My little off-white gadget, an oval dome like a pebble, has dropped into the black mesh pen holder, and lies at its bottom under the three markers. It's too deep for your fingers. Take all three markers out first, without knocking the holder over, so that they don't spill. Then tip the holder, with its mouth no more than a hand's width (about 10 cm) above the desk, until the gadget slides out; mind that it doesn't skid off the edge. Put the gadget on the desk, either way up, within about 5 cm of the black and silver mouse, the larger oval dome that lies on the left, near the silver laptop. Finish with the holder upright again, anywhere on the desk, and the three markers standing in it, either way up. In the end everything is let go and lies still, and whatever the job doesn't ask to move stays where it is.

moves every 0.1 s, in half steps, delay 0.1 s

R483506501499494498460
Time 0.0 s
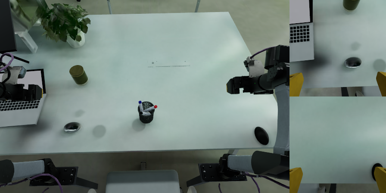C558 R596647350498589545600501502093 L376645343502589547600498500093

R468512503497490495460
R443522502495482494466
R429528502494476492486
R422528502494474492493
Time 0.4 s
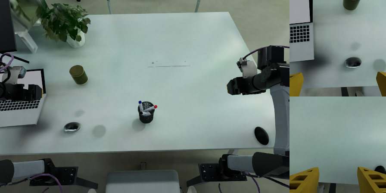C558 R588650350495591542599500513041 L376645343502589547600498500093

R422524502496474493500
R422526502496476493500
R449522504495486494500
R449526504493486494500
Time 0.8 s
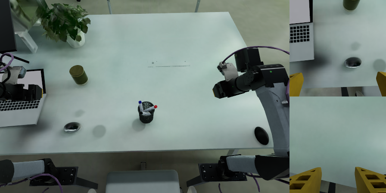C558 R574653350490592538595498531041 L376645343502589547600498500093

R443528504493482494500
R422534502492474491500
R445528503493482494500
R449528502493484494500
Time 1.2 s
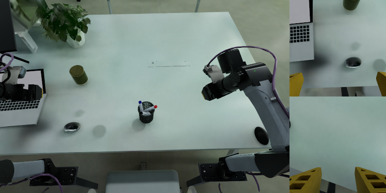C558 R563657350487593533590497544041 L376645343502589547600498500093

R444528500494482492500
R423532498492474491500
R416536500490470491500
R420532502490472491500
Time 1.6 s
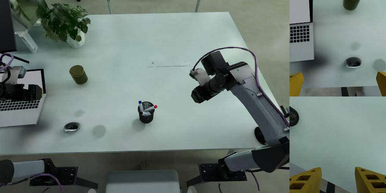C558 R552663349486596526583497556041 L376645343502589547600498500093

R422524504494470492500
R417516505498470493500
R415514504497468495500
R413516504497468495500
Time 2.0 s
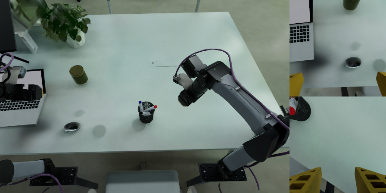C558 R541668349486597519574498567041 L376645343502589547600498500093

R438510505497476495500
R436512504497476495500
R430512504497474495500
R423516500495472494500
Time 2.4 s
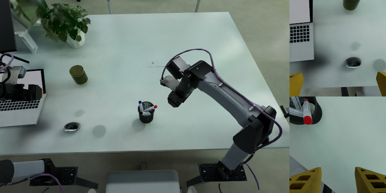C558 R528672351486598515563497577041 L376645343502589547600498500093

R441514495495476494500
R454512493493480494500
R462506493495482496500
R460506493493482496500
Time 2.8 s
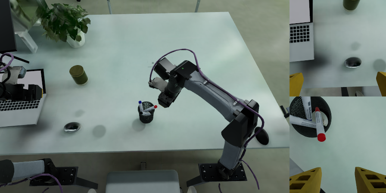C558 R518675352486598514555496584041 L376645343502589547600498500093

R467510486492482493500
R473510484492484493500
R481508480490486493500
R485506479489488495500
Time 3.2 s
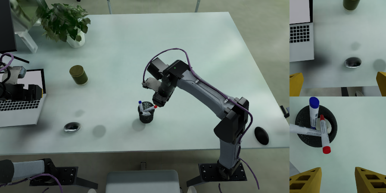C558 R513676353486598513550496587041 L376645343502589547600498500093

R485506481489490495500
R485508479489490495500
R483508478489490495500
R490506478491490495500
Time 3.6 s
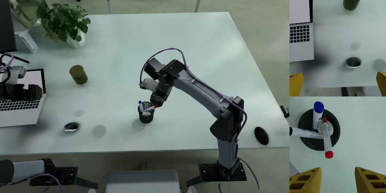C558 R510677353486598511546496589041 L376645343502589547600498500093

R495502480491492495500
R500500479491494495500
R500500479491496495500
R500502479491496495500
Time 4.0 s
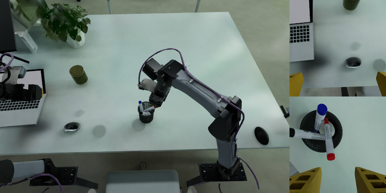C558 R509677353486598511545496589041 L376645343502589547600498500093

R500504479491496495500
R501502484492498498500
R501502488494498498500
R502500494
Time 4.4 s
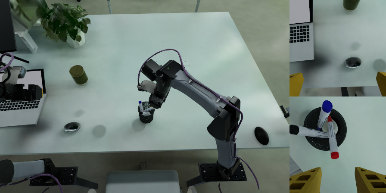C558 R509678351488599508544498590041 L376645343502589547600498500093

hold
hold
hold
hold
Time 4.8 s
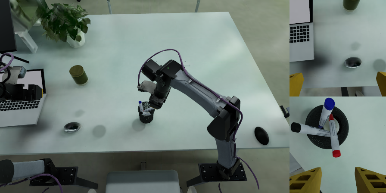C558 R509678350488599506543500590041 L376645343502589547600498500093

R496518501496498499500
R494538500490494497500
R492552500486492498500
R492552500486492498500
R493546502488494499500
R497532503492496500500
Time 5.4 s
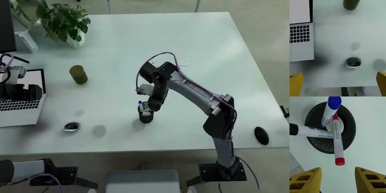C558 R508684350490599499539505592041 L376645343502589547600498500093

R499530504494498500500
R499524504
R499526504496498501500
R499532504494498500500
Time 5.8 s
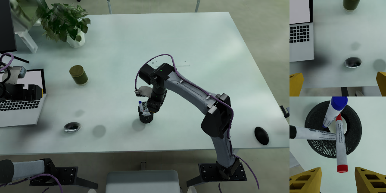C558 R507687349490599496537508593041 L376645343502589547600498500093

R499536504492498498500
R499536504492498498500
R500528506
R502518507
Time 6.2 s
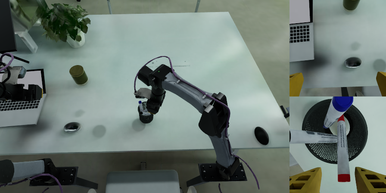C558 R506691349492599492536511593041 L376645343502589547600498500093

R502510507
R502508507
R502508507
R504508507
R504508507
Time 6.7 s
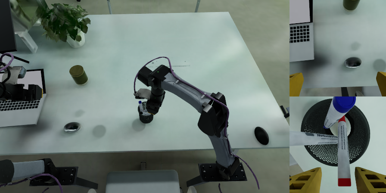C558 R506691349492599492535511593041 L376645343502589547600498500093

R505508506
R505504504
hold
hold
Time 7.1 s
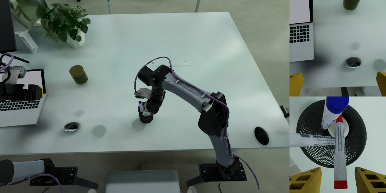C558 R506692350491599492536511593041 L376645343502589547600498500093

hold
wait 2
R500500500500500500494
R501500498500500500494
R501500498500500500488
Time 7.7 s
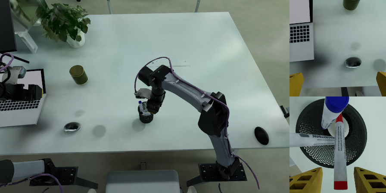C558 R506692350491599492536511593037 L376645343502589547600498500093

R500498500500500500488
R499496502501500502488
R499496502501500502488
R500496500501500502488
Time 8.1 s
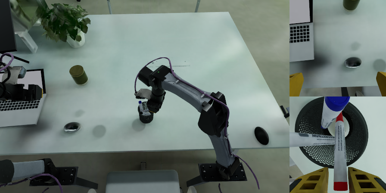C558 R507693349491599491536511593017 L376645343502589546600498500093

R500494500502500501491
R500494500502500501491
R500496500502500501495
R500496500502500501495
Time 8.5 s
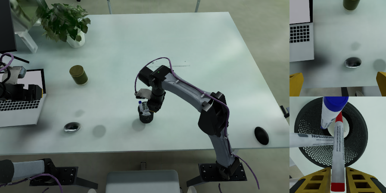C558 R507693349491599491536511593015 L376645343502589546600498500093

R515476492499498504495
R531456486498496506504
R544432486501498511500
R549410489504500516500
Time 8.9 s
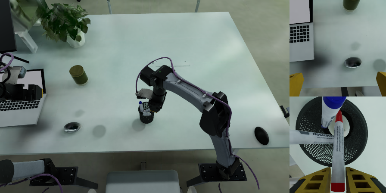C558 R508691349490599491535512593015 L376645343502589546600498500093

R555406485506500521500
R559414478505500524500
R553428474504498530500
R536436484507498540500
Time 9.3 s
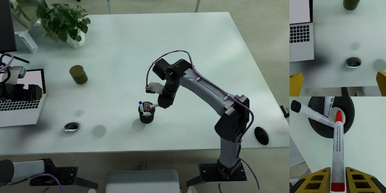C558 R520677347478597495536513592015 L376645343502589546600498500093

R513456491507496533500
R494472498506496523500
R482484503504494514500
R485490502502496509500
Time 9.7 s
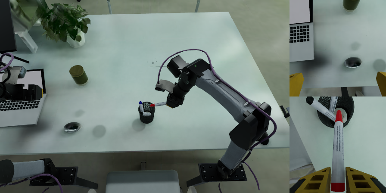C558 R523673346468595497535515593015 L376645343502589546600498500093

R487492500502496507500
R489492501503498505500
R491494502
R494494500
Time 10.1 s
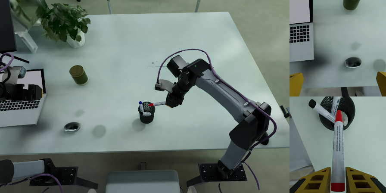C558 R522672346466594497533515593015 L376645343502589546600498500093

R498494501
R498496499
R500496500
R500496500
hold
R500496500
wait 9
R514498517509494513500
R528498531520490525500
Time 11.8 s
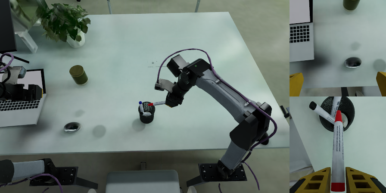C558 R521672346464593498532515594015 L376645343502589546600498500093

R554504535523492530500
R568510537521496527500
R568516537519496527500
R542516527513494519500
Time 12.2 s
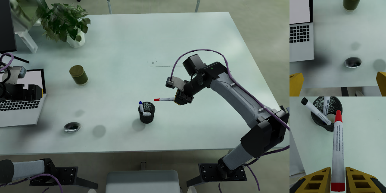C558 R532671351454588507532510594015 L376645343502589546600498500093

R540518528515494519500
R545520532519496522500
R560522536522498525500
R551516534519500520500
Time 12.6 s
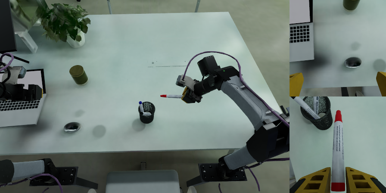C558 R544674356445582515534505594015 L376645343502589546600498500093

R542522535523500521500
R542534535523500521500
R551544538524504524500
R541534537522504519500
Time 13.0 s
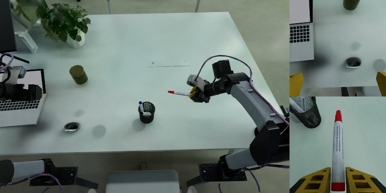C558 R553678361439575526538500592015 L376645343502589546600498500093

R526544526522502519500
R516556517519500520500
R520576510517502522500
R519562512515502519500
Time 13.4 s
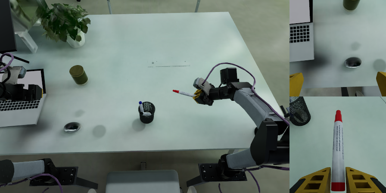C558 R559687362435568533542497591015 L376645343502589546600498500093

R510564509512502516500
R503572503508500515500
R504592493502502515500
R504582493498502514500
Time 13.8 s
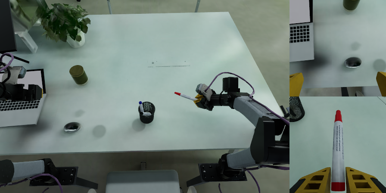C558 R560695362432563538544494590015 L376645343502589546600498500093

R502574492497502512500
R499562496497500510500
R500562492493500510500
R500562487489502509500
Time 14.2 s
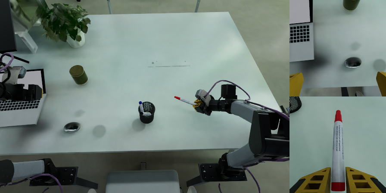C558 R561704361431561538545495589015 L376645343502589546600498500093

R498556485490500507500
R496550484490500505500
R498546485490500507500
R497546482490500507500
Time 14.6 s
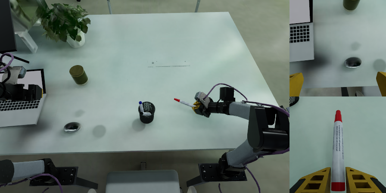C558 R561709361430561538545496589015 L376645343502589546600498500093

R497542482490500507500
R497542482490500505500
R499542483490500505500
R497542482490500505500
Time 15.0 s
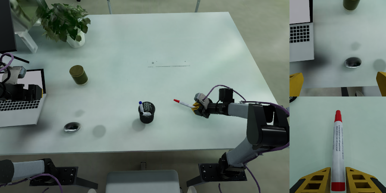C558 R561712362430561538545496589015 L376645343502589546600498500093

R497538480490500505500
R497532480490500505500
R497528482490500505500
R497528480488500505500
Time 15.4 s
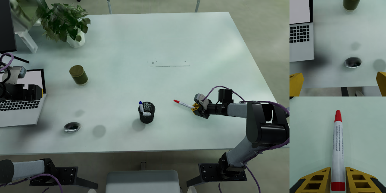C558 R561713361430561538545496589015 L376645343502589546600498500093

R497530480488500505500
R497524480490500505500
R499514489493502504500
R499502498
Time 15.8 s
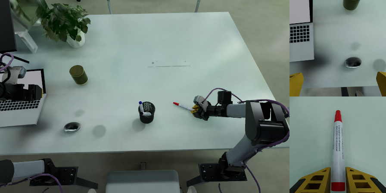C558 R561717359429561535545501589015 L376645343502589546600498500093

hold
hold
hold
hold
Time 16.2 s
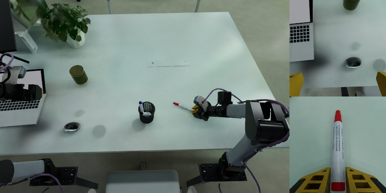C558 R561717359429561535545502589015 L376645343502589546600498500093

R500502500500500500525
R500502500500500500525
R500502500500500500516
hold
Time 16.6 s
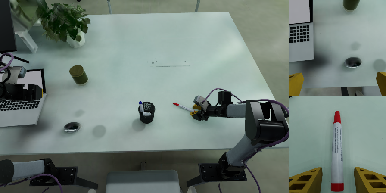C558 R561717359429560535546502589039 L376645343502589546600498500093

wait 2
R498472491496498501500
R494442484491498502500
R468402482501490502500
R442368491517482505500
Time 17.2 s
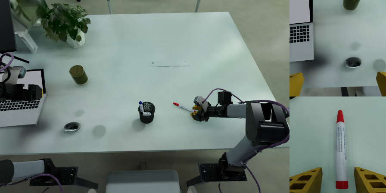C558 R561713357428561533546505589039 L376645343502589546600498500093

R412362493527474506500
R394376484527468506500
R398404478524472505500
R408422481522476504500
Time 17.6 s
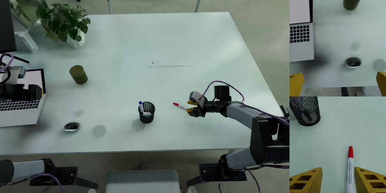C558 R548697355422555530533494594039 L376645343502589546600498500093

R415432485522480504500
R438440498520488504500
R437442500524488503500
R434442499526486503500
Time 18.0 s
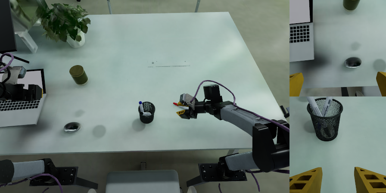C558 R535693349418552521520492598039 L376645343502589546600498500093

R419440493530482503500
R433442501528488504500
R432444503528488504500
R428444504528488504500
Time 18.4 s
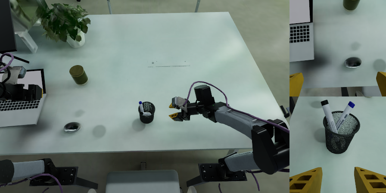C558 R524690344414550513508488599039 L376645343502589546600498500093

R417446499528486504500
R430454503526490505500
R441464510522494504500
R448466514522496504500
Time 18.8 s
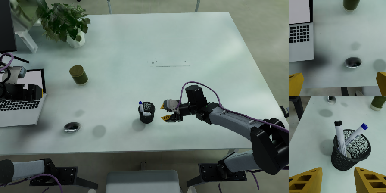C558 R513687340412548507498482598039 L376645343502589546600498500093

R448462514522496504500
R450460514522496504500
R458462517520498504500
R463464518520500504500
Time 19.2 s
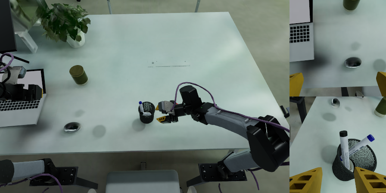C558 R508686338412547504493479597039 L376645343502589546600498500093

R468468518518502503500
R468468518518502503500
R466466517517500505500
R466466517517500505500
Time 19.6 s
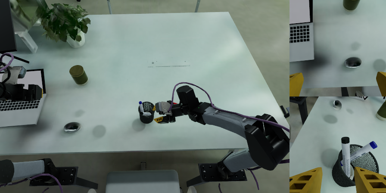C558 R504686338411546503491477597039 L376645343502589546600498500093

R472466519517502505500
R478468519515504505500
R481468522515504505500
R483468522515506505500
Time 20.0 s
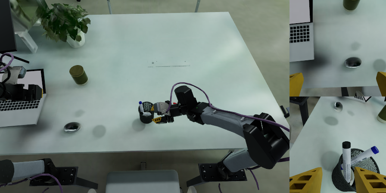C558 R503686337411546502490475596039 L376645343502589546600498500093

R484470520514504502500
R484470520514504502500
R487474517512504503500
R493486510508504502500
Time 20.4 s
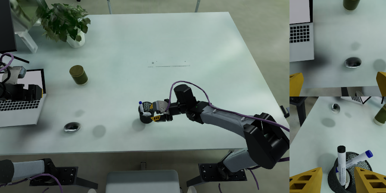C558 R501682339411545505491471595039 L376645343502589546600498500093

R499496504
hold
hold
hold
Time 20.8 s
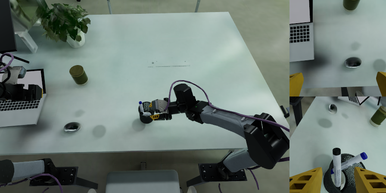C558 R501682340411544507493469595039 L376645343502589546600498500093

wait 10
R486510498
R471522500502498499500
R460532503
R459544511
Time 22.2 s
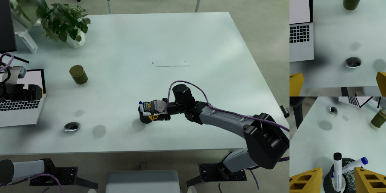C558 R498682339410543506491468594039 L376645343502589546600498500093

R466544517
R475526520
R477516520
R477514520504504499500
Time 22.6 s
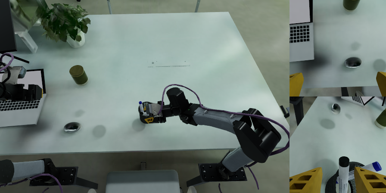C558 R494687338411544505490469594039 L376645343502589546600498500093

R476518518
R475518520
R475514520
R475512522
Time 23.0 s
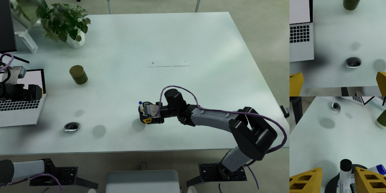C558 R492690338411545506490468594039 L376645343502589546600498500093

R477508522
R481504522
R486502521
R486502519
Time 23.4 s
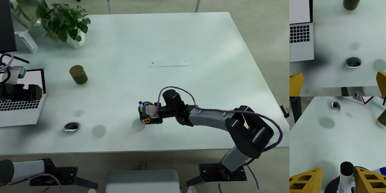C558 R490690339411545506490468594039 L376645343502589546600498500093

R486502519
R486502519
R492502514
R496502507
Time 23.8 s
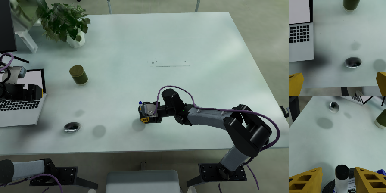C558 R489690341411545507491467594039 L376645343502589546600498500093

R499502504
hold
hold
hold
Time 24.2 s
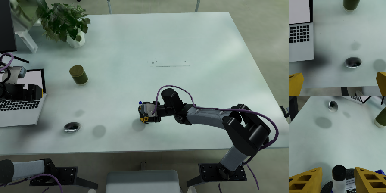C558 R489691341411545508491467594039 L376645343502589546600498500093

hold
R500500500500498500494
R500500500500498500494
R500500500500498500488
R502502499500498500488
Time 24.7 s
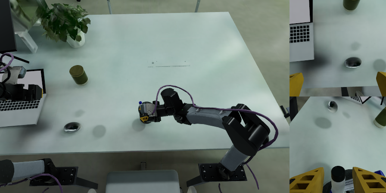C558 R489690341411545508492467594030 L376645343502589546600498500093

R502502499500498500488
R502502499500498500488
R502502499500498500489
R501502496500498500491
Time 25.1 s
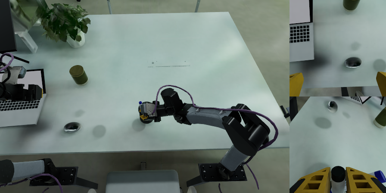C558 R489690341411545508492467594016 L376645343502589546600498500093

R501502496500498500491
R501502496500498500495
R501502496500498500495
R499488489495500496495
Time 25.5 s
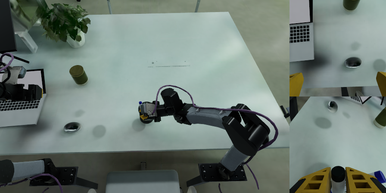C558 R489690341411545507491467594015 L376645343502589546600498500093

R495476482490502491504
R488446478494502492500
R481418473499502496500
R477396472507502496500
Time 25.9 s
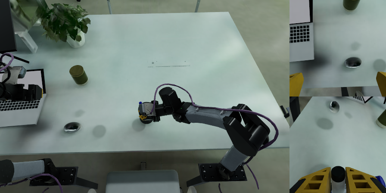C558 R487688340412547505489469594015 L376645343502589546600498500093

R476384476512504495500
R481394480517506484500
R489410480519508477500
R504448487513510477500
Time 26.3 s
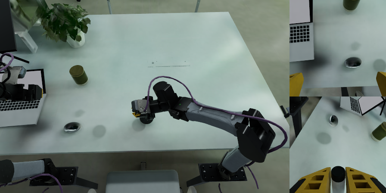C558 R480671336412547506486462592015 L376645343502589546600498500093

R519478493508510481500
R525498499503510484500
R523494500503508490500
R516484501506508495500
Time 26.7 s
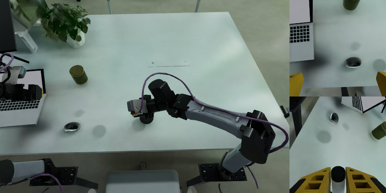C558 R479669335416553508484461591015 L376645343502589546600498500093

R512478501507506498500
R510476501506504500500
R504478499
R501486498
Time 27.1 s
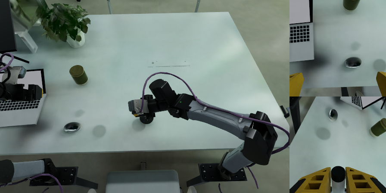C558 R481667335417555511486460590015 L376645343502589546600498500093

R499496498
hold
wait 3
R527516502491508489500
R553530503484516477500
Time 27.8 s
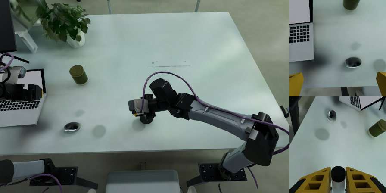C558 R481667335417555512486459590015 L376645343502589546600498500093

R555530504484516477500
R569530508481520473500
R584532518479526471500
R579528523481528473500
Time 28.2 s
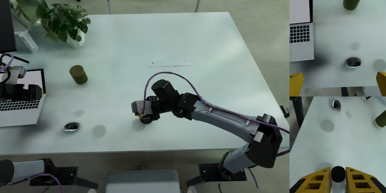C558 R489670334425566512486467593015 L376645343502589546600498500093

R584526525479530471500
R589526524478532469500
R581524522481528473500
R588532520479532471500
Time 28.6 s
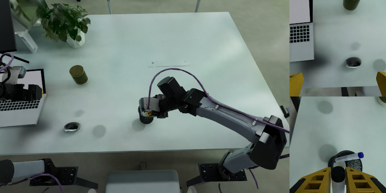C558 R500673338437576516495475597015 L376645343502589546600498500093

R591538518478532469500
R577536516479530473500
R580542517479532471500
R582550518478532469500
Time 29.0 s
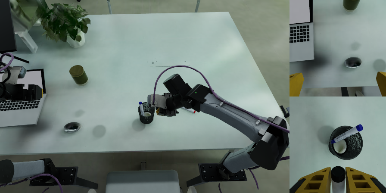C558 R511677340448584518504482598015 L376645343502589546600498500093

R571546515479528471500
R573556515478530469500
R575568516475532465500
R565568513475528470500
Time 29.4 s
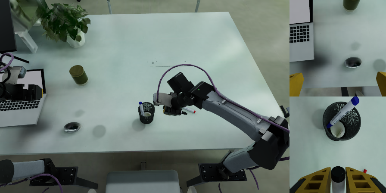C558 R520680343460590518514486598015 L376645343502589546600498500093

R571576515474530467500
R574578511475532465500
R567574507475528470500
R571582506474530467500
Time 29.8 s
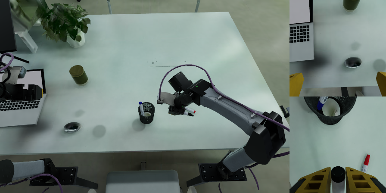C558 R528688346473595516524491597015 L376645343502589546600498500093

R576586505473532465500
R568582501472528467500
R572590502472530467500
R570590502474528469500
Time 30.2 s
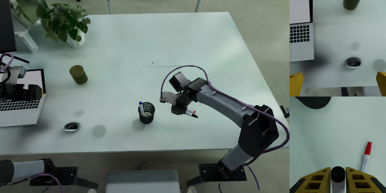C558 R533694349483598513533493594015 L376645343502589546600498500093

R563580500477526472500
R557584492476520476500
R546582484477516479500
R543578481478514481500
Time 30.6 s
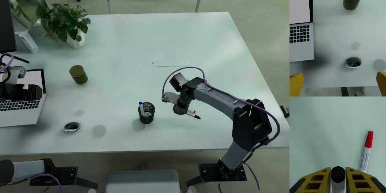C558 R539702351492599508541496591015 L376645343502589546600498500093

R540578478480512484500
R536572477483510487500
R533568479485510487500
R531566478485510487500
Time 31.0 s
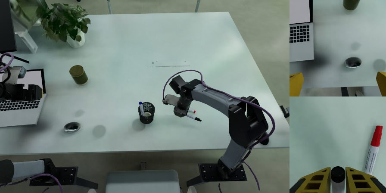C558 R541707350495600505542497591015 L376645343502589546600498500093

R531564480485508487500
R530558477485508487500
R530556477484508489500
R529556479484508489500
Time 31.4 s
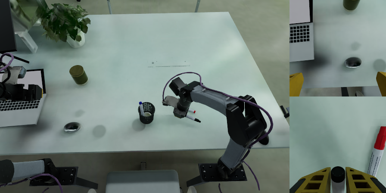C558 R541710351495600506542497591015 L376645343502589546600498500093

R530558477484508489500
R530556477484508489500
R530550475484508489500
R530544475484508489500
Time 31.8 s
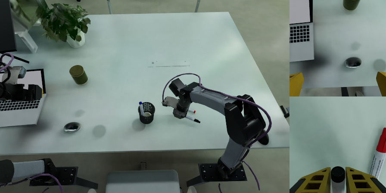C558 R541712351495600505542497591015 L376645343502589546600498500093

R530544475484508489500
R530544475482508489500
R531544474482508489500
R528536477484506489500
R520520483490504493500
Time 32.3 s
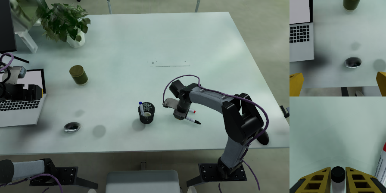C558 R542716350498600502544500590015 L376645343502589546600498500093

R509504492497502497500
R506500493
R506500493
R504498495
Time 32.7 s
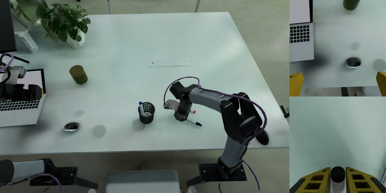C558 R544718349499600499545501589015 L376645343502589546600498500093

R503498497
R503498497
R503498497
hold
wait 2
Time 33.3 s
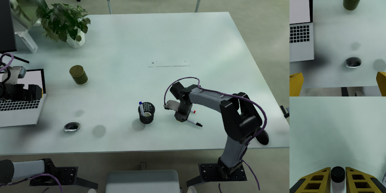C558 R544718348500600499546501589015 L376645343502589546600498500093

hold
R498496501
hold
R498496501
hold
R498496501
hold
R498496501500500500525
R498498501500500500525
R498496501500500500516
R497496503
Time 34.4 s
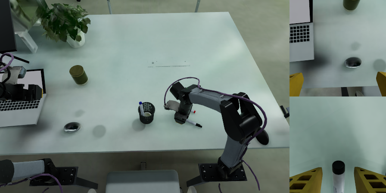C558 R545718347501600498546502589039 L376645343502589546600498500093

R497498503
R496498505
R492466506503506503500
R489436509505512504500
R471408514517518513500
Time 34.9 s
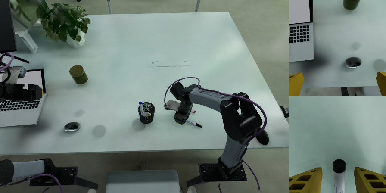C558 R545717347501600497547502588039 L376645343502589546600498500093

R455394518529524523500
R445402509535526529500
R436414506537528532500
R433426507539530532500
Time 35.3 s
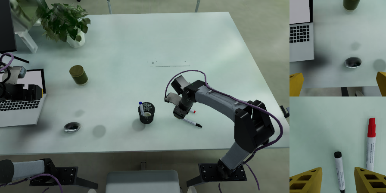C558 R539699349490599514557494582039 L376645343502589546600498500093

R434436512539532532500
R435440516540532535500
R433438522543532538500
R430438525545534538500
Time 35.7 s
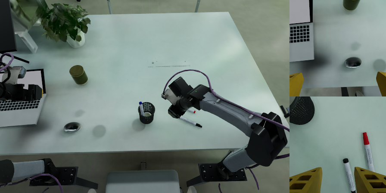C558 R530689347480593532568490573039 L376645343502589546600498500093

R427436529546534541500
R423438529548534543500
R425440530550534544500
R421442529549534546500
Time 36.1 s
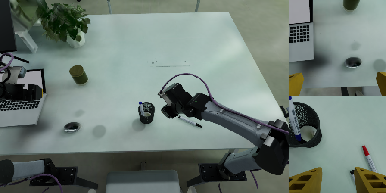C558 R521683347473582551578487561039 L376645343502589546600498500093

R416440530550534548500
R412456522549532548500
R409474513547530545500
R431486513535524535500
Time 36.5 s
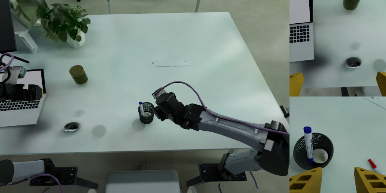C558 R510678346468565568586489550039 L376645343502589546600498500093

R437504515529522529500
R445508515526520526500
R443514508524516526500
R453514505519512520500
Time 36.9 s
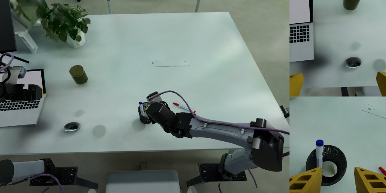C558 R502681346468556576590491544039 L376645343502589546600498500093

R458504508519514522500
R461496512520514523500
R460498509520512523500
R462498508519512522500
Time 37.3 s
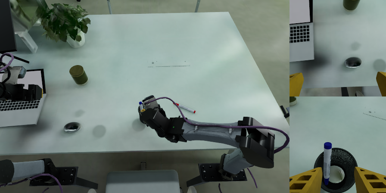C558 R497683346469550581592493539039 L376645343502589546600498500093

R469500507517512520500
R471500506515512519500
R471500506515510519500
R472500504514510517500
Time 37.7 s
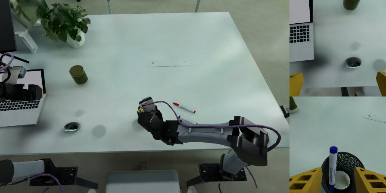C558 R495683346470545584593495536039 L376645343502589546600498500093

R476498505512508516500
R482496505511506514500
R484492506509504513500
R484494504507504512500
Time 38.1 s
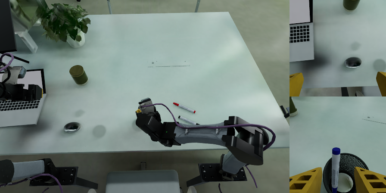C558 R493684346471542586594496534039 L376645343502589546600498500093

R485496502507502510500
R485496502507502510500
R487496502505502510500
R491498502504502507500
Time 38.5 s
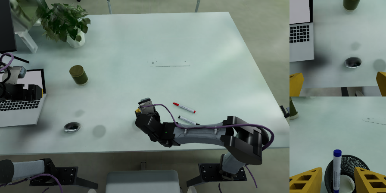C558 R492683347471540587594497533039 L376645343502589546600498500093

R495498503503500505500
hold
hold
R502504499
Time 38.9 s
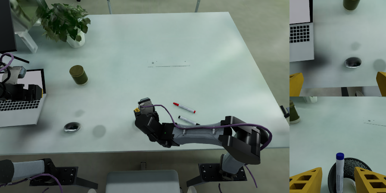C558 R491682347470537588595500533039 L376645343502589546600498500093

R502506499
R502504499
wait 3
R496512513
R492522527498500499500
R489530538
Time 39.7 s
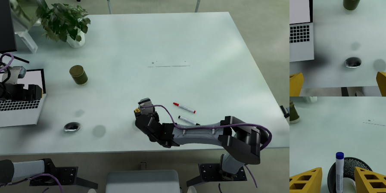C558 R491684347470538588595499533039 L376645343502589546600498500093

R486526542
R484510539500498506500
R481494528501498511500
R478488525503496511500
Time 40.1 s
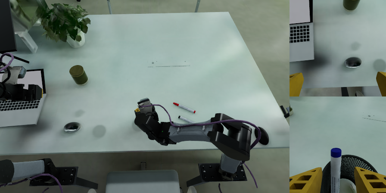C558 R492691351472540587595496532039 L376645343502589546600498500093

R478488525501496511500
R479490527502498509500
R479492529502498509500
R477488529502498509500
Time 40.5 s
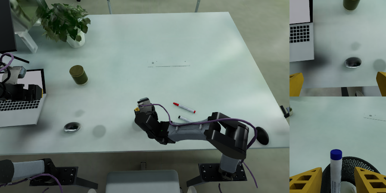C558 R491692353472539588595498532039 L376645343502589546600498500093

R479492529500498508500
R483492524500496506500
R484492520501496504500
R487492515
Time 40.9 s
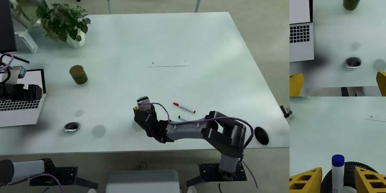C558 R490692355471538588595499531039 L376645343502589546600498500093

R487492515
R488492513
R488492513
R490492512
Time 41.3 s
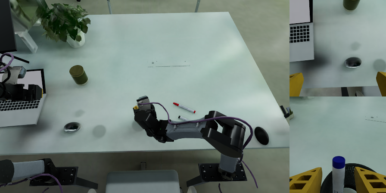C558 R489692356471538588595499532039 L376645343502589546600498500093

R491492508
R495492503
R496492501
R498494499
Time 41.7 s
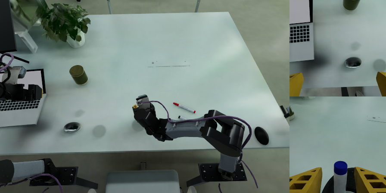C558 R488692357469538587594500533039 L376645343502589546600498500093

R498494499
R500496500
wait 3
R500498500499502502494
R500498500499502502494
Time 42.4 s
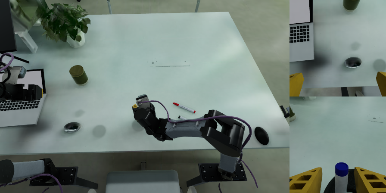C558 R488692357469538587594500533038 L376645343502589546600498500093

R500498500500502500488
R502500499500500500488
R502502499498500499488
R502502499498500499488
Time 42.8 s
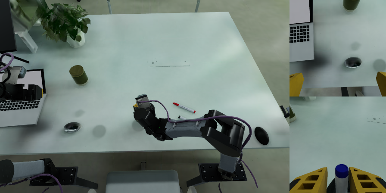C558 R488691357469538587594501533021 L376645343502589546600498500093

R502502499498500499489
R502502499498500499491
R502502499500500500491
R502502499500500500495
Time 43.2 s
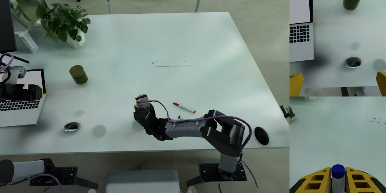C558 R488691357469538587594501533015 L376645343502589546600498500093

R502502499500500500495
R503486503495500494495
R506470508493498488504
R501440517493500490500
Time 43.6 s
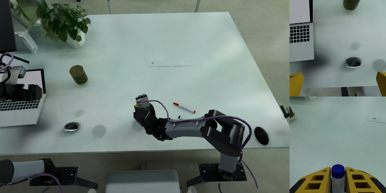C558 R488692357470540587594498533015 L376645343502589546600498500093

R498408527
R491378531494500505500
R490368533493500508500
R492380527483498501500
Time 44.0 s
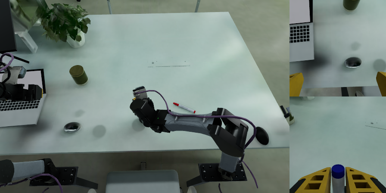C558 R485677363471542586595499532015 L376645343502589546600498500093

R498400520474498495500
R506442508478498491500
R511490497482498489500
R514536489484496485500
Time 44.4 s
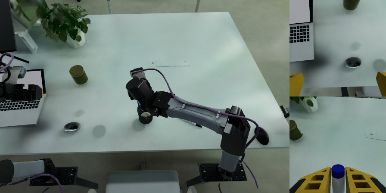C558 R484660367470547583595504531015 L376645343502589546600498500093

R509536492489496488500
R503522497493498494500
R500514500
R499510502
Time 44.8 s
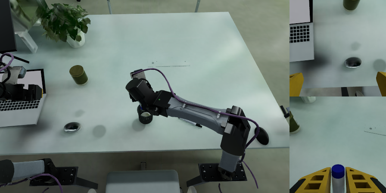C558 R485663365472552581595501533015 L376645343502589546600498500093

R499508504
R499506504
R497506503
R498502501
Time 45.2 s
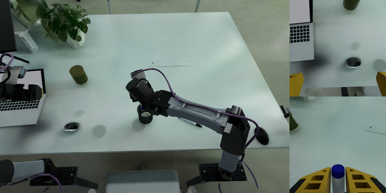C558 R485664365472553580595501532015 L376645343502589546600498500093

hold
hold
R498496499
hold
R498496501
hold
R498496501
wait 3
R498496501
R498496499
R498496499
R498496499
R511506497493488494500
R526518495486474485500
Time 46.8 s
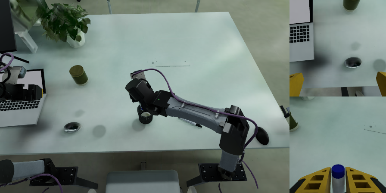C558 R485665365472553580594501533015 L376645343502589546600498500093

R554524501479468479500
R582526503476468474500
R593520496474468474500
R595512490476468476500
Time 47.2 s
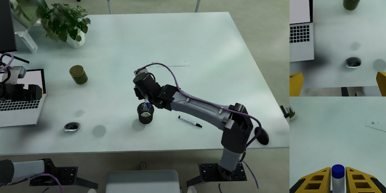C558 R494669371469563571590497543015 L376645343502589546600498500093

R593512488476468476500
R598520485474468476500
R579520479477472479500
R579520479477472479500
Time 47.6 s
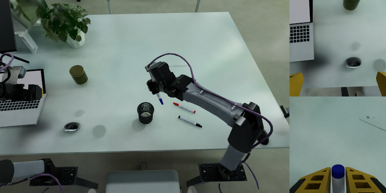C558 R506669375468571563586494550015 L376645343502589546600498500093

R581516480477470481500
R591508487475470480500
R577498487480474484500
R569492487481474486500
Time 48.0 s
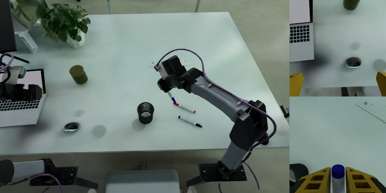C558 R521673378471581551581492558015 L376645343502589546600498500093

R566500488479472486500
R578512491476470483500
R569520493477476485500
R567538493474474482500
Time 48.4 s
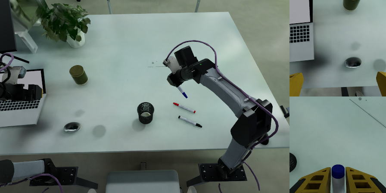C558 R531670381472584546576490564015 L376645343502589546600498500093

R561546491470472481500
R567546499470470481500
R555536491475476484500
R550546487473476484500
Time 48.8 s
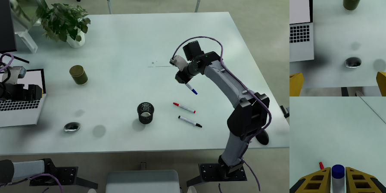C558 R541675386476590537570489571015 L376645343502589546600498500093

R543556488472474483500
R540558493473476484500
R536578485470476483500
R529586479470476483500
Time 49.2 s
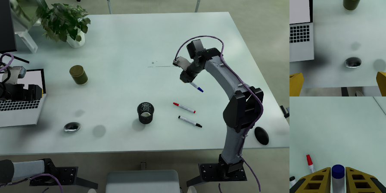C558 R549684390482594527562490578015 L376645343502589546600498500093

R521592477468476482500
R519598478470478483500
R518596480472482483500
R518582480475484484500
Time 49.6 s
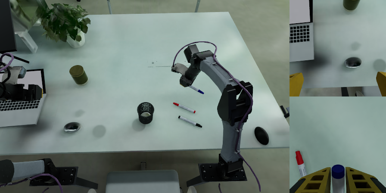C558 R550699391486598515554495584015 L376645343502589546600498500093

R516572480481488488500
R514560479484492491500
R513546477487494494500
R514548473485496494500
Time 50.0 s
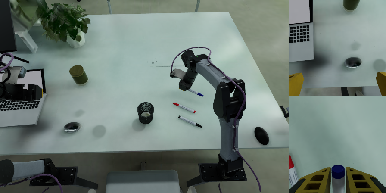C558 R550706392489599511551496586015 L376645343502589546600498500093

R514554467483496493500
R515556463483496493500
R516554461483496495500
R515548463483498495500
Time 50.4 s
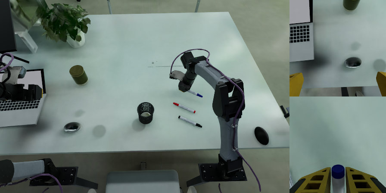C558 R551711391489599510550497587015 L376645343502589546600498500093

R514540467485498495500
R514542467485498495500
R515544465483498495500
R515546465483498495500
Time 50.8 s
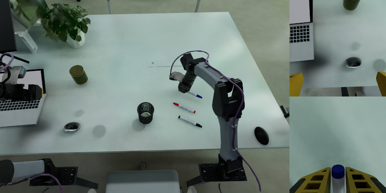C558 R551712392489599510550497587015 L376645343502589546600498500093

R516540465483498493500
R517534463485498494500
R515530463485498495500
R515528463485498495500
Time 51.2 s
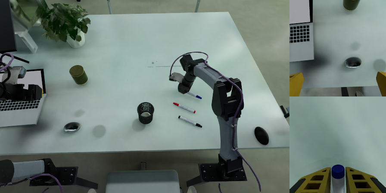C558 R551715392489599510550497587015 L376645343502589546600498500093

R515524465485498495500
R515524465485498495500
R513520469487498496500
R509512476488498497500
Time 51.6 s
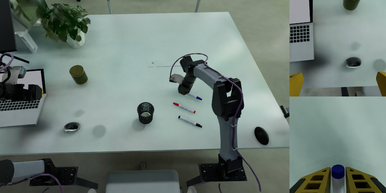C558 R551717390490599507549499587015 L376645343502589546600498500093

R507506483492498498500
R504504487494500498500
R503502488
R502502492
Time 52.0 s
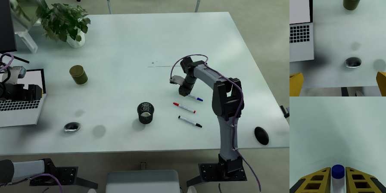C558 R552717388491599505549500587015 L376645343502589546600498500093

R501500496
hold
hold
hold
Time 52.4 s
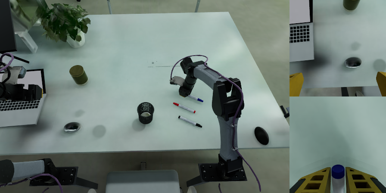C558 R552718387491600503549501587015 L376645343502589546600498500093

hold
R499498502500500500525
R499498502500500500525
R499498502500500500516
hold
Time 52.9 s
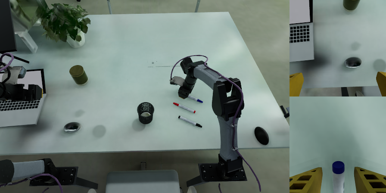C558 R552718387491600503549502587039 L376645343502589546600498500093

hold
R499498504
R485462523512500510500
R472426540522500519500
R474416511529502529540
R479414473531502536540
R482420455530502538534
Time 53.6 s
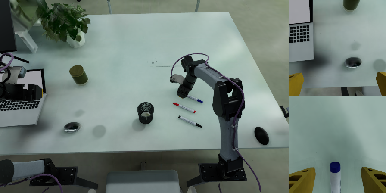C558 R552714385486599507549501587078 L376645343502589546600498500093

R477422458537504544514
R471434462540506549508
R474450467535506544500
R462444472538508547500
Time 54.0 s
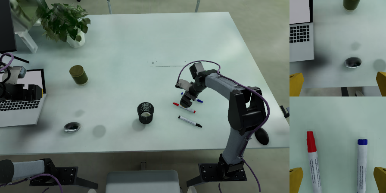C558 R553709373474596514551501586092 L376645343502589546600498500093

R449438477545508553500
R435434464548510558500
R424424469553510561500
R411416482557510562500
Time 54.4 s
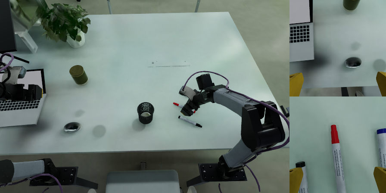C558 R551707363460588527557501582092 L376645343502589546600498500093

R398412485557506562500
R395406490559506563500
R395402490558508565500
R399408483553504561500
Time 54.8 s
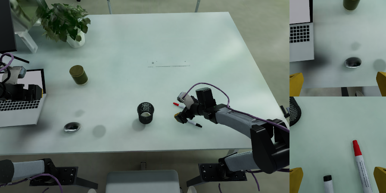C558 R538704354443569544561499580092 L376645343502589546600498500093

R407414477548504558500
R417418478545504553500
R421428473540504549500
R426432474537502544500
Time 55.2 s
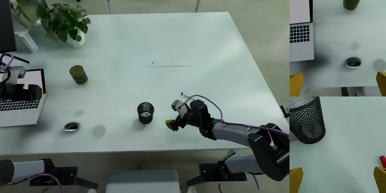C558 R526703345432553550559500580092 L376645343502589546600498500093

R436442477532502541500
R452446486527504535500
R459440492527506537500
R459432496529506538500
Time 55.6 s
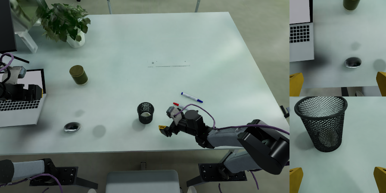C558 R519704340427545552559500581092 L376645343502589546600498500093

R462434495527506537500
R468432495525506535500
R472432496523506534500
R476434495524504532500
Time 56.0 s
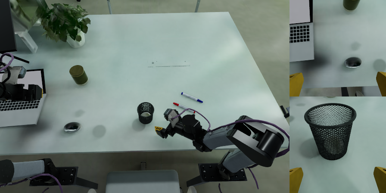C558 R514703339426538555560500580092 L376645343502589546600498500093

R477440493520504531500
R480440490521502529500
R480438490519502528500
R488442492517502526500
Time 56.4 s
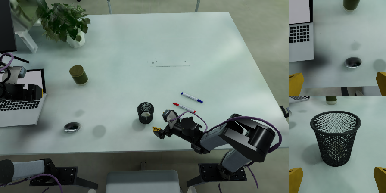C558 R511702338424531558560499580092 L376645343502589546600498500093

R491446495516502523500
R495450496512502522500
R495452494511500520500
R496452493511500520500
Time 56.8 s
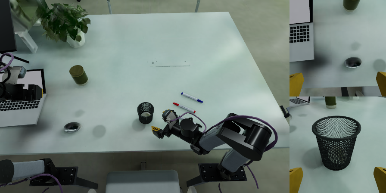C558 R511701339424528559561499579092 L376645343502589546600498500093

R494452492511500520500
R493454494511500518500
R494454498512500516500
R498460501511500514500
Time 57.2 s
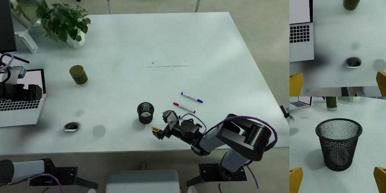C558 R510699337423525559561500579092 L376645343502589546600498500093

R498468501507500510500
R498478501504500507500
R498488501
hold
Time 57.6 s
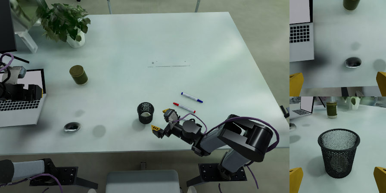C558 R510695338422519560561501579092 L376645343502589546600498500093

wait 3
R484512512
R468520524
R451530538
R441534545
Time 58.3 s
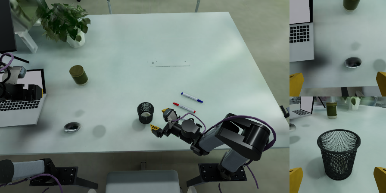C558 R508696339423520560561501579092 L376645343502589546600498500093

R443528546
R451524540
R459520534
R472516523
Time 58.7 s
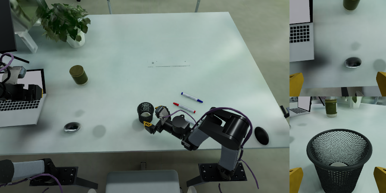C558 R500701345423520560561501579092 L376645343502589546600498500093

R475516520
R478518519
R477520520
R478522519
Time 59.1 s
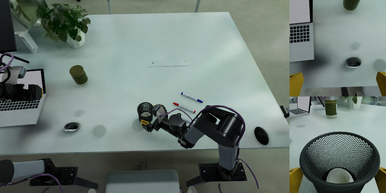C558 R497701348422519560561501579092 L376645343502589546600498500093

R480520519
R480520517
R480524517
R485524514
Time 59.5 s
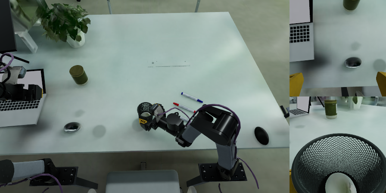C558 R495702350422518560561501579092 L376645343502589546600498500093

R488522511
R493518508
R493516508
R493516508
R493516508
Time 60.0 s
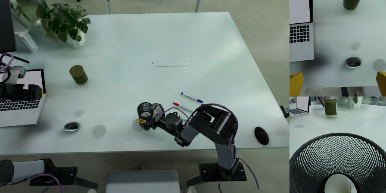C558 R494703350422519560561501579092 L376645343502589546600498500093

R496514507
R499508504
hold
hold
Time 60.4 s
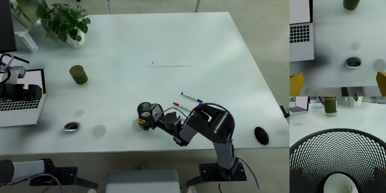C558 R493705351423520560562501579092 L376645343502589546600498500093

hold
R498500499502498501494
R498500499502498501494
R498500499500498500488
R500498500500498500488
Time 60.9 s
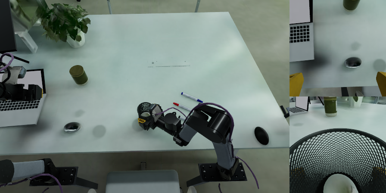C558 R493705351423519560561501579084 L376645343502589546600498500093

R501498498500498500488
R501498498500498500494
R499498498500498500494
R502486499498500491494
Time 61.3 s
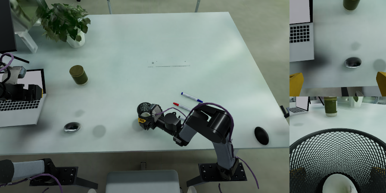C558 R493705351422519560561501579083 L376645343502589546600498500093

R507476498496500484504
R508456500503498470500
R510438503512498458500
R506438514522496452500
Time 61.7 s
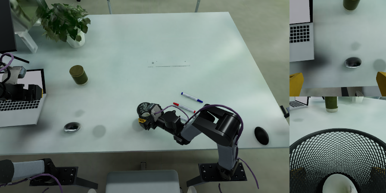C558 R494702350424529558559495580083 L376645343502589546600498500093

R505448526527496450500
R507476531526498445500
R515492536528500441500
R519490541530502442500
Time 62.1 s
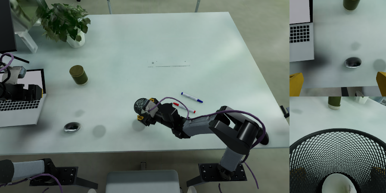C558 R492698353428540557551473582083 L376645343502589546600498500093

R518480545533502445500
R515472548534504447500
R514474550534504447500
R515480548533502445500
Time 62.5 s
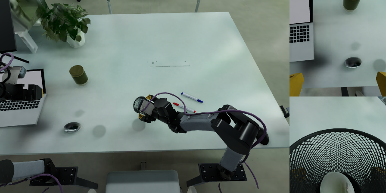C558 R492697358436548561541454579083 L376645343502589546600498500093

R516492546530502442500
R516504544526502439500
R517514541525504436500
R518516537525504436500
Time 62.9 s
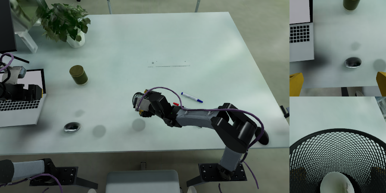C558 R491696365449554567523434572083 L376645343502589546600498500093

R517512534524502438500
R514510529522502438500
R512508524520502439500
R510512515518502439500
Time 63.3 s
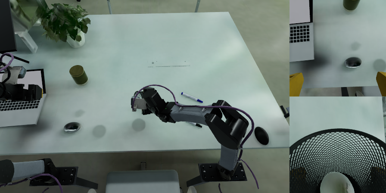C558 R492698370463560571504424565083 L376645343502589546600498500093

R512516510516502438500
R514520502512502437500
R515520498508502436500
R514516494508502436500
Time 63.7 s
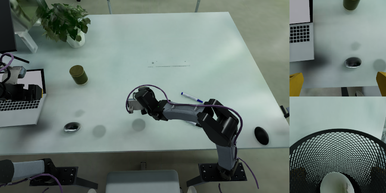C558 R491702371476564573483423562083 L376645343502589546600498500093

R513512491508504436500
R514508487508506438500
R516502488507506442500
R516496488508506446500
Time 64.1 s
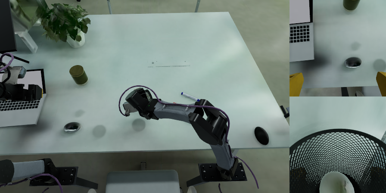C558 R488704371490567574465428560083 L376645343502589546600498500093

R514490489508506452500
R517490492507506460500
R517488492508506465500
R517488492508506467500
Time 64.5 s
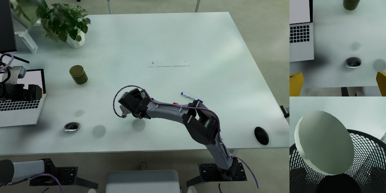C558 R486703370497567574457432560083 L376645343502589546600498500093

R510488493507506469500
R509494490507504469500
R515500486505506462500
R518500482505506454500
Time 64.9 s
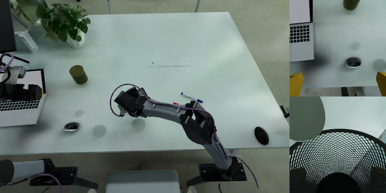C558 R484701371502566576454433559083 L376645343502589546600498500093

R522502483504506457500
R528502481504506466500
R534504483502506471500
R531502488503506476500
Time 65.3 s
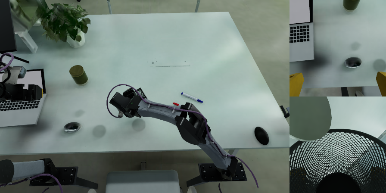C558 R483701370508565575448439559083 L376645343502589546600498500093

R526498491506506479500
R526500491506506481500
R523500492505504483500
R516500494504502487500
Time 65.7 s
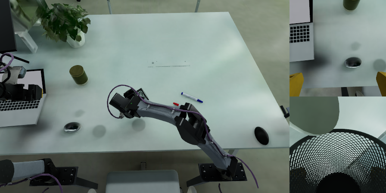C558 R484701370513564576445441559083 L376645343502589546600498500093

R513498498502502492500
R508500500
hold
hold
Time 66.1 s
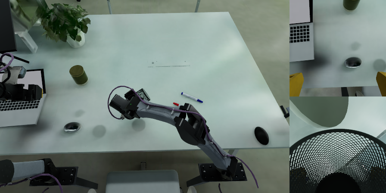C558 R486701369516562576444442559083 L376645343502589546600498500093

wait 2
R500472500500502513500
R499442502503506526500
R499440502503506526500
R506422508505508539500
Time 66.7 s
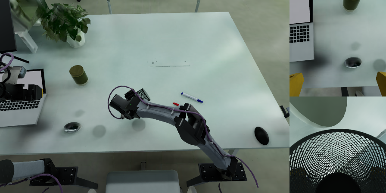C558 R486700369516562577446440560083 L376645343502589546600498500093

R510404515508508552500
R535406523509508563500
R554414535510512572500
R542434533508510559500
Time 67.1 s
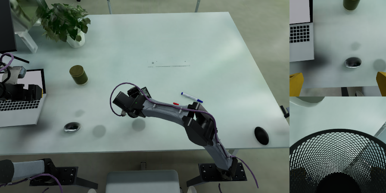C558 R492693370509563577460431561083 L376645343502589546600498500093

R537446536510508559500
R537456532509506561500
R541464523506504556500
R547450531509506561500
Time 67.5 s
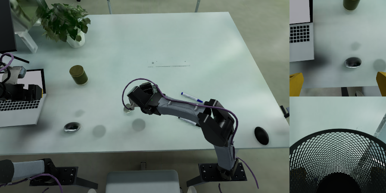C558 R502693373505563577475426562083 L376645343502589546600498500093

R548442537514508567500
R543446531513504562500
R544446534515504563500
R544448534516504565500
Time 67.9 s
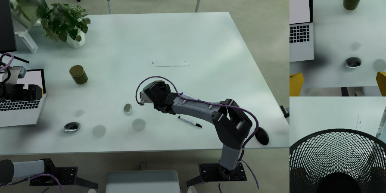C558 R516692377499563578496422563083 L376645343502589546600498500093

R539448530515502561500
R543444531517504563500
R542440533518502566500
R533442529520500560500
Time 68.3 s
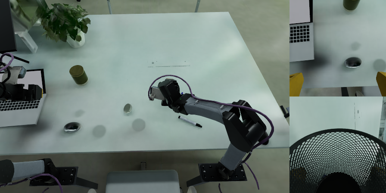C558 R528693380493561579516423562083 L376645343502589546600498500093

R537440530520500560500 L513508504500502500500
R539438532521500563500 L527514508499504502500
R531438528521498556500 L527516508
R537434530525500557500 L531516515503502503500
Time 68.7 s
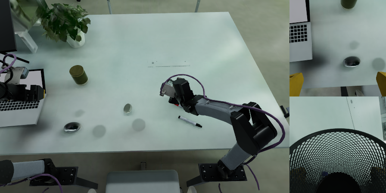C558 R538694383489559580533426559083 L378647343504589545600497497093

R538434528526498560500 L531514522507500504500
R531434524526498553500 L529510523509498505500
R532432526527498552500 L539514522509502505500
R524426526527496550500 L552520522509506505500
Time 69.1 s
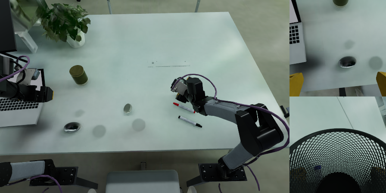C558 R550695387486555582552433554083 L385651345505590543600498493093

R528428525527494550500 L567528520505512504500
R523428521527494543500 L551520519505508504500
R522428519527494541500 L548520520508506502500
R522430517529494544500 L553528524505508504500
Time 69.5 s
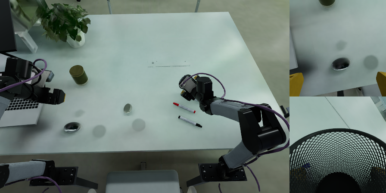C558 R558695390483552584564441549083 L396656347509590542599498483093

R536432521529496544500 L570538523503512503500
R528434519529496538500 L556528523503508503500
R524436517529494538500 L555534526501508502500
R524442517526494539500 L556540529501508504500
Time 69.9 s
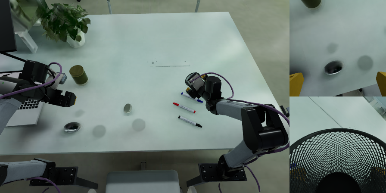C558 R566692392481545587575450543083 L406660348512591541597499474093

R536450519524496540500 L571548527499512504500
R528456517521494533500 L556540523499510504500
R525462514521494533500 L555538525499508504500
R527462514523492534500 L560538524501510504500
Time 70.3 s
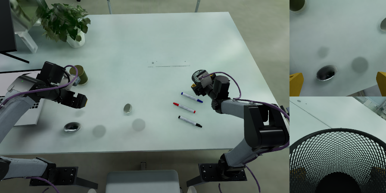C558 R574691395481541589583459537083 L416666349514592537594499466093

R539462516522496538500 L575546522499514504500
R530462513523494530500 L559538519501510502500
R526458512523494530500 L556540521499510504500
R527454514524492532500 L560542522499510504500
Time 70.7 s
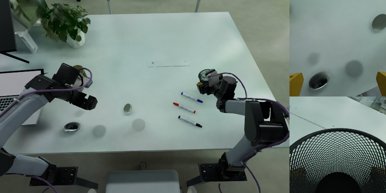C558 R583693397481537591591472531083 L426672351517593533590499457093

R541456518525496535500 L575550522499514504500
R530452517525494528500 L560536522501510502500
R529444521528494527500 L562528522504510501500
R534434527532494526500 L566528524501512502500
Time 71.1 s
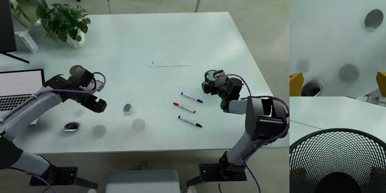C558 R591696398482535592596486525083 L436680351517595528586499450093

R551430532534496527500 L581536524501516502500
R538430528534494520500 L562526522501512502500
R528436525533492514500 L562526522502512501500
R520444523532492511500 L568524524502512501500
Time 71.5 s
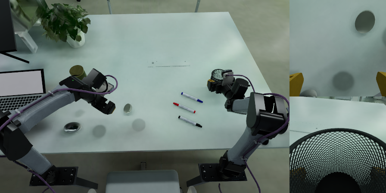C558 R600696401484530594598497518083 L445686353517596524583499444093

R529454523532492511500 L584534525502516501500
R526450518531492507500 L566530517502514501500
R514458515529490502500 L566532517500516500500
R499460512527488500500 L565528519500516500500
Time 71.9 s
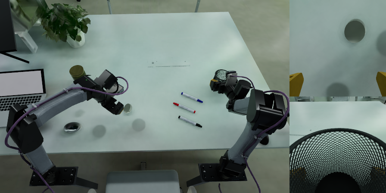C558 R606700403486528595599503514083 L455691355517596521579499439093

R494466513525486499500 L575530522500518500500
R495470511525488499500 L569534512499518502500
R495460509526488497500 L548524506500514500500
R495460509526488495500 L529512502501510498500
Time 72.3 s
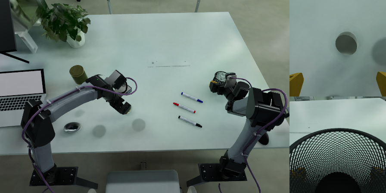C558 R606705403485529595599505514083 L464696357517597520575500433093

R495460509526488495500 L518504503501508498500
R496468507524488497500 L515502505501506498500
R494472505522488496500 L516502503501506498500
R494478505518488497500 L516504503
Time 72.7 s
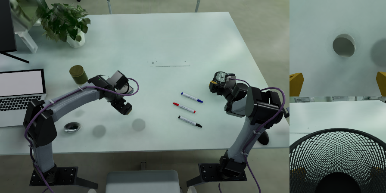C558 R606705404485526596599503514083 L464696357518596520574500433093

R493482502515488498500 L513506500
R494486500513488498500 L511506499
R494492498513488500500 L507502498
R492496498511488499500 L504498501
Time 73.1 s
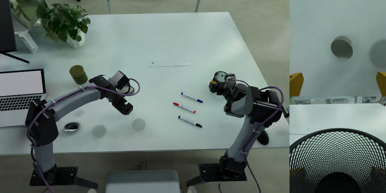C558 R606705404485523596599502514083 L465696357518596519573500431093

R492496498509488498500
R493494496506488500500
R493496496506488500500
R491494495506488500500
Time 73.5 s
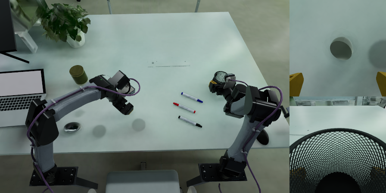C558 R606705405485521597599502515083 L466696358519596519572500431093

R492494493506490500500
R492494493504490501500
R492494493504490501500
R491496495504492499500
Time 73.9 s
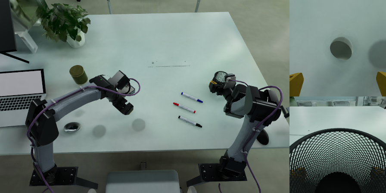C558 R606705404483520596599502517083 L466696358519596519572500431093

R493496496504494499500
R492494498
R494496498
R499496498
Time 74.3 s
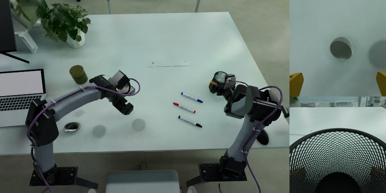C558 R605705404481519596598502519083 L466696358519596519572500431093

R499496498
R501496498
R501496498
R500496500
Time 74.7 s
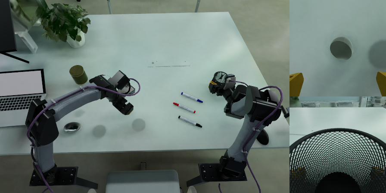C558 R605705404480519596598502520083 L466696358519596519572500431093

R500496500
R502496501
R502496501
R501496502
R501496502
R499496502
R502496501
R502496501
R502496501
R499496502500500500514 L513522512509490492492
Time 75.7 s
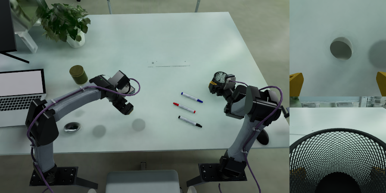C558 R605705404480519596598502520083 L466696358519596519572500431093

R502496501500500500510 L527544522517478484492
R503488474498498499507 L529568521520474483495
R505478447496496501500 L528574517519474485500
R506482423487496500500 L524552517518480489500
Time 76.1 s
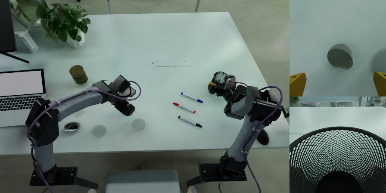C558 R605706402481520596598502519092 L468704359523594524576498435085

R508484417481494501500 L517540520514484494500
R503502413473492500500 L506538514509488498500
R494522427472490504500 L498534508506490502500
R480502440468486497500 L493540502503492505500
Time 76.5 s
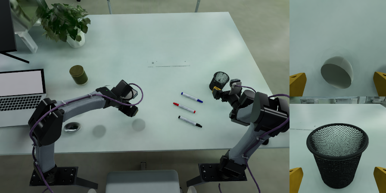C558 R608701388482527595598502518092 L472709361526592530579497439085

R467476451466482488500 L491542502501494504500
R466466459472482488500 L492538500500494506500
R456474472467478484500 L490536499500494506500
R444498484457476483500 L490532499501494504500
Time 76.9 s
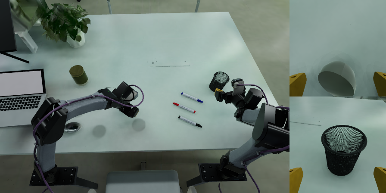C558 R606694384480534592597496523092 L472713362526592530580497440085

R430502490452474480500 L490526499503494505500
R427494485453474476500 L488522497501494504500
R431500480450476473500 L487520496500494506500
R434508476448476472500 L487520496500494506500
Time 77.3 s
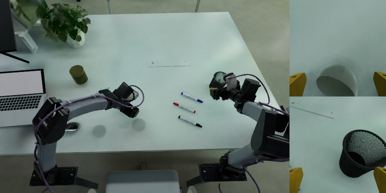C558 R596691385473551582592490537092 L473714362526592531580497440085

R433510474446476472500 L487520496500494506500
R434510470446478472500 L487518496500494506500
R434518468444478471500 L489516495501496504500
R435530464442478470500 L493510496
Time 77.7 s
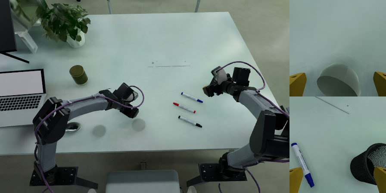C558 R583687387472569566584483552092 L472716362524592531581499441085

R440540462438478469500 L497504497
R443536460439478467500
R447534461441478468494
R450532458443476467494
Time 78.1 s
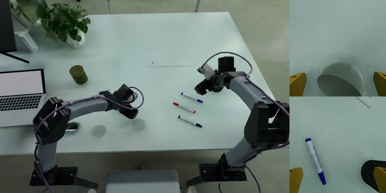C558 R573689388475583550575484564091 L471717362523592531581499441085

R454538457443476467488
R459540457443476467488
R464550458444476465488
R469556457444476465488
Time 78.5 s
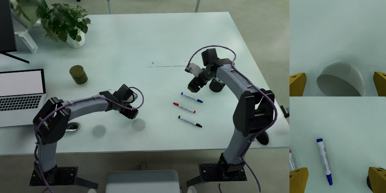C558 R562693389484595528563487577074 L471717361523592531581499441085

R473566465447478468488
R475568470454480472488
R487556467461486478488
R497550460466490482488
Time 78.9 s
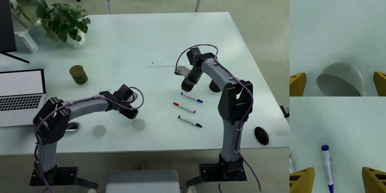C558 R555702392491599515554492584057 L471717361523592531581499441085

R502542459469492485490
R504540459473492486495
R503532461474494488500
R503528461478496489500
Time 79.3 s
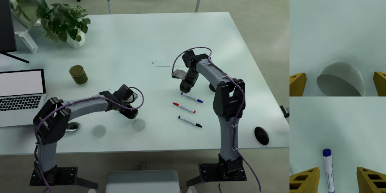C558 R554708391496600508551496586046 L471717361523592531581499441085

R504526464480496490500
R504526464481496492500
R504532464481498492500
R504538464481498492500
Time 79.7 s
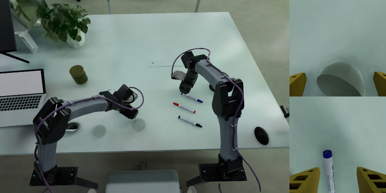C558 R555709391497600507550495586046 L471717361523592531581499441085

R504542464481498492500
R504542464481498492500
R504536466481498492500
R502532465481498492500
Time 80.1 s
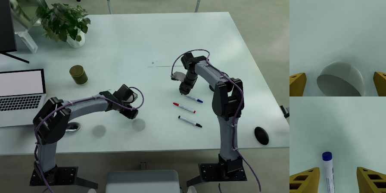C558 R555711391497600507550495586046 L471717361523592531581499441085

R502528463481498492500
R502526463481498492500
R505526462479498492500
R505526462479498492500
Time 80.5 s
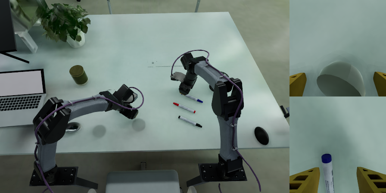C558 R554712391497600508550495586046 L471717361523592531581499441085

R506522464481498494500
R507512469485498495500
R507502475488500497500
R506500481492500498500
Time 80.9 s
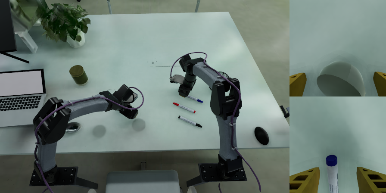C558 R554715388499600501550499587046 L471717361523592531581499441085

R503500488
R502498494
hold
hold
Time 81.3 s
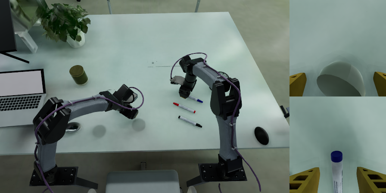C558 R555715386500600499550501587046 L471717361523592531581499441085

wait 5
R498506501
R498512499
R496518499
R493520504504498501500
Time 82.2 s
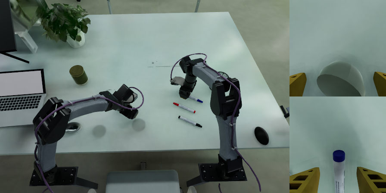C558 R555717384500600496549503587046 L471717361523592531581499441085

R492512512506498502495 L500500500500500500495
R492508514508498502495 L500500500499500502495
R494506513506500502492 L500500500499500502492
R496506513506500502492 L500500500499500502492
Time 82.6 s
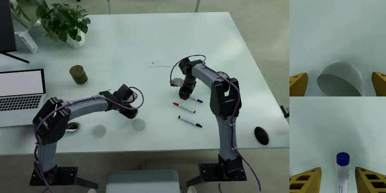C558 R555718384500600497549503587039 L471716361523592531581499441078

R496504513506500502492 L500502500500500500492
R496504513506500502492 L500500500500500500492
R497504510504500501492 L500500500500500500492
R498504506502500501492 L500502500500500500492
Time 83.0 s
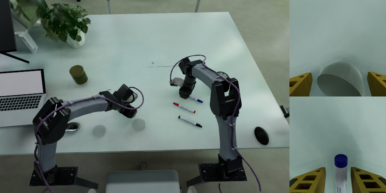C558 R555718385500600498549501587026 L471716361523592531581499441066

R499504504502500501492 L500500500500500500492
R499504502500500500492 L500500500500500500492
R500504500500500500492 L500500500500500500492
R501502498498500499492 L500500500500500500492
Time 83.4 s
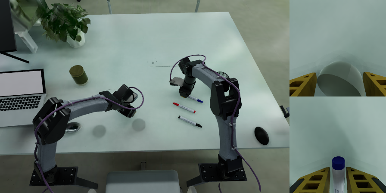C558 R554718386500600499549501587016 L471716361523592531581499441056

R501502498498500499493 L500500500500500500492
R501502498498500499495 L500500500500500500492
R501502498498500499495 L500500500500500500492
R501502498498500499506 L500500500500500500495
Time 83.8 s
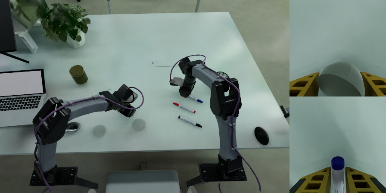C558 R554718386500600500549501587015 L471716361523592531581499441048

L500500500500500500495
R498472499499500502500 L484474491493496504506
R496440501501498504500 L469446485487494509500
R501404511509502517500 L432420482480488511500
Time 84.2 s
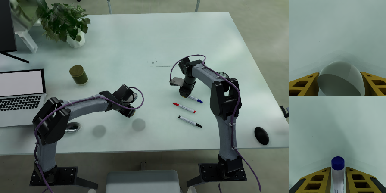C558 R554717386500600499549501587015 L469716360520594529581500442048

R507372525522504531500 L403400488476482510500
R514368523526508539500 L388416492477478508500
R521356527532510541500 L383448495477476508500
R524362526532510539500 L391478489474480509500
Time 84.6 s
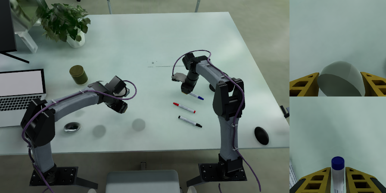C558 R556706389489599506551500586015 L456702360515596524586499449048

R509398517526506533500 L423496484477488508500
R506410516524504532500 L423500479477490508500
R508410517526506533500 L416498480479490506500
R514394523532508534500 L403494482479488506500
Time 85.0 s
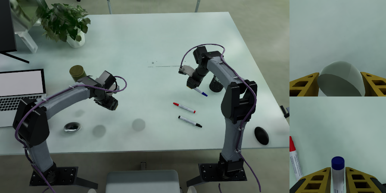C558 R559698390479597512554502584015 L445701360510598517590498456048

R512394522533506530500 L415494483482490505500
R511388526534506533500 L418496482479492506500
R511390526534506533500 L417500478477492506500
R515390527535506535500 L405500476475490507500
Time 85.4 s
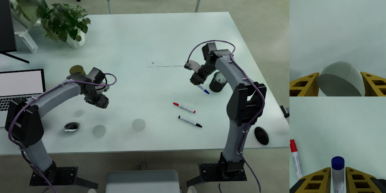C558 R562690393470593521558501581015 L432700360506599512593499463048

R512398522533506530500 L419498478479492506500
R514392525537506532500 L418496480479492506500
R513388527538506534500 L418496480480492505500
R519380528539506537500 L407494483480490505500
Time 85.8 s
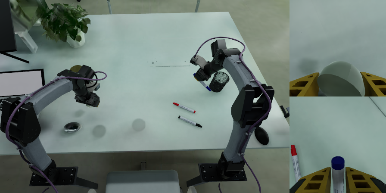C558 R566683396461587530561500579015 L420699360503600506596499470048

R515390525537506532500 L423492486484492504500
R519386527540506533500 L426496491487490502500
R522378531544508536500 L426500497489490503500
R525378530544508536500 L429502500489490501500
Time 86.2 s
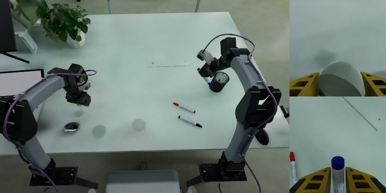C558 R570677399453579539564500576015 L408699361501600502598500478048

R542378535546510536500 L435520493491490502500
R553382534547510539500 L452538486491494502500
R565398536544512540500 L471558473489500503500
R567410534543512538500 L481562472489502501500
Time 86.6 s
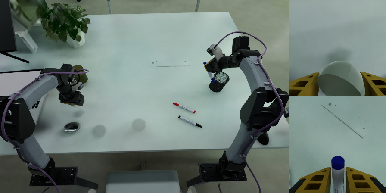C558 R580671405447567552571501570015 L400703359500600498599500483048

R550416529539508530500 L484548483
R535416529540504526500 L486540490
R527418529539500524500 L487534494498500499500
R528426525537500523500 L488530492
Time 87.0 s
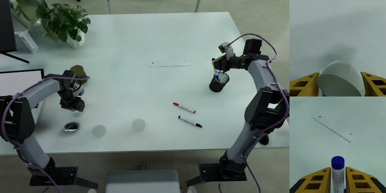C558 R588669409444555562575503566015 L400710356499600495599500483048

R529434523534500520500 L489526495
R524444517530500519500 L488526492
R518450516527498516500 L488522492
R517454513523498515500 L490520493
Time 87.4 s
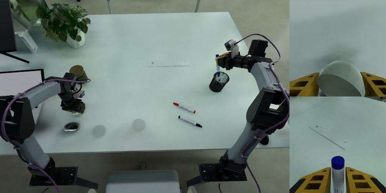C558 R592666412442546567577503564015 L399712355500600495599500483048

R512456510519498512500 L489520495
R509460505518496509500 L491524495
R506462502515496506500 L490524497
R506464502515496506500 L490520497
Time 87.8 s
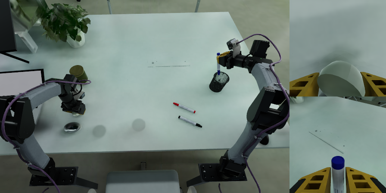C558 R592664413441543569577503564015 L399714355500600496599500483048

R506466500513496506500 L490516497
R506466500513496506500 L490514497
R506470500513498504500 L489514495494500500500
R502474499510498503500 L490514493494500500500
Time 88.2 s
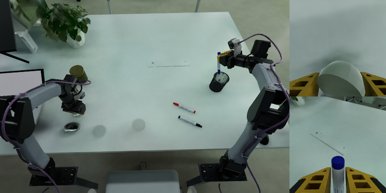C558 R593663413440540569576503565015 L399714355500600497599500483048

R499482498506498500500 L490514493494500500500
R499482498 L492514493494500500500
R499484498 L493514494494500500500
R501486498 L498512493494502500500
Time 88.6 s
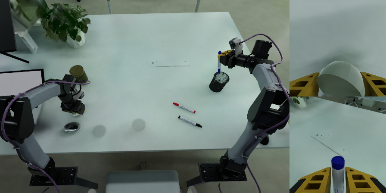C558 R593662413439538569576503565015 L398715355500600496599500483048

R501486498 L500510494
R501486498 L502506494
R501486498 L501502496
R501486498
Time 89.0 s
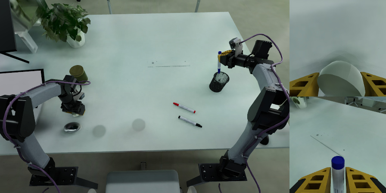C558 R593662413439538569576503565015 L398716355500600495598500483048

R501486498
R501488498
R500490500
R500494500
hold
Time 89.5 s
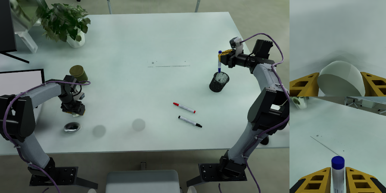C558 R593661413439537570576501565015 L398716355500600494598500483048

hold
hold
hold
R505518497502502501500 L501500498500500500525
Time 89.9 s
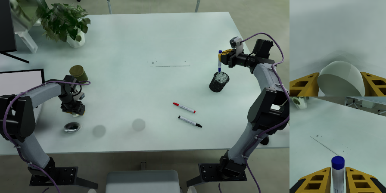C558 R593660413439537570576501566015 L398716355500600494598500483048

R510536493504500499500 L501500498500500500525
R516556488507500498500 L501500498500500500515
R521574485507500498500
R522584481504498499500 L500474492496498501500
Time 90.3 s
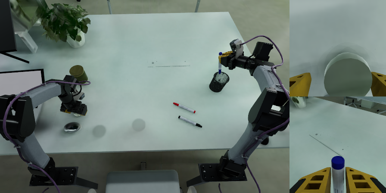C558 R595666411440537571576500564015 L398716355500600494598500483072

R519584478502498501500 L500450487
R515584477 L500424487
R513590477499496504500 L499402496
R511588478 L499384496513498498500
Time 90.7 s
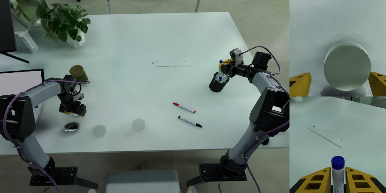C558 R598675408441538571577500564015 L398713352499599489598499483072

R510584480 L498378491520498497500
R507584483501496504500 L500388487520500497500
R501574488498496506500 L500404487518500497500
R498562493496496505500 L499420489513500498500
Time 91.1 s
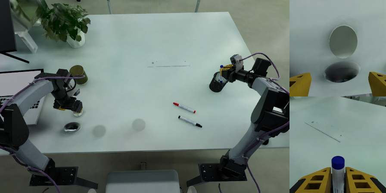C558 R601681405442537572577498563015 L397699351500600496598500483072

R495556494496494505500 L499432489511498497500
R493556494494496507500 L500436492513500498500
R493556494494496507500 L499440496513500498500
R494558492491496508500 L499444498513500498500
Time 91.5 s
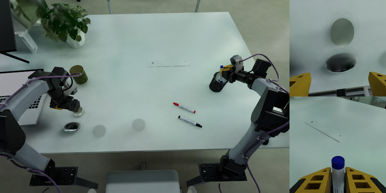C558 R601681406442536573577496564015 L397693349500600497598499483072

R496552493491496508500 L500446500513500498500
R497532495494498505500 L500448500513500498500
R499508498 L500448500515500498500
R498496499 L501448502515500498500
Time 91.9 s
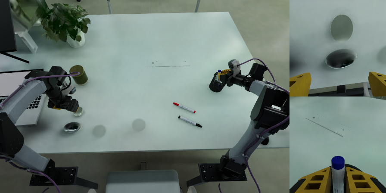C558 R601689405439537570576502565015 L397690347500600498598500483072

R498496499 L501454504513500498500
L500460506513498498500
L500466506513500498500
L502466507513500498500
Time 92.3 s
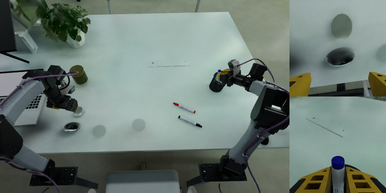C558 R600689405439537570576501565015 L397688347500600499598500483072

L502466507513500498500
L502468507513500498500
L502470507511500499500
R500496500 L500480506507500498500
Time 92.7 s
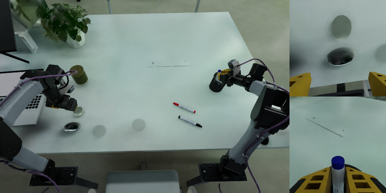C558 R600689405439537570576501565015 L397685347501600502598500482072

L501494504
hold
hold
hold
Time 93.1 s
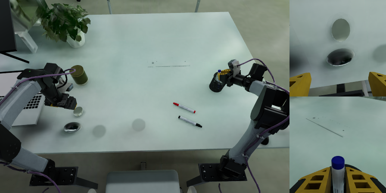C558 R600689405439537570576501565015 L397683348502600504598499482072

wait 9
R500496500
R500496500
R500496500
R499496502
R499496502500500500515
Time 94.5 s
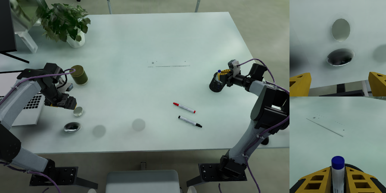C558 R600689405439537570576502565015 L397683348502600504598499482072

R499496502500500500515
R500496500500500500510
R501496502
R501496502
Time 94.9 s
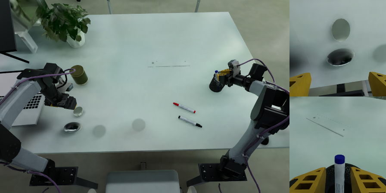C558 R600689404439537570576502565029 L397683348502600504598499482072

R501494502
R511478484497500497500
R523462465493500494500
R508466452485498481500
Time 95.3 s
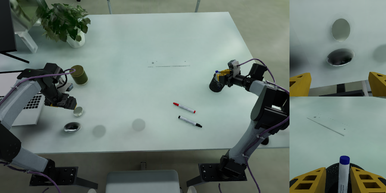C558 R600688403439538569576503565029 L397683348502600504598499482072

R489480445475496470500
R458514446466492461500
R437540446459490457500
R422556446455488455500
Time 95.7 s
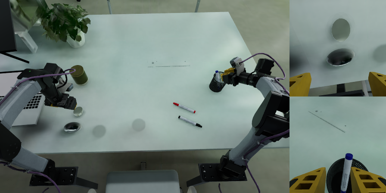C558 R599681397444551565575497567029 L397683348502600504598499482072

R424558446455488454500
R436550448460490453500
R442544450462492451500
R444540450462492451500
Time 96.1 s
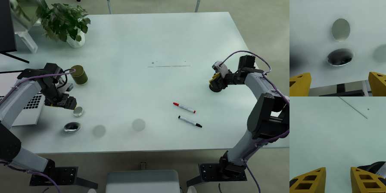C558 R584687390451573548567495574029 L397683348502600504598499482072

R445540453462492451500
R446538451462492451500
R448544449462494451500
R449552447460496453516
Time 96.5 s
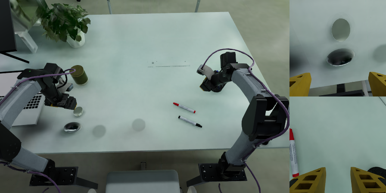C558 R571689384465587534558491581029 L397683348502600504598499482072

R451560448456498452516
R453570449454498449508
R455574447453498449500
R456572443453498447500
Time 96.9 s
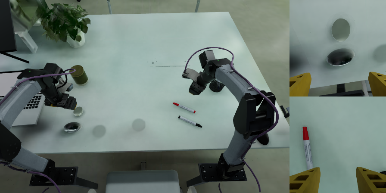C558 R557692378484597518548492587044 L397683348502600504598499482072

R458568446456498445500
R455570455462496451500
R458570465469496457500
R471566473473496463500
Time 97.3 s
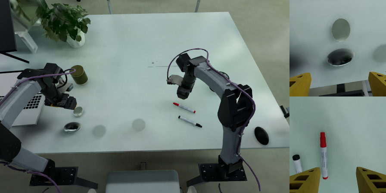C558 R544698374500600504541496591044 L397683348502600504598499482072

R488568476476500468500
R501568475479500471500
R508568473481502473500
R511558476482502476500
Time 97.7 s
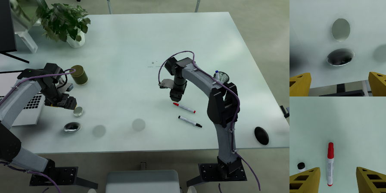C558 R539704373507600499538498592044 L397683348502600504598499482072

R512556481485502479500
R515554484487502481500
R517556484489502482500
R517560484488502484500
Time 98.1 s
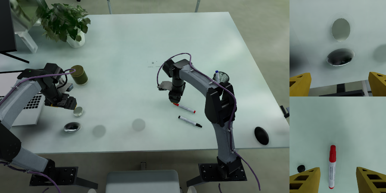C558 R539706373509600497538499592044 L397683348502600504598499482072

R515564484488502484500
R516570482488502484500
R516572482488502484500
R516566482488502484500
R515560484488502484500
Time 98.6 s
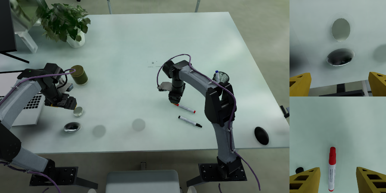C558 R539708373509600497538499592044 L397683348502600504598499482072

R516556482488502484500
R516556482488502484500
R516556482488502484500
R516556482488502484500
R516548482489502486500
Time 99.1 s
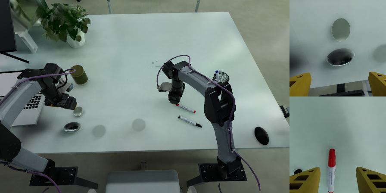C558 R539710372511599496539500592044 L397683348502600504598499482072

R510528488495502490500
R505506497
R501496502
hold
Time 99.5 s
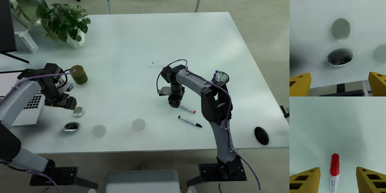C558 R541715370516598492539501592044 L397683348502600504598499482072

hold
R499504498499504502500
R498510493499508502500
R499516489499512502500
R498520487499514502500
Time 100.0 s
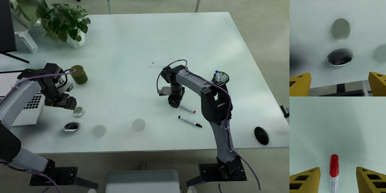C558 R541716370516598492541500591044 L397683348502600504598499482072

R495512490499510502494
R493504496501506502494
R492500500501502504488
R494500498499502504488
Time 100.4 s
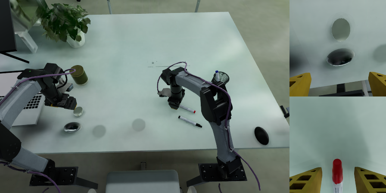C558 R541718369517598492545500589035 L397683348502600504598499482072

R497498497499502504488
R497498495497500503488
R497498497499500502488
R499498498499500502488
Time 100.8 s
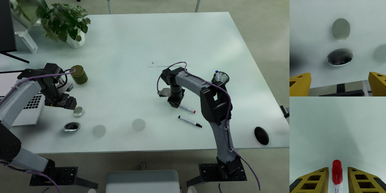C558 R541719369517598492546500589019 L397683348502600504598499482072

R499498498499500502491
R499498498499500502493
R499498498499500502495
R499498498499500502495
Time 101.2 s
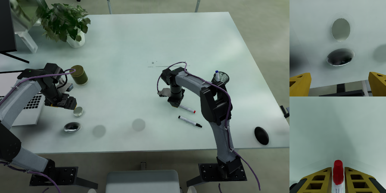C558 R541719369517598492546500589012 L397683348502600504598499482072

R497470497499500504504
R495440496498498506500
R505402510507498519500
R515366527516500532500
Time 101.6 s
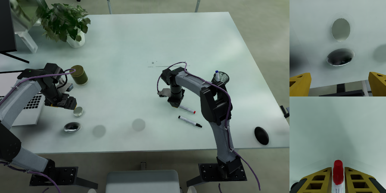C558 R541717368515598490546502589012 L397683348502600504598499482072

R532344539526502541500
R552342544531506544500
R557358540529506544500
R553376534527502543500
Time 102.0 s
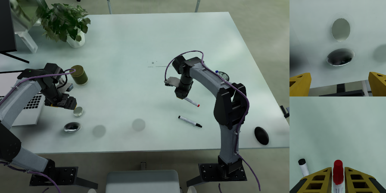C558 R548695374494600504551500586012 L397683348502600504598499482072

R546386536529500544500
R543384540533500545500
R543378546536502546500
R544370550540502547500
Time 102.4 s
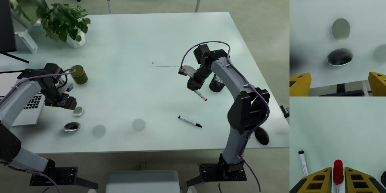C558 R556683378477597512555502584012 L397683348502600504598499482072

R545368559546502549500
R547362568550502548500
R552364572555502547500
R553364574557500548500
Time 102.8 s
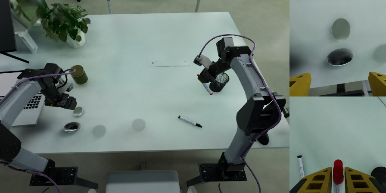C558 R566671384459587526560505580012 L397683348502600504598499482072

R556378571558500544500
R557386569557500540500
R543402559551498532500
R548422556546498528500
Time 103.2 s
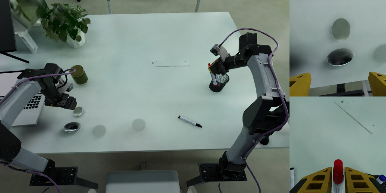C558 R577661392445572543565505576012 L397683348502600504598499482072

R558442557543500525500
R561458553537502523500
R569484556531504524500
R568504553526502524500
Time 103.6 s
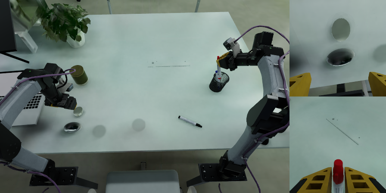C558 R586655398439557554567501574012 L397683348502600504598499482072

R564514550522502523500
R550506542520502518500
R541494537520500516500
R535486535523500515500
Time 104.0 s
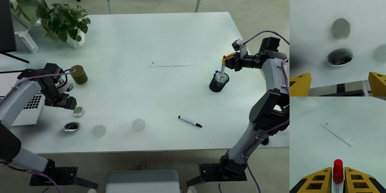C558 R595659403435547560569504572012 L397683348502600504598499482072

R537488536521500514500
R539492532519500514500
R533492529518500511500
R528490525516500509500
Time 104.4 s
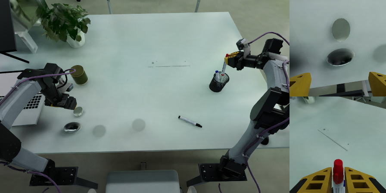C558 R599659406433541562570505571012 L397683348502600504598499482072

R527490522516500509500
R529494523514500508500
R529498523514500508500
R527498521512500508500
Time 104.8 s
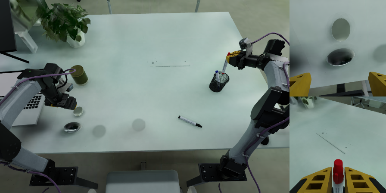C558 R602659408432536564570505571012 L397683348502600504598499482072

R520496516511500505500
R517494513510500503500
R516494511508498502500
R514496510508498502500
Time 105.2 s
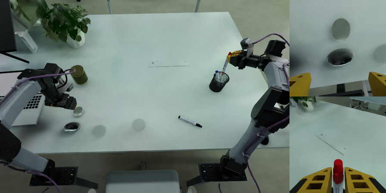C558 R602659409432534565570505571012 L397683348502600504598499482072

R514496508508498500500
R514492510508500500500
R510486507509500498500
R505484506507500498500
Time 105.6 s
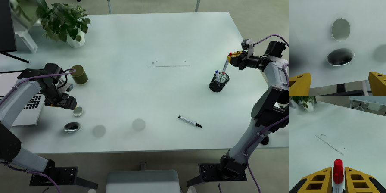C558 R604660410431532565570506571012 L397683348502600504598499482072

R501488504
R501490502
R499494502
hold
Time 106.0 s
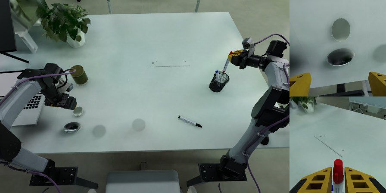C558 R604659410431531566570503571012 L397683348502600504598499482072

hold
hold
R502518501502500499500
R504534499
R507558498505500497500
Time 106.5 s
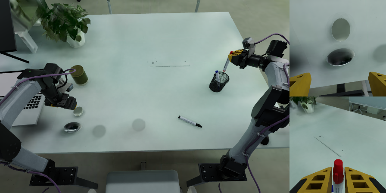C558 R605658411432530567570501571012 L397683348502600504598499482072

R507578492
R508588488
R508586488500500500500
R507564492
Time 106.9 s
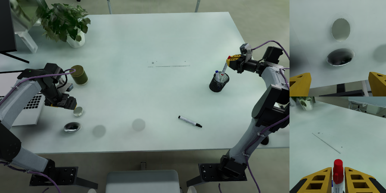C558 R605668410432530567570502571012 L397683348502600504598499482072

R505562491498498499500
R503558488
R501562484498498501500
R500558485
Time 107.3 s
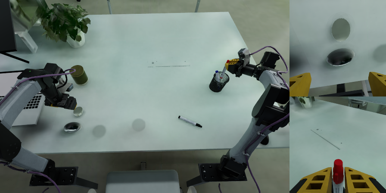C558 R606675409432530567570502571012 L397683348502600504598499482072

R500552487
R500544487
R500542487
R500544487
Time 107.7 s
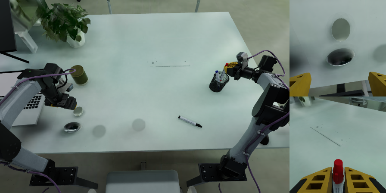C558 R606680409432530567570502571012 L397683348502600504598499482072

R500544487
R498544485
R498544485
R498538485
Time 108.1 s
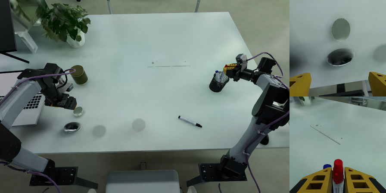C558 R607682409432530567570502571012 L397683348502600504598499482072

R498534487
R498528487
R498526487
R498526487
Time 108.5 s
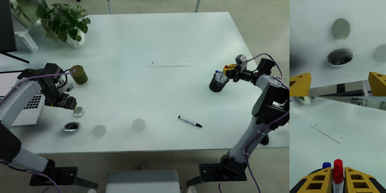C558 R607683409432530567570502571012 L397683348502600504598499482072

R498528487
R497524489
R498516493
R499506496
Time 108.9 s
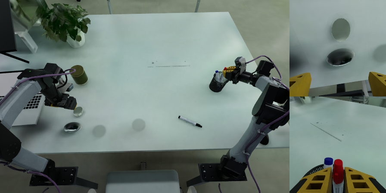C558 R607686407431531566570503571012 L397683348502600504598499482072

hold
hold
hold
R498498499498500499518
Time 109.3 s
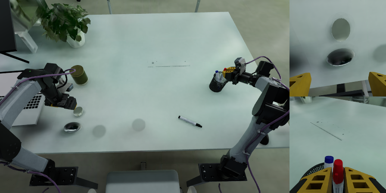C558 R607687407431531566570503571012 L397684348502600504598499482072

R498498499498500499518
R498498499498500499512
hold
hold
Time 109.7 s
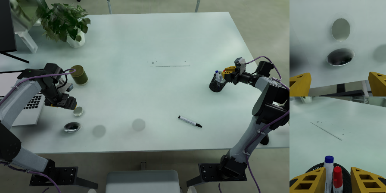C558 R607687407431531566570503572029 L397684348502600504598499482072

hold
R511480482494502498500
R525460466491502495500
R510460445485500481500
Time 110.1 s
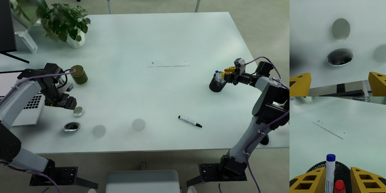C558 R607689405431533564570507571029 L397684348502600504598499482072

R491454433482498463500
R459460427480496455500
R442472427477494451500
R441494439478494460500
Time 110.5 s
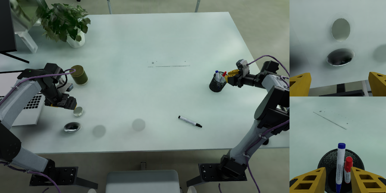C558 R606682396437548561570501571029 L397684348502600504598499482072

R439516436471494462500
R444526434470496462500
R452518438473498465500
R448508435476498462500
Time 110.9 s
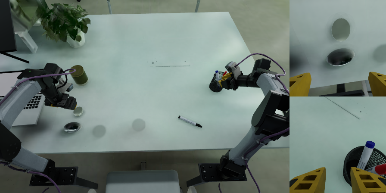C558 R596686389442563551567501574029 L397684348502600504598499482072

R448506435476498460500
R453508438478498462500
R452510436475500464500
R455512433474502461500
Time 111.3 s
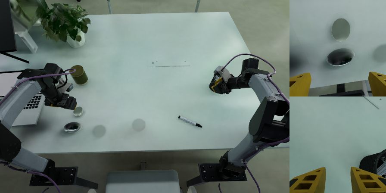C558 R586687381451577541563498578029 L397684348502600504598499482072

R460510436475504464500
R457506435476504462500
R459508434476506462500
R463508435478506462500
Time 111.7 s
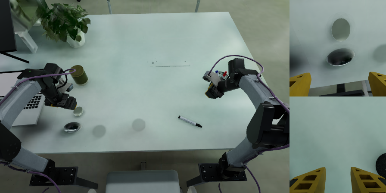C558 R575690371464589528559498581029 L397684348502600504598499482072

R461508432476506462500
R462508430476506460500
R470506439480506463500
R467504440482504461500
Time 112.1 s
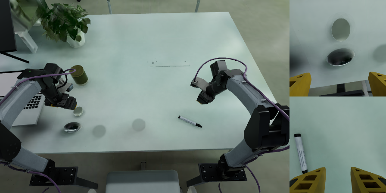C558 R564693362477596515554500584029 L397684348502600504598499482072

R469504443481504459500
R472502452484504464500
R466508461486502463515
R461518468487500461515
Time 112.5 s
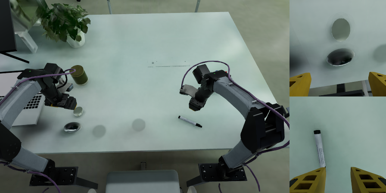C558 R556695354490599505551501586036 L397684348502600504598499482072

R467516476489500466508
R473530479489498468500
R484538485491500468500
R487542488492498471500
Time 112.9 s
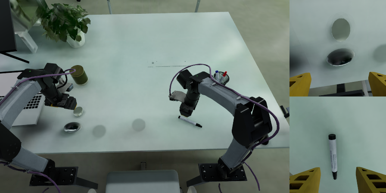C558 R548701349502600496547503588044 L397684348502600504598499482072

R493542490493498473500
R502534494498500479500
R509528498499502481500
R508518500503502484500
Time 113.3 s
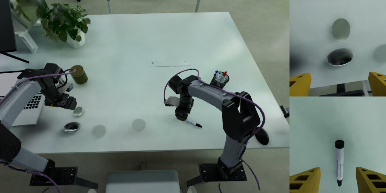C558 R546708347509599490546505589044 L397684348502600504598499482072

R508520502504500487500
R507522504505500489500
R509526505505500489500
R510530501503500488500
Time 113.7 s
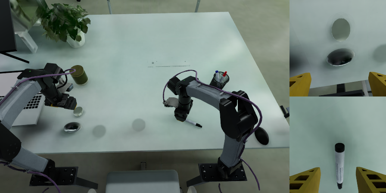C558 R546710347510599489546505589044 L397684348502600504598499482072

R512528501503500488500
R510528501505500489500
R510524501505500489500
R510520501505500489500
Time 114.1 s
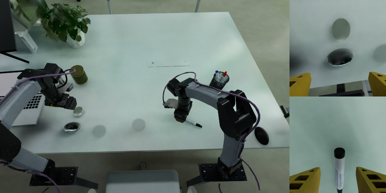C558 R546713347510599489546505589044 L397684348502600504598499482072

R510514501505500489500
R510510501503500488500
R511508499503500488500
R513508500503500488500
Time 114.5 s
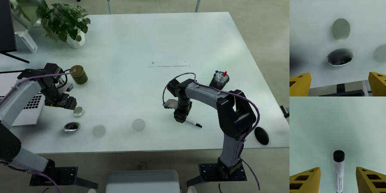C558 R546714347510599490546505589044 L397684348502600504598499482072

R513508500503500488500
R511508499503500490500
R507506498502502492500
R504502499
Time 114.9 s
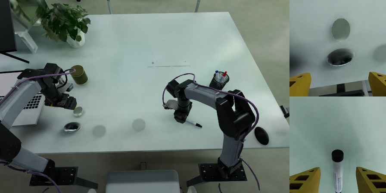C558 R547715347514599491546502589044 L397684348502600504598499482072

hold
hold
hold
hold
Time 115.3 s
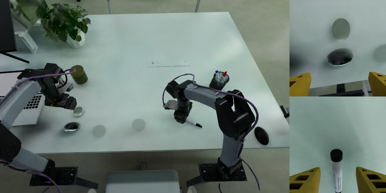C558 R547715347516598491547500589044 L397684348502600504598499482072

hold
R498506499
R496512499
R494518498499498502500
R494522498
R494516500499498502494
R494510500499498502494
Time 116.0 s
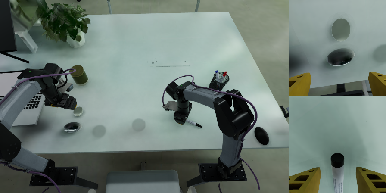C558 R547717346516598491546500589043 L397684348502600504598499482072

R493504502499498502488
R494502500499498502488
R496502499499498502488
R496500499499498502488
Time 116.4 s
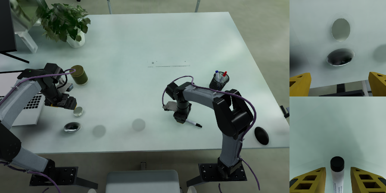C558 R547718347516598492546500589025 L397684348502600504598499482072

R496500499499498502488
R496500499498498499489
R496500499498498499491
R498500499498498499494
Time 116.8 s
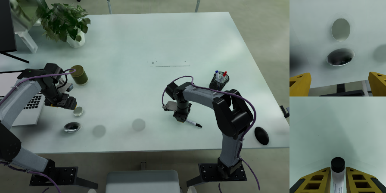C558 R547718347516598492546500589015 L397684348502600504598499482072

R498500499498498499495
R500470500499500502504
R500440500
R506402514512506510500
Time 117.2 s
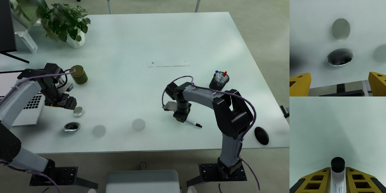C558 R547717347516598491546500589015 L397684348502600504598499482072

R512372531525512520500
R525360536536518527500
R531358543541524531500
R535368546542524533500
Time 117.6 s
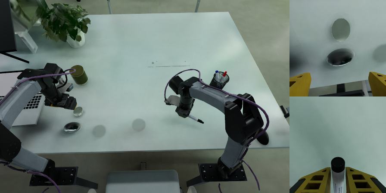C558 R549702351507600504551493586015 L397684348502600504598499482072

R531378544542524533500
R529384550544524536500
R527384558548524537500
R528388567551524538500
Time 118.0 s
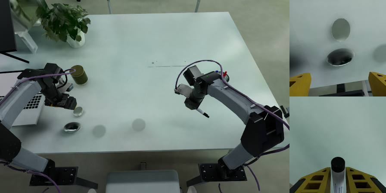C558 R555688356496598520561487578015 L397684348502600504598499482072

R529386573555524539500
R531390578559522540500
R535394579559522540500
R541400581559522540500
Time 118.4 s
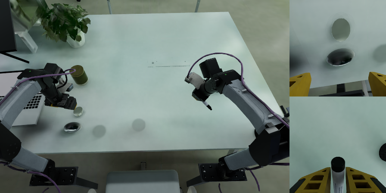C558 R561676365486590541572481567015 L397684348502600504598499482072

R544402584561522541500
R547404587562522539500
R547402587563520539500
R533410572556514531500
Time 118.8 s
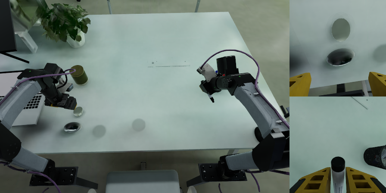C558 R570671375480579558582481554015 L397684348502600504598499482072

R535410571556514529500
R543406573558516530500
R542412562555514526500
R552420563553516526500
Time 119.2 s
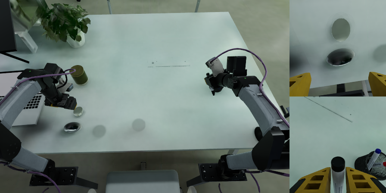C558 R577667383478567571589483543015 L397684348502600504598499482072

R556430564551516525500
R547434553544514521500
R550444556542514521500
R544450557539512518500
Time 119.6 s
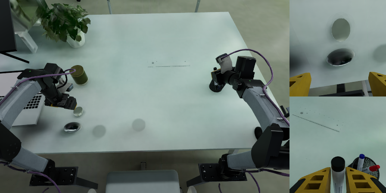C558 R584665389479556580593486534015 L397684348502600504598499482072

R549456554537514517500
R546450551537512517500
R537442544539510516500
R532436541538508513500
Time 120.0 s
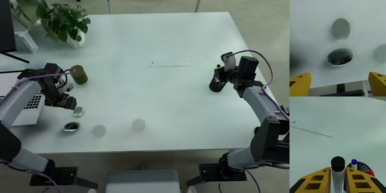C558 R590667396481549585596490527015 L397684348502600504598499482072

R528438533536506511500
R525440530533506510500
R526444526531506507500
R524446524529506507500
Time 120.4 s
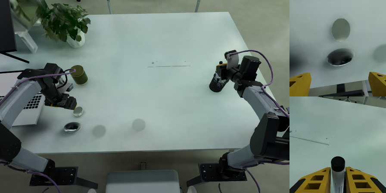C558 R593665399482543589597492523015 L397684348502600504598499482072

R527446522529506507500
R523448519527504506500
R521450514526504505500
R516452511524502505500
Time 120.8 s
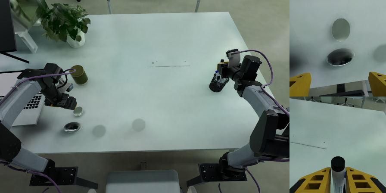C558 R594665401483539590597493521015 L397684348502600504598499482072

R514452508522502504500
R514454508520502502500
R515456506520502502500
R513458506518502501500
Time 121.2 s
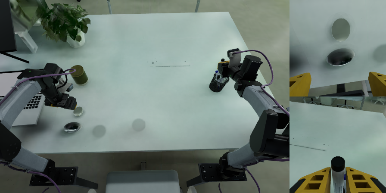C558 R595663402483536592598494520015 L397684348502600504598499482072

R505464504516500501500
R501468502513500500500
R499476502509500498500
R501482498
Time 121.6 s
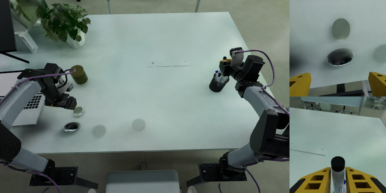C558 R596660403483531593598494520015 L397684348502600504598499482072

R501486498
R499490496
R499490496
R499490498
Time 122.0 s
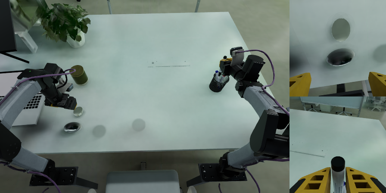C558 R596660403483531594598493520015 L397684348502600504598499482072

R501494498
hold
hold
hold
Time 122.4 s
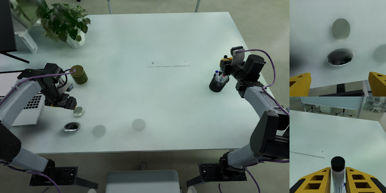C558 R596658402483530594598493519015 L397684348502600504598499482072

R502516499502500499500
R504530499
R507548498507498498500
R510552501509498496500
R510566501507498498500
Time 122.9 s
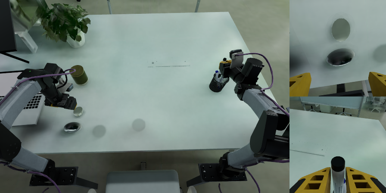C558 R596663401484529594598493519015 L397684348502600504598499482072

R510578503502498499500
R505568506
R505568506496498499500
R505558504
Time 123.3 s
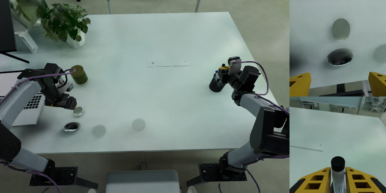C558 R598672400484528595598493518015 L397684348502600504598499482072

R506564502496498499500
R504564501494498500500
R503558503
R501550502
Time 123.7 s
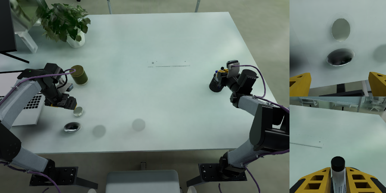C558 R598677400485529595598493518015 L397684348502600504598499482072

R502548501
R502550501
R502548501
R504548501
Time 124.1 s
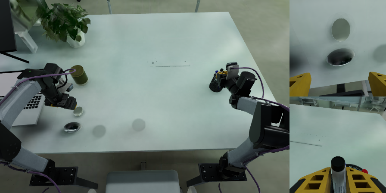C558 R599680399485528595598493518015 L397684348502600504598499482072

R502548501
R502542501
R499538502
R499532502
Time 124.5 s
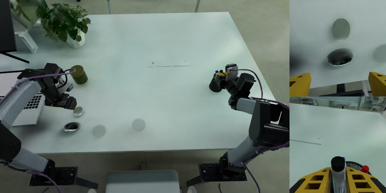C558 R599683399485528595598493518015 L397684348502600504598499482072

R500532500
R500534500494496498500
R500534500494496500500
R500532500
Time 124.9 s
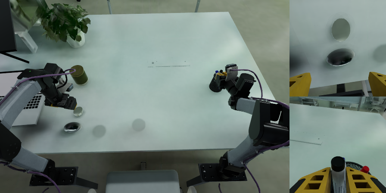C558 R599683400484528595598493519015 L397684348502600504598499482072

R498520499
R498506499
hold
hold
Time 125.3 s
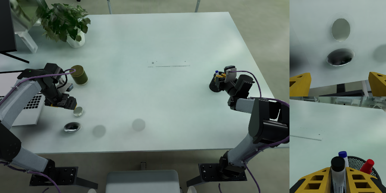C558 R599687399483530594598493520015 L397684348502600504598499482072

R500498500500500500515
R500500500500502500515
R500500500500502500510
hold
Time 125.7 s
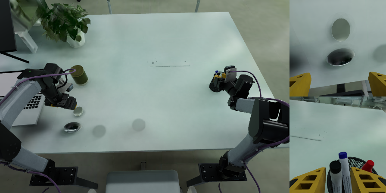C558 R599686399483530594598493520029 L397684348502600504598499482072

hold
hold
R501488482496500501500
R502474463493498502500
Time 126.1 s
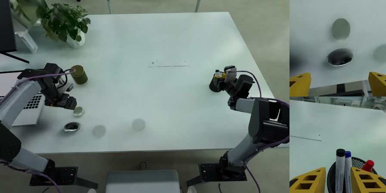C558 R599687399483530594598493520029 L397684348502600504598499482072

R509434440498500499500
R516394425504500499500
R513384414
R509400407
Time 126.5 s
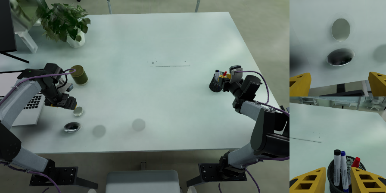C558 R602672390486526596598491517029 L397684348502600504598499482072

R500456429489496503500
R492500456484494506500
R487528480482494505500
R491526487486496506500
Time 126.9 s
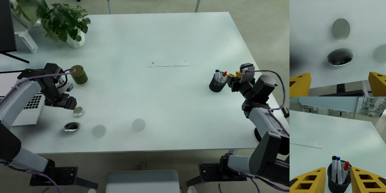C558 R603663383486525596598490517029 L397684348502600504598499482072

R493516490491496504500
R495510490493496504500
R496506493495498503500
R497500495
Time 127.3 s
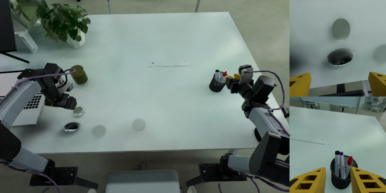C558 R602666382484529594598493519029 L397684348502600504598499482072

R499494498
R499492498
R500490500
R500490500
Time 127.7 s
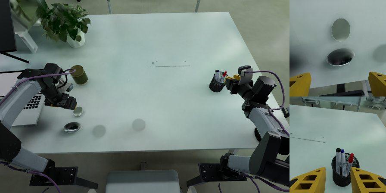C558 R602667381483531594598494519029 L397684348502600504598499482072

R500492500
R500496500
R500496500
hold
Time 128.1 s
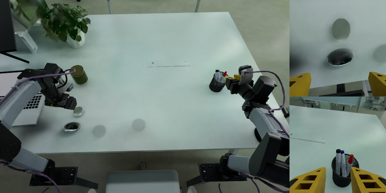C558 R602666381483530594598494519029 L397684348502600504598499482072

hold
hold
hold
hold
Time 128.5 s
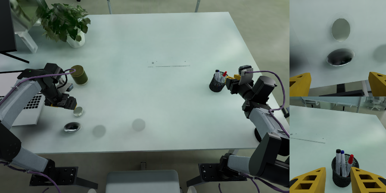C558 R602666381483530594598494519029 L397684348502600504598499482072

hold
hold
hold
hold
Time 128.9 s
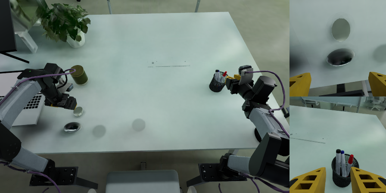C558 R602666381483530594598494519029 L397684348502600504598499482072

hold
hold
hold
hold
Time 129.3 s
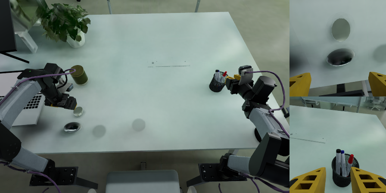C558 R602666381483530594598494519029 L397684348502600504598499482072

done
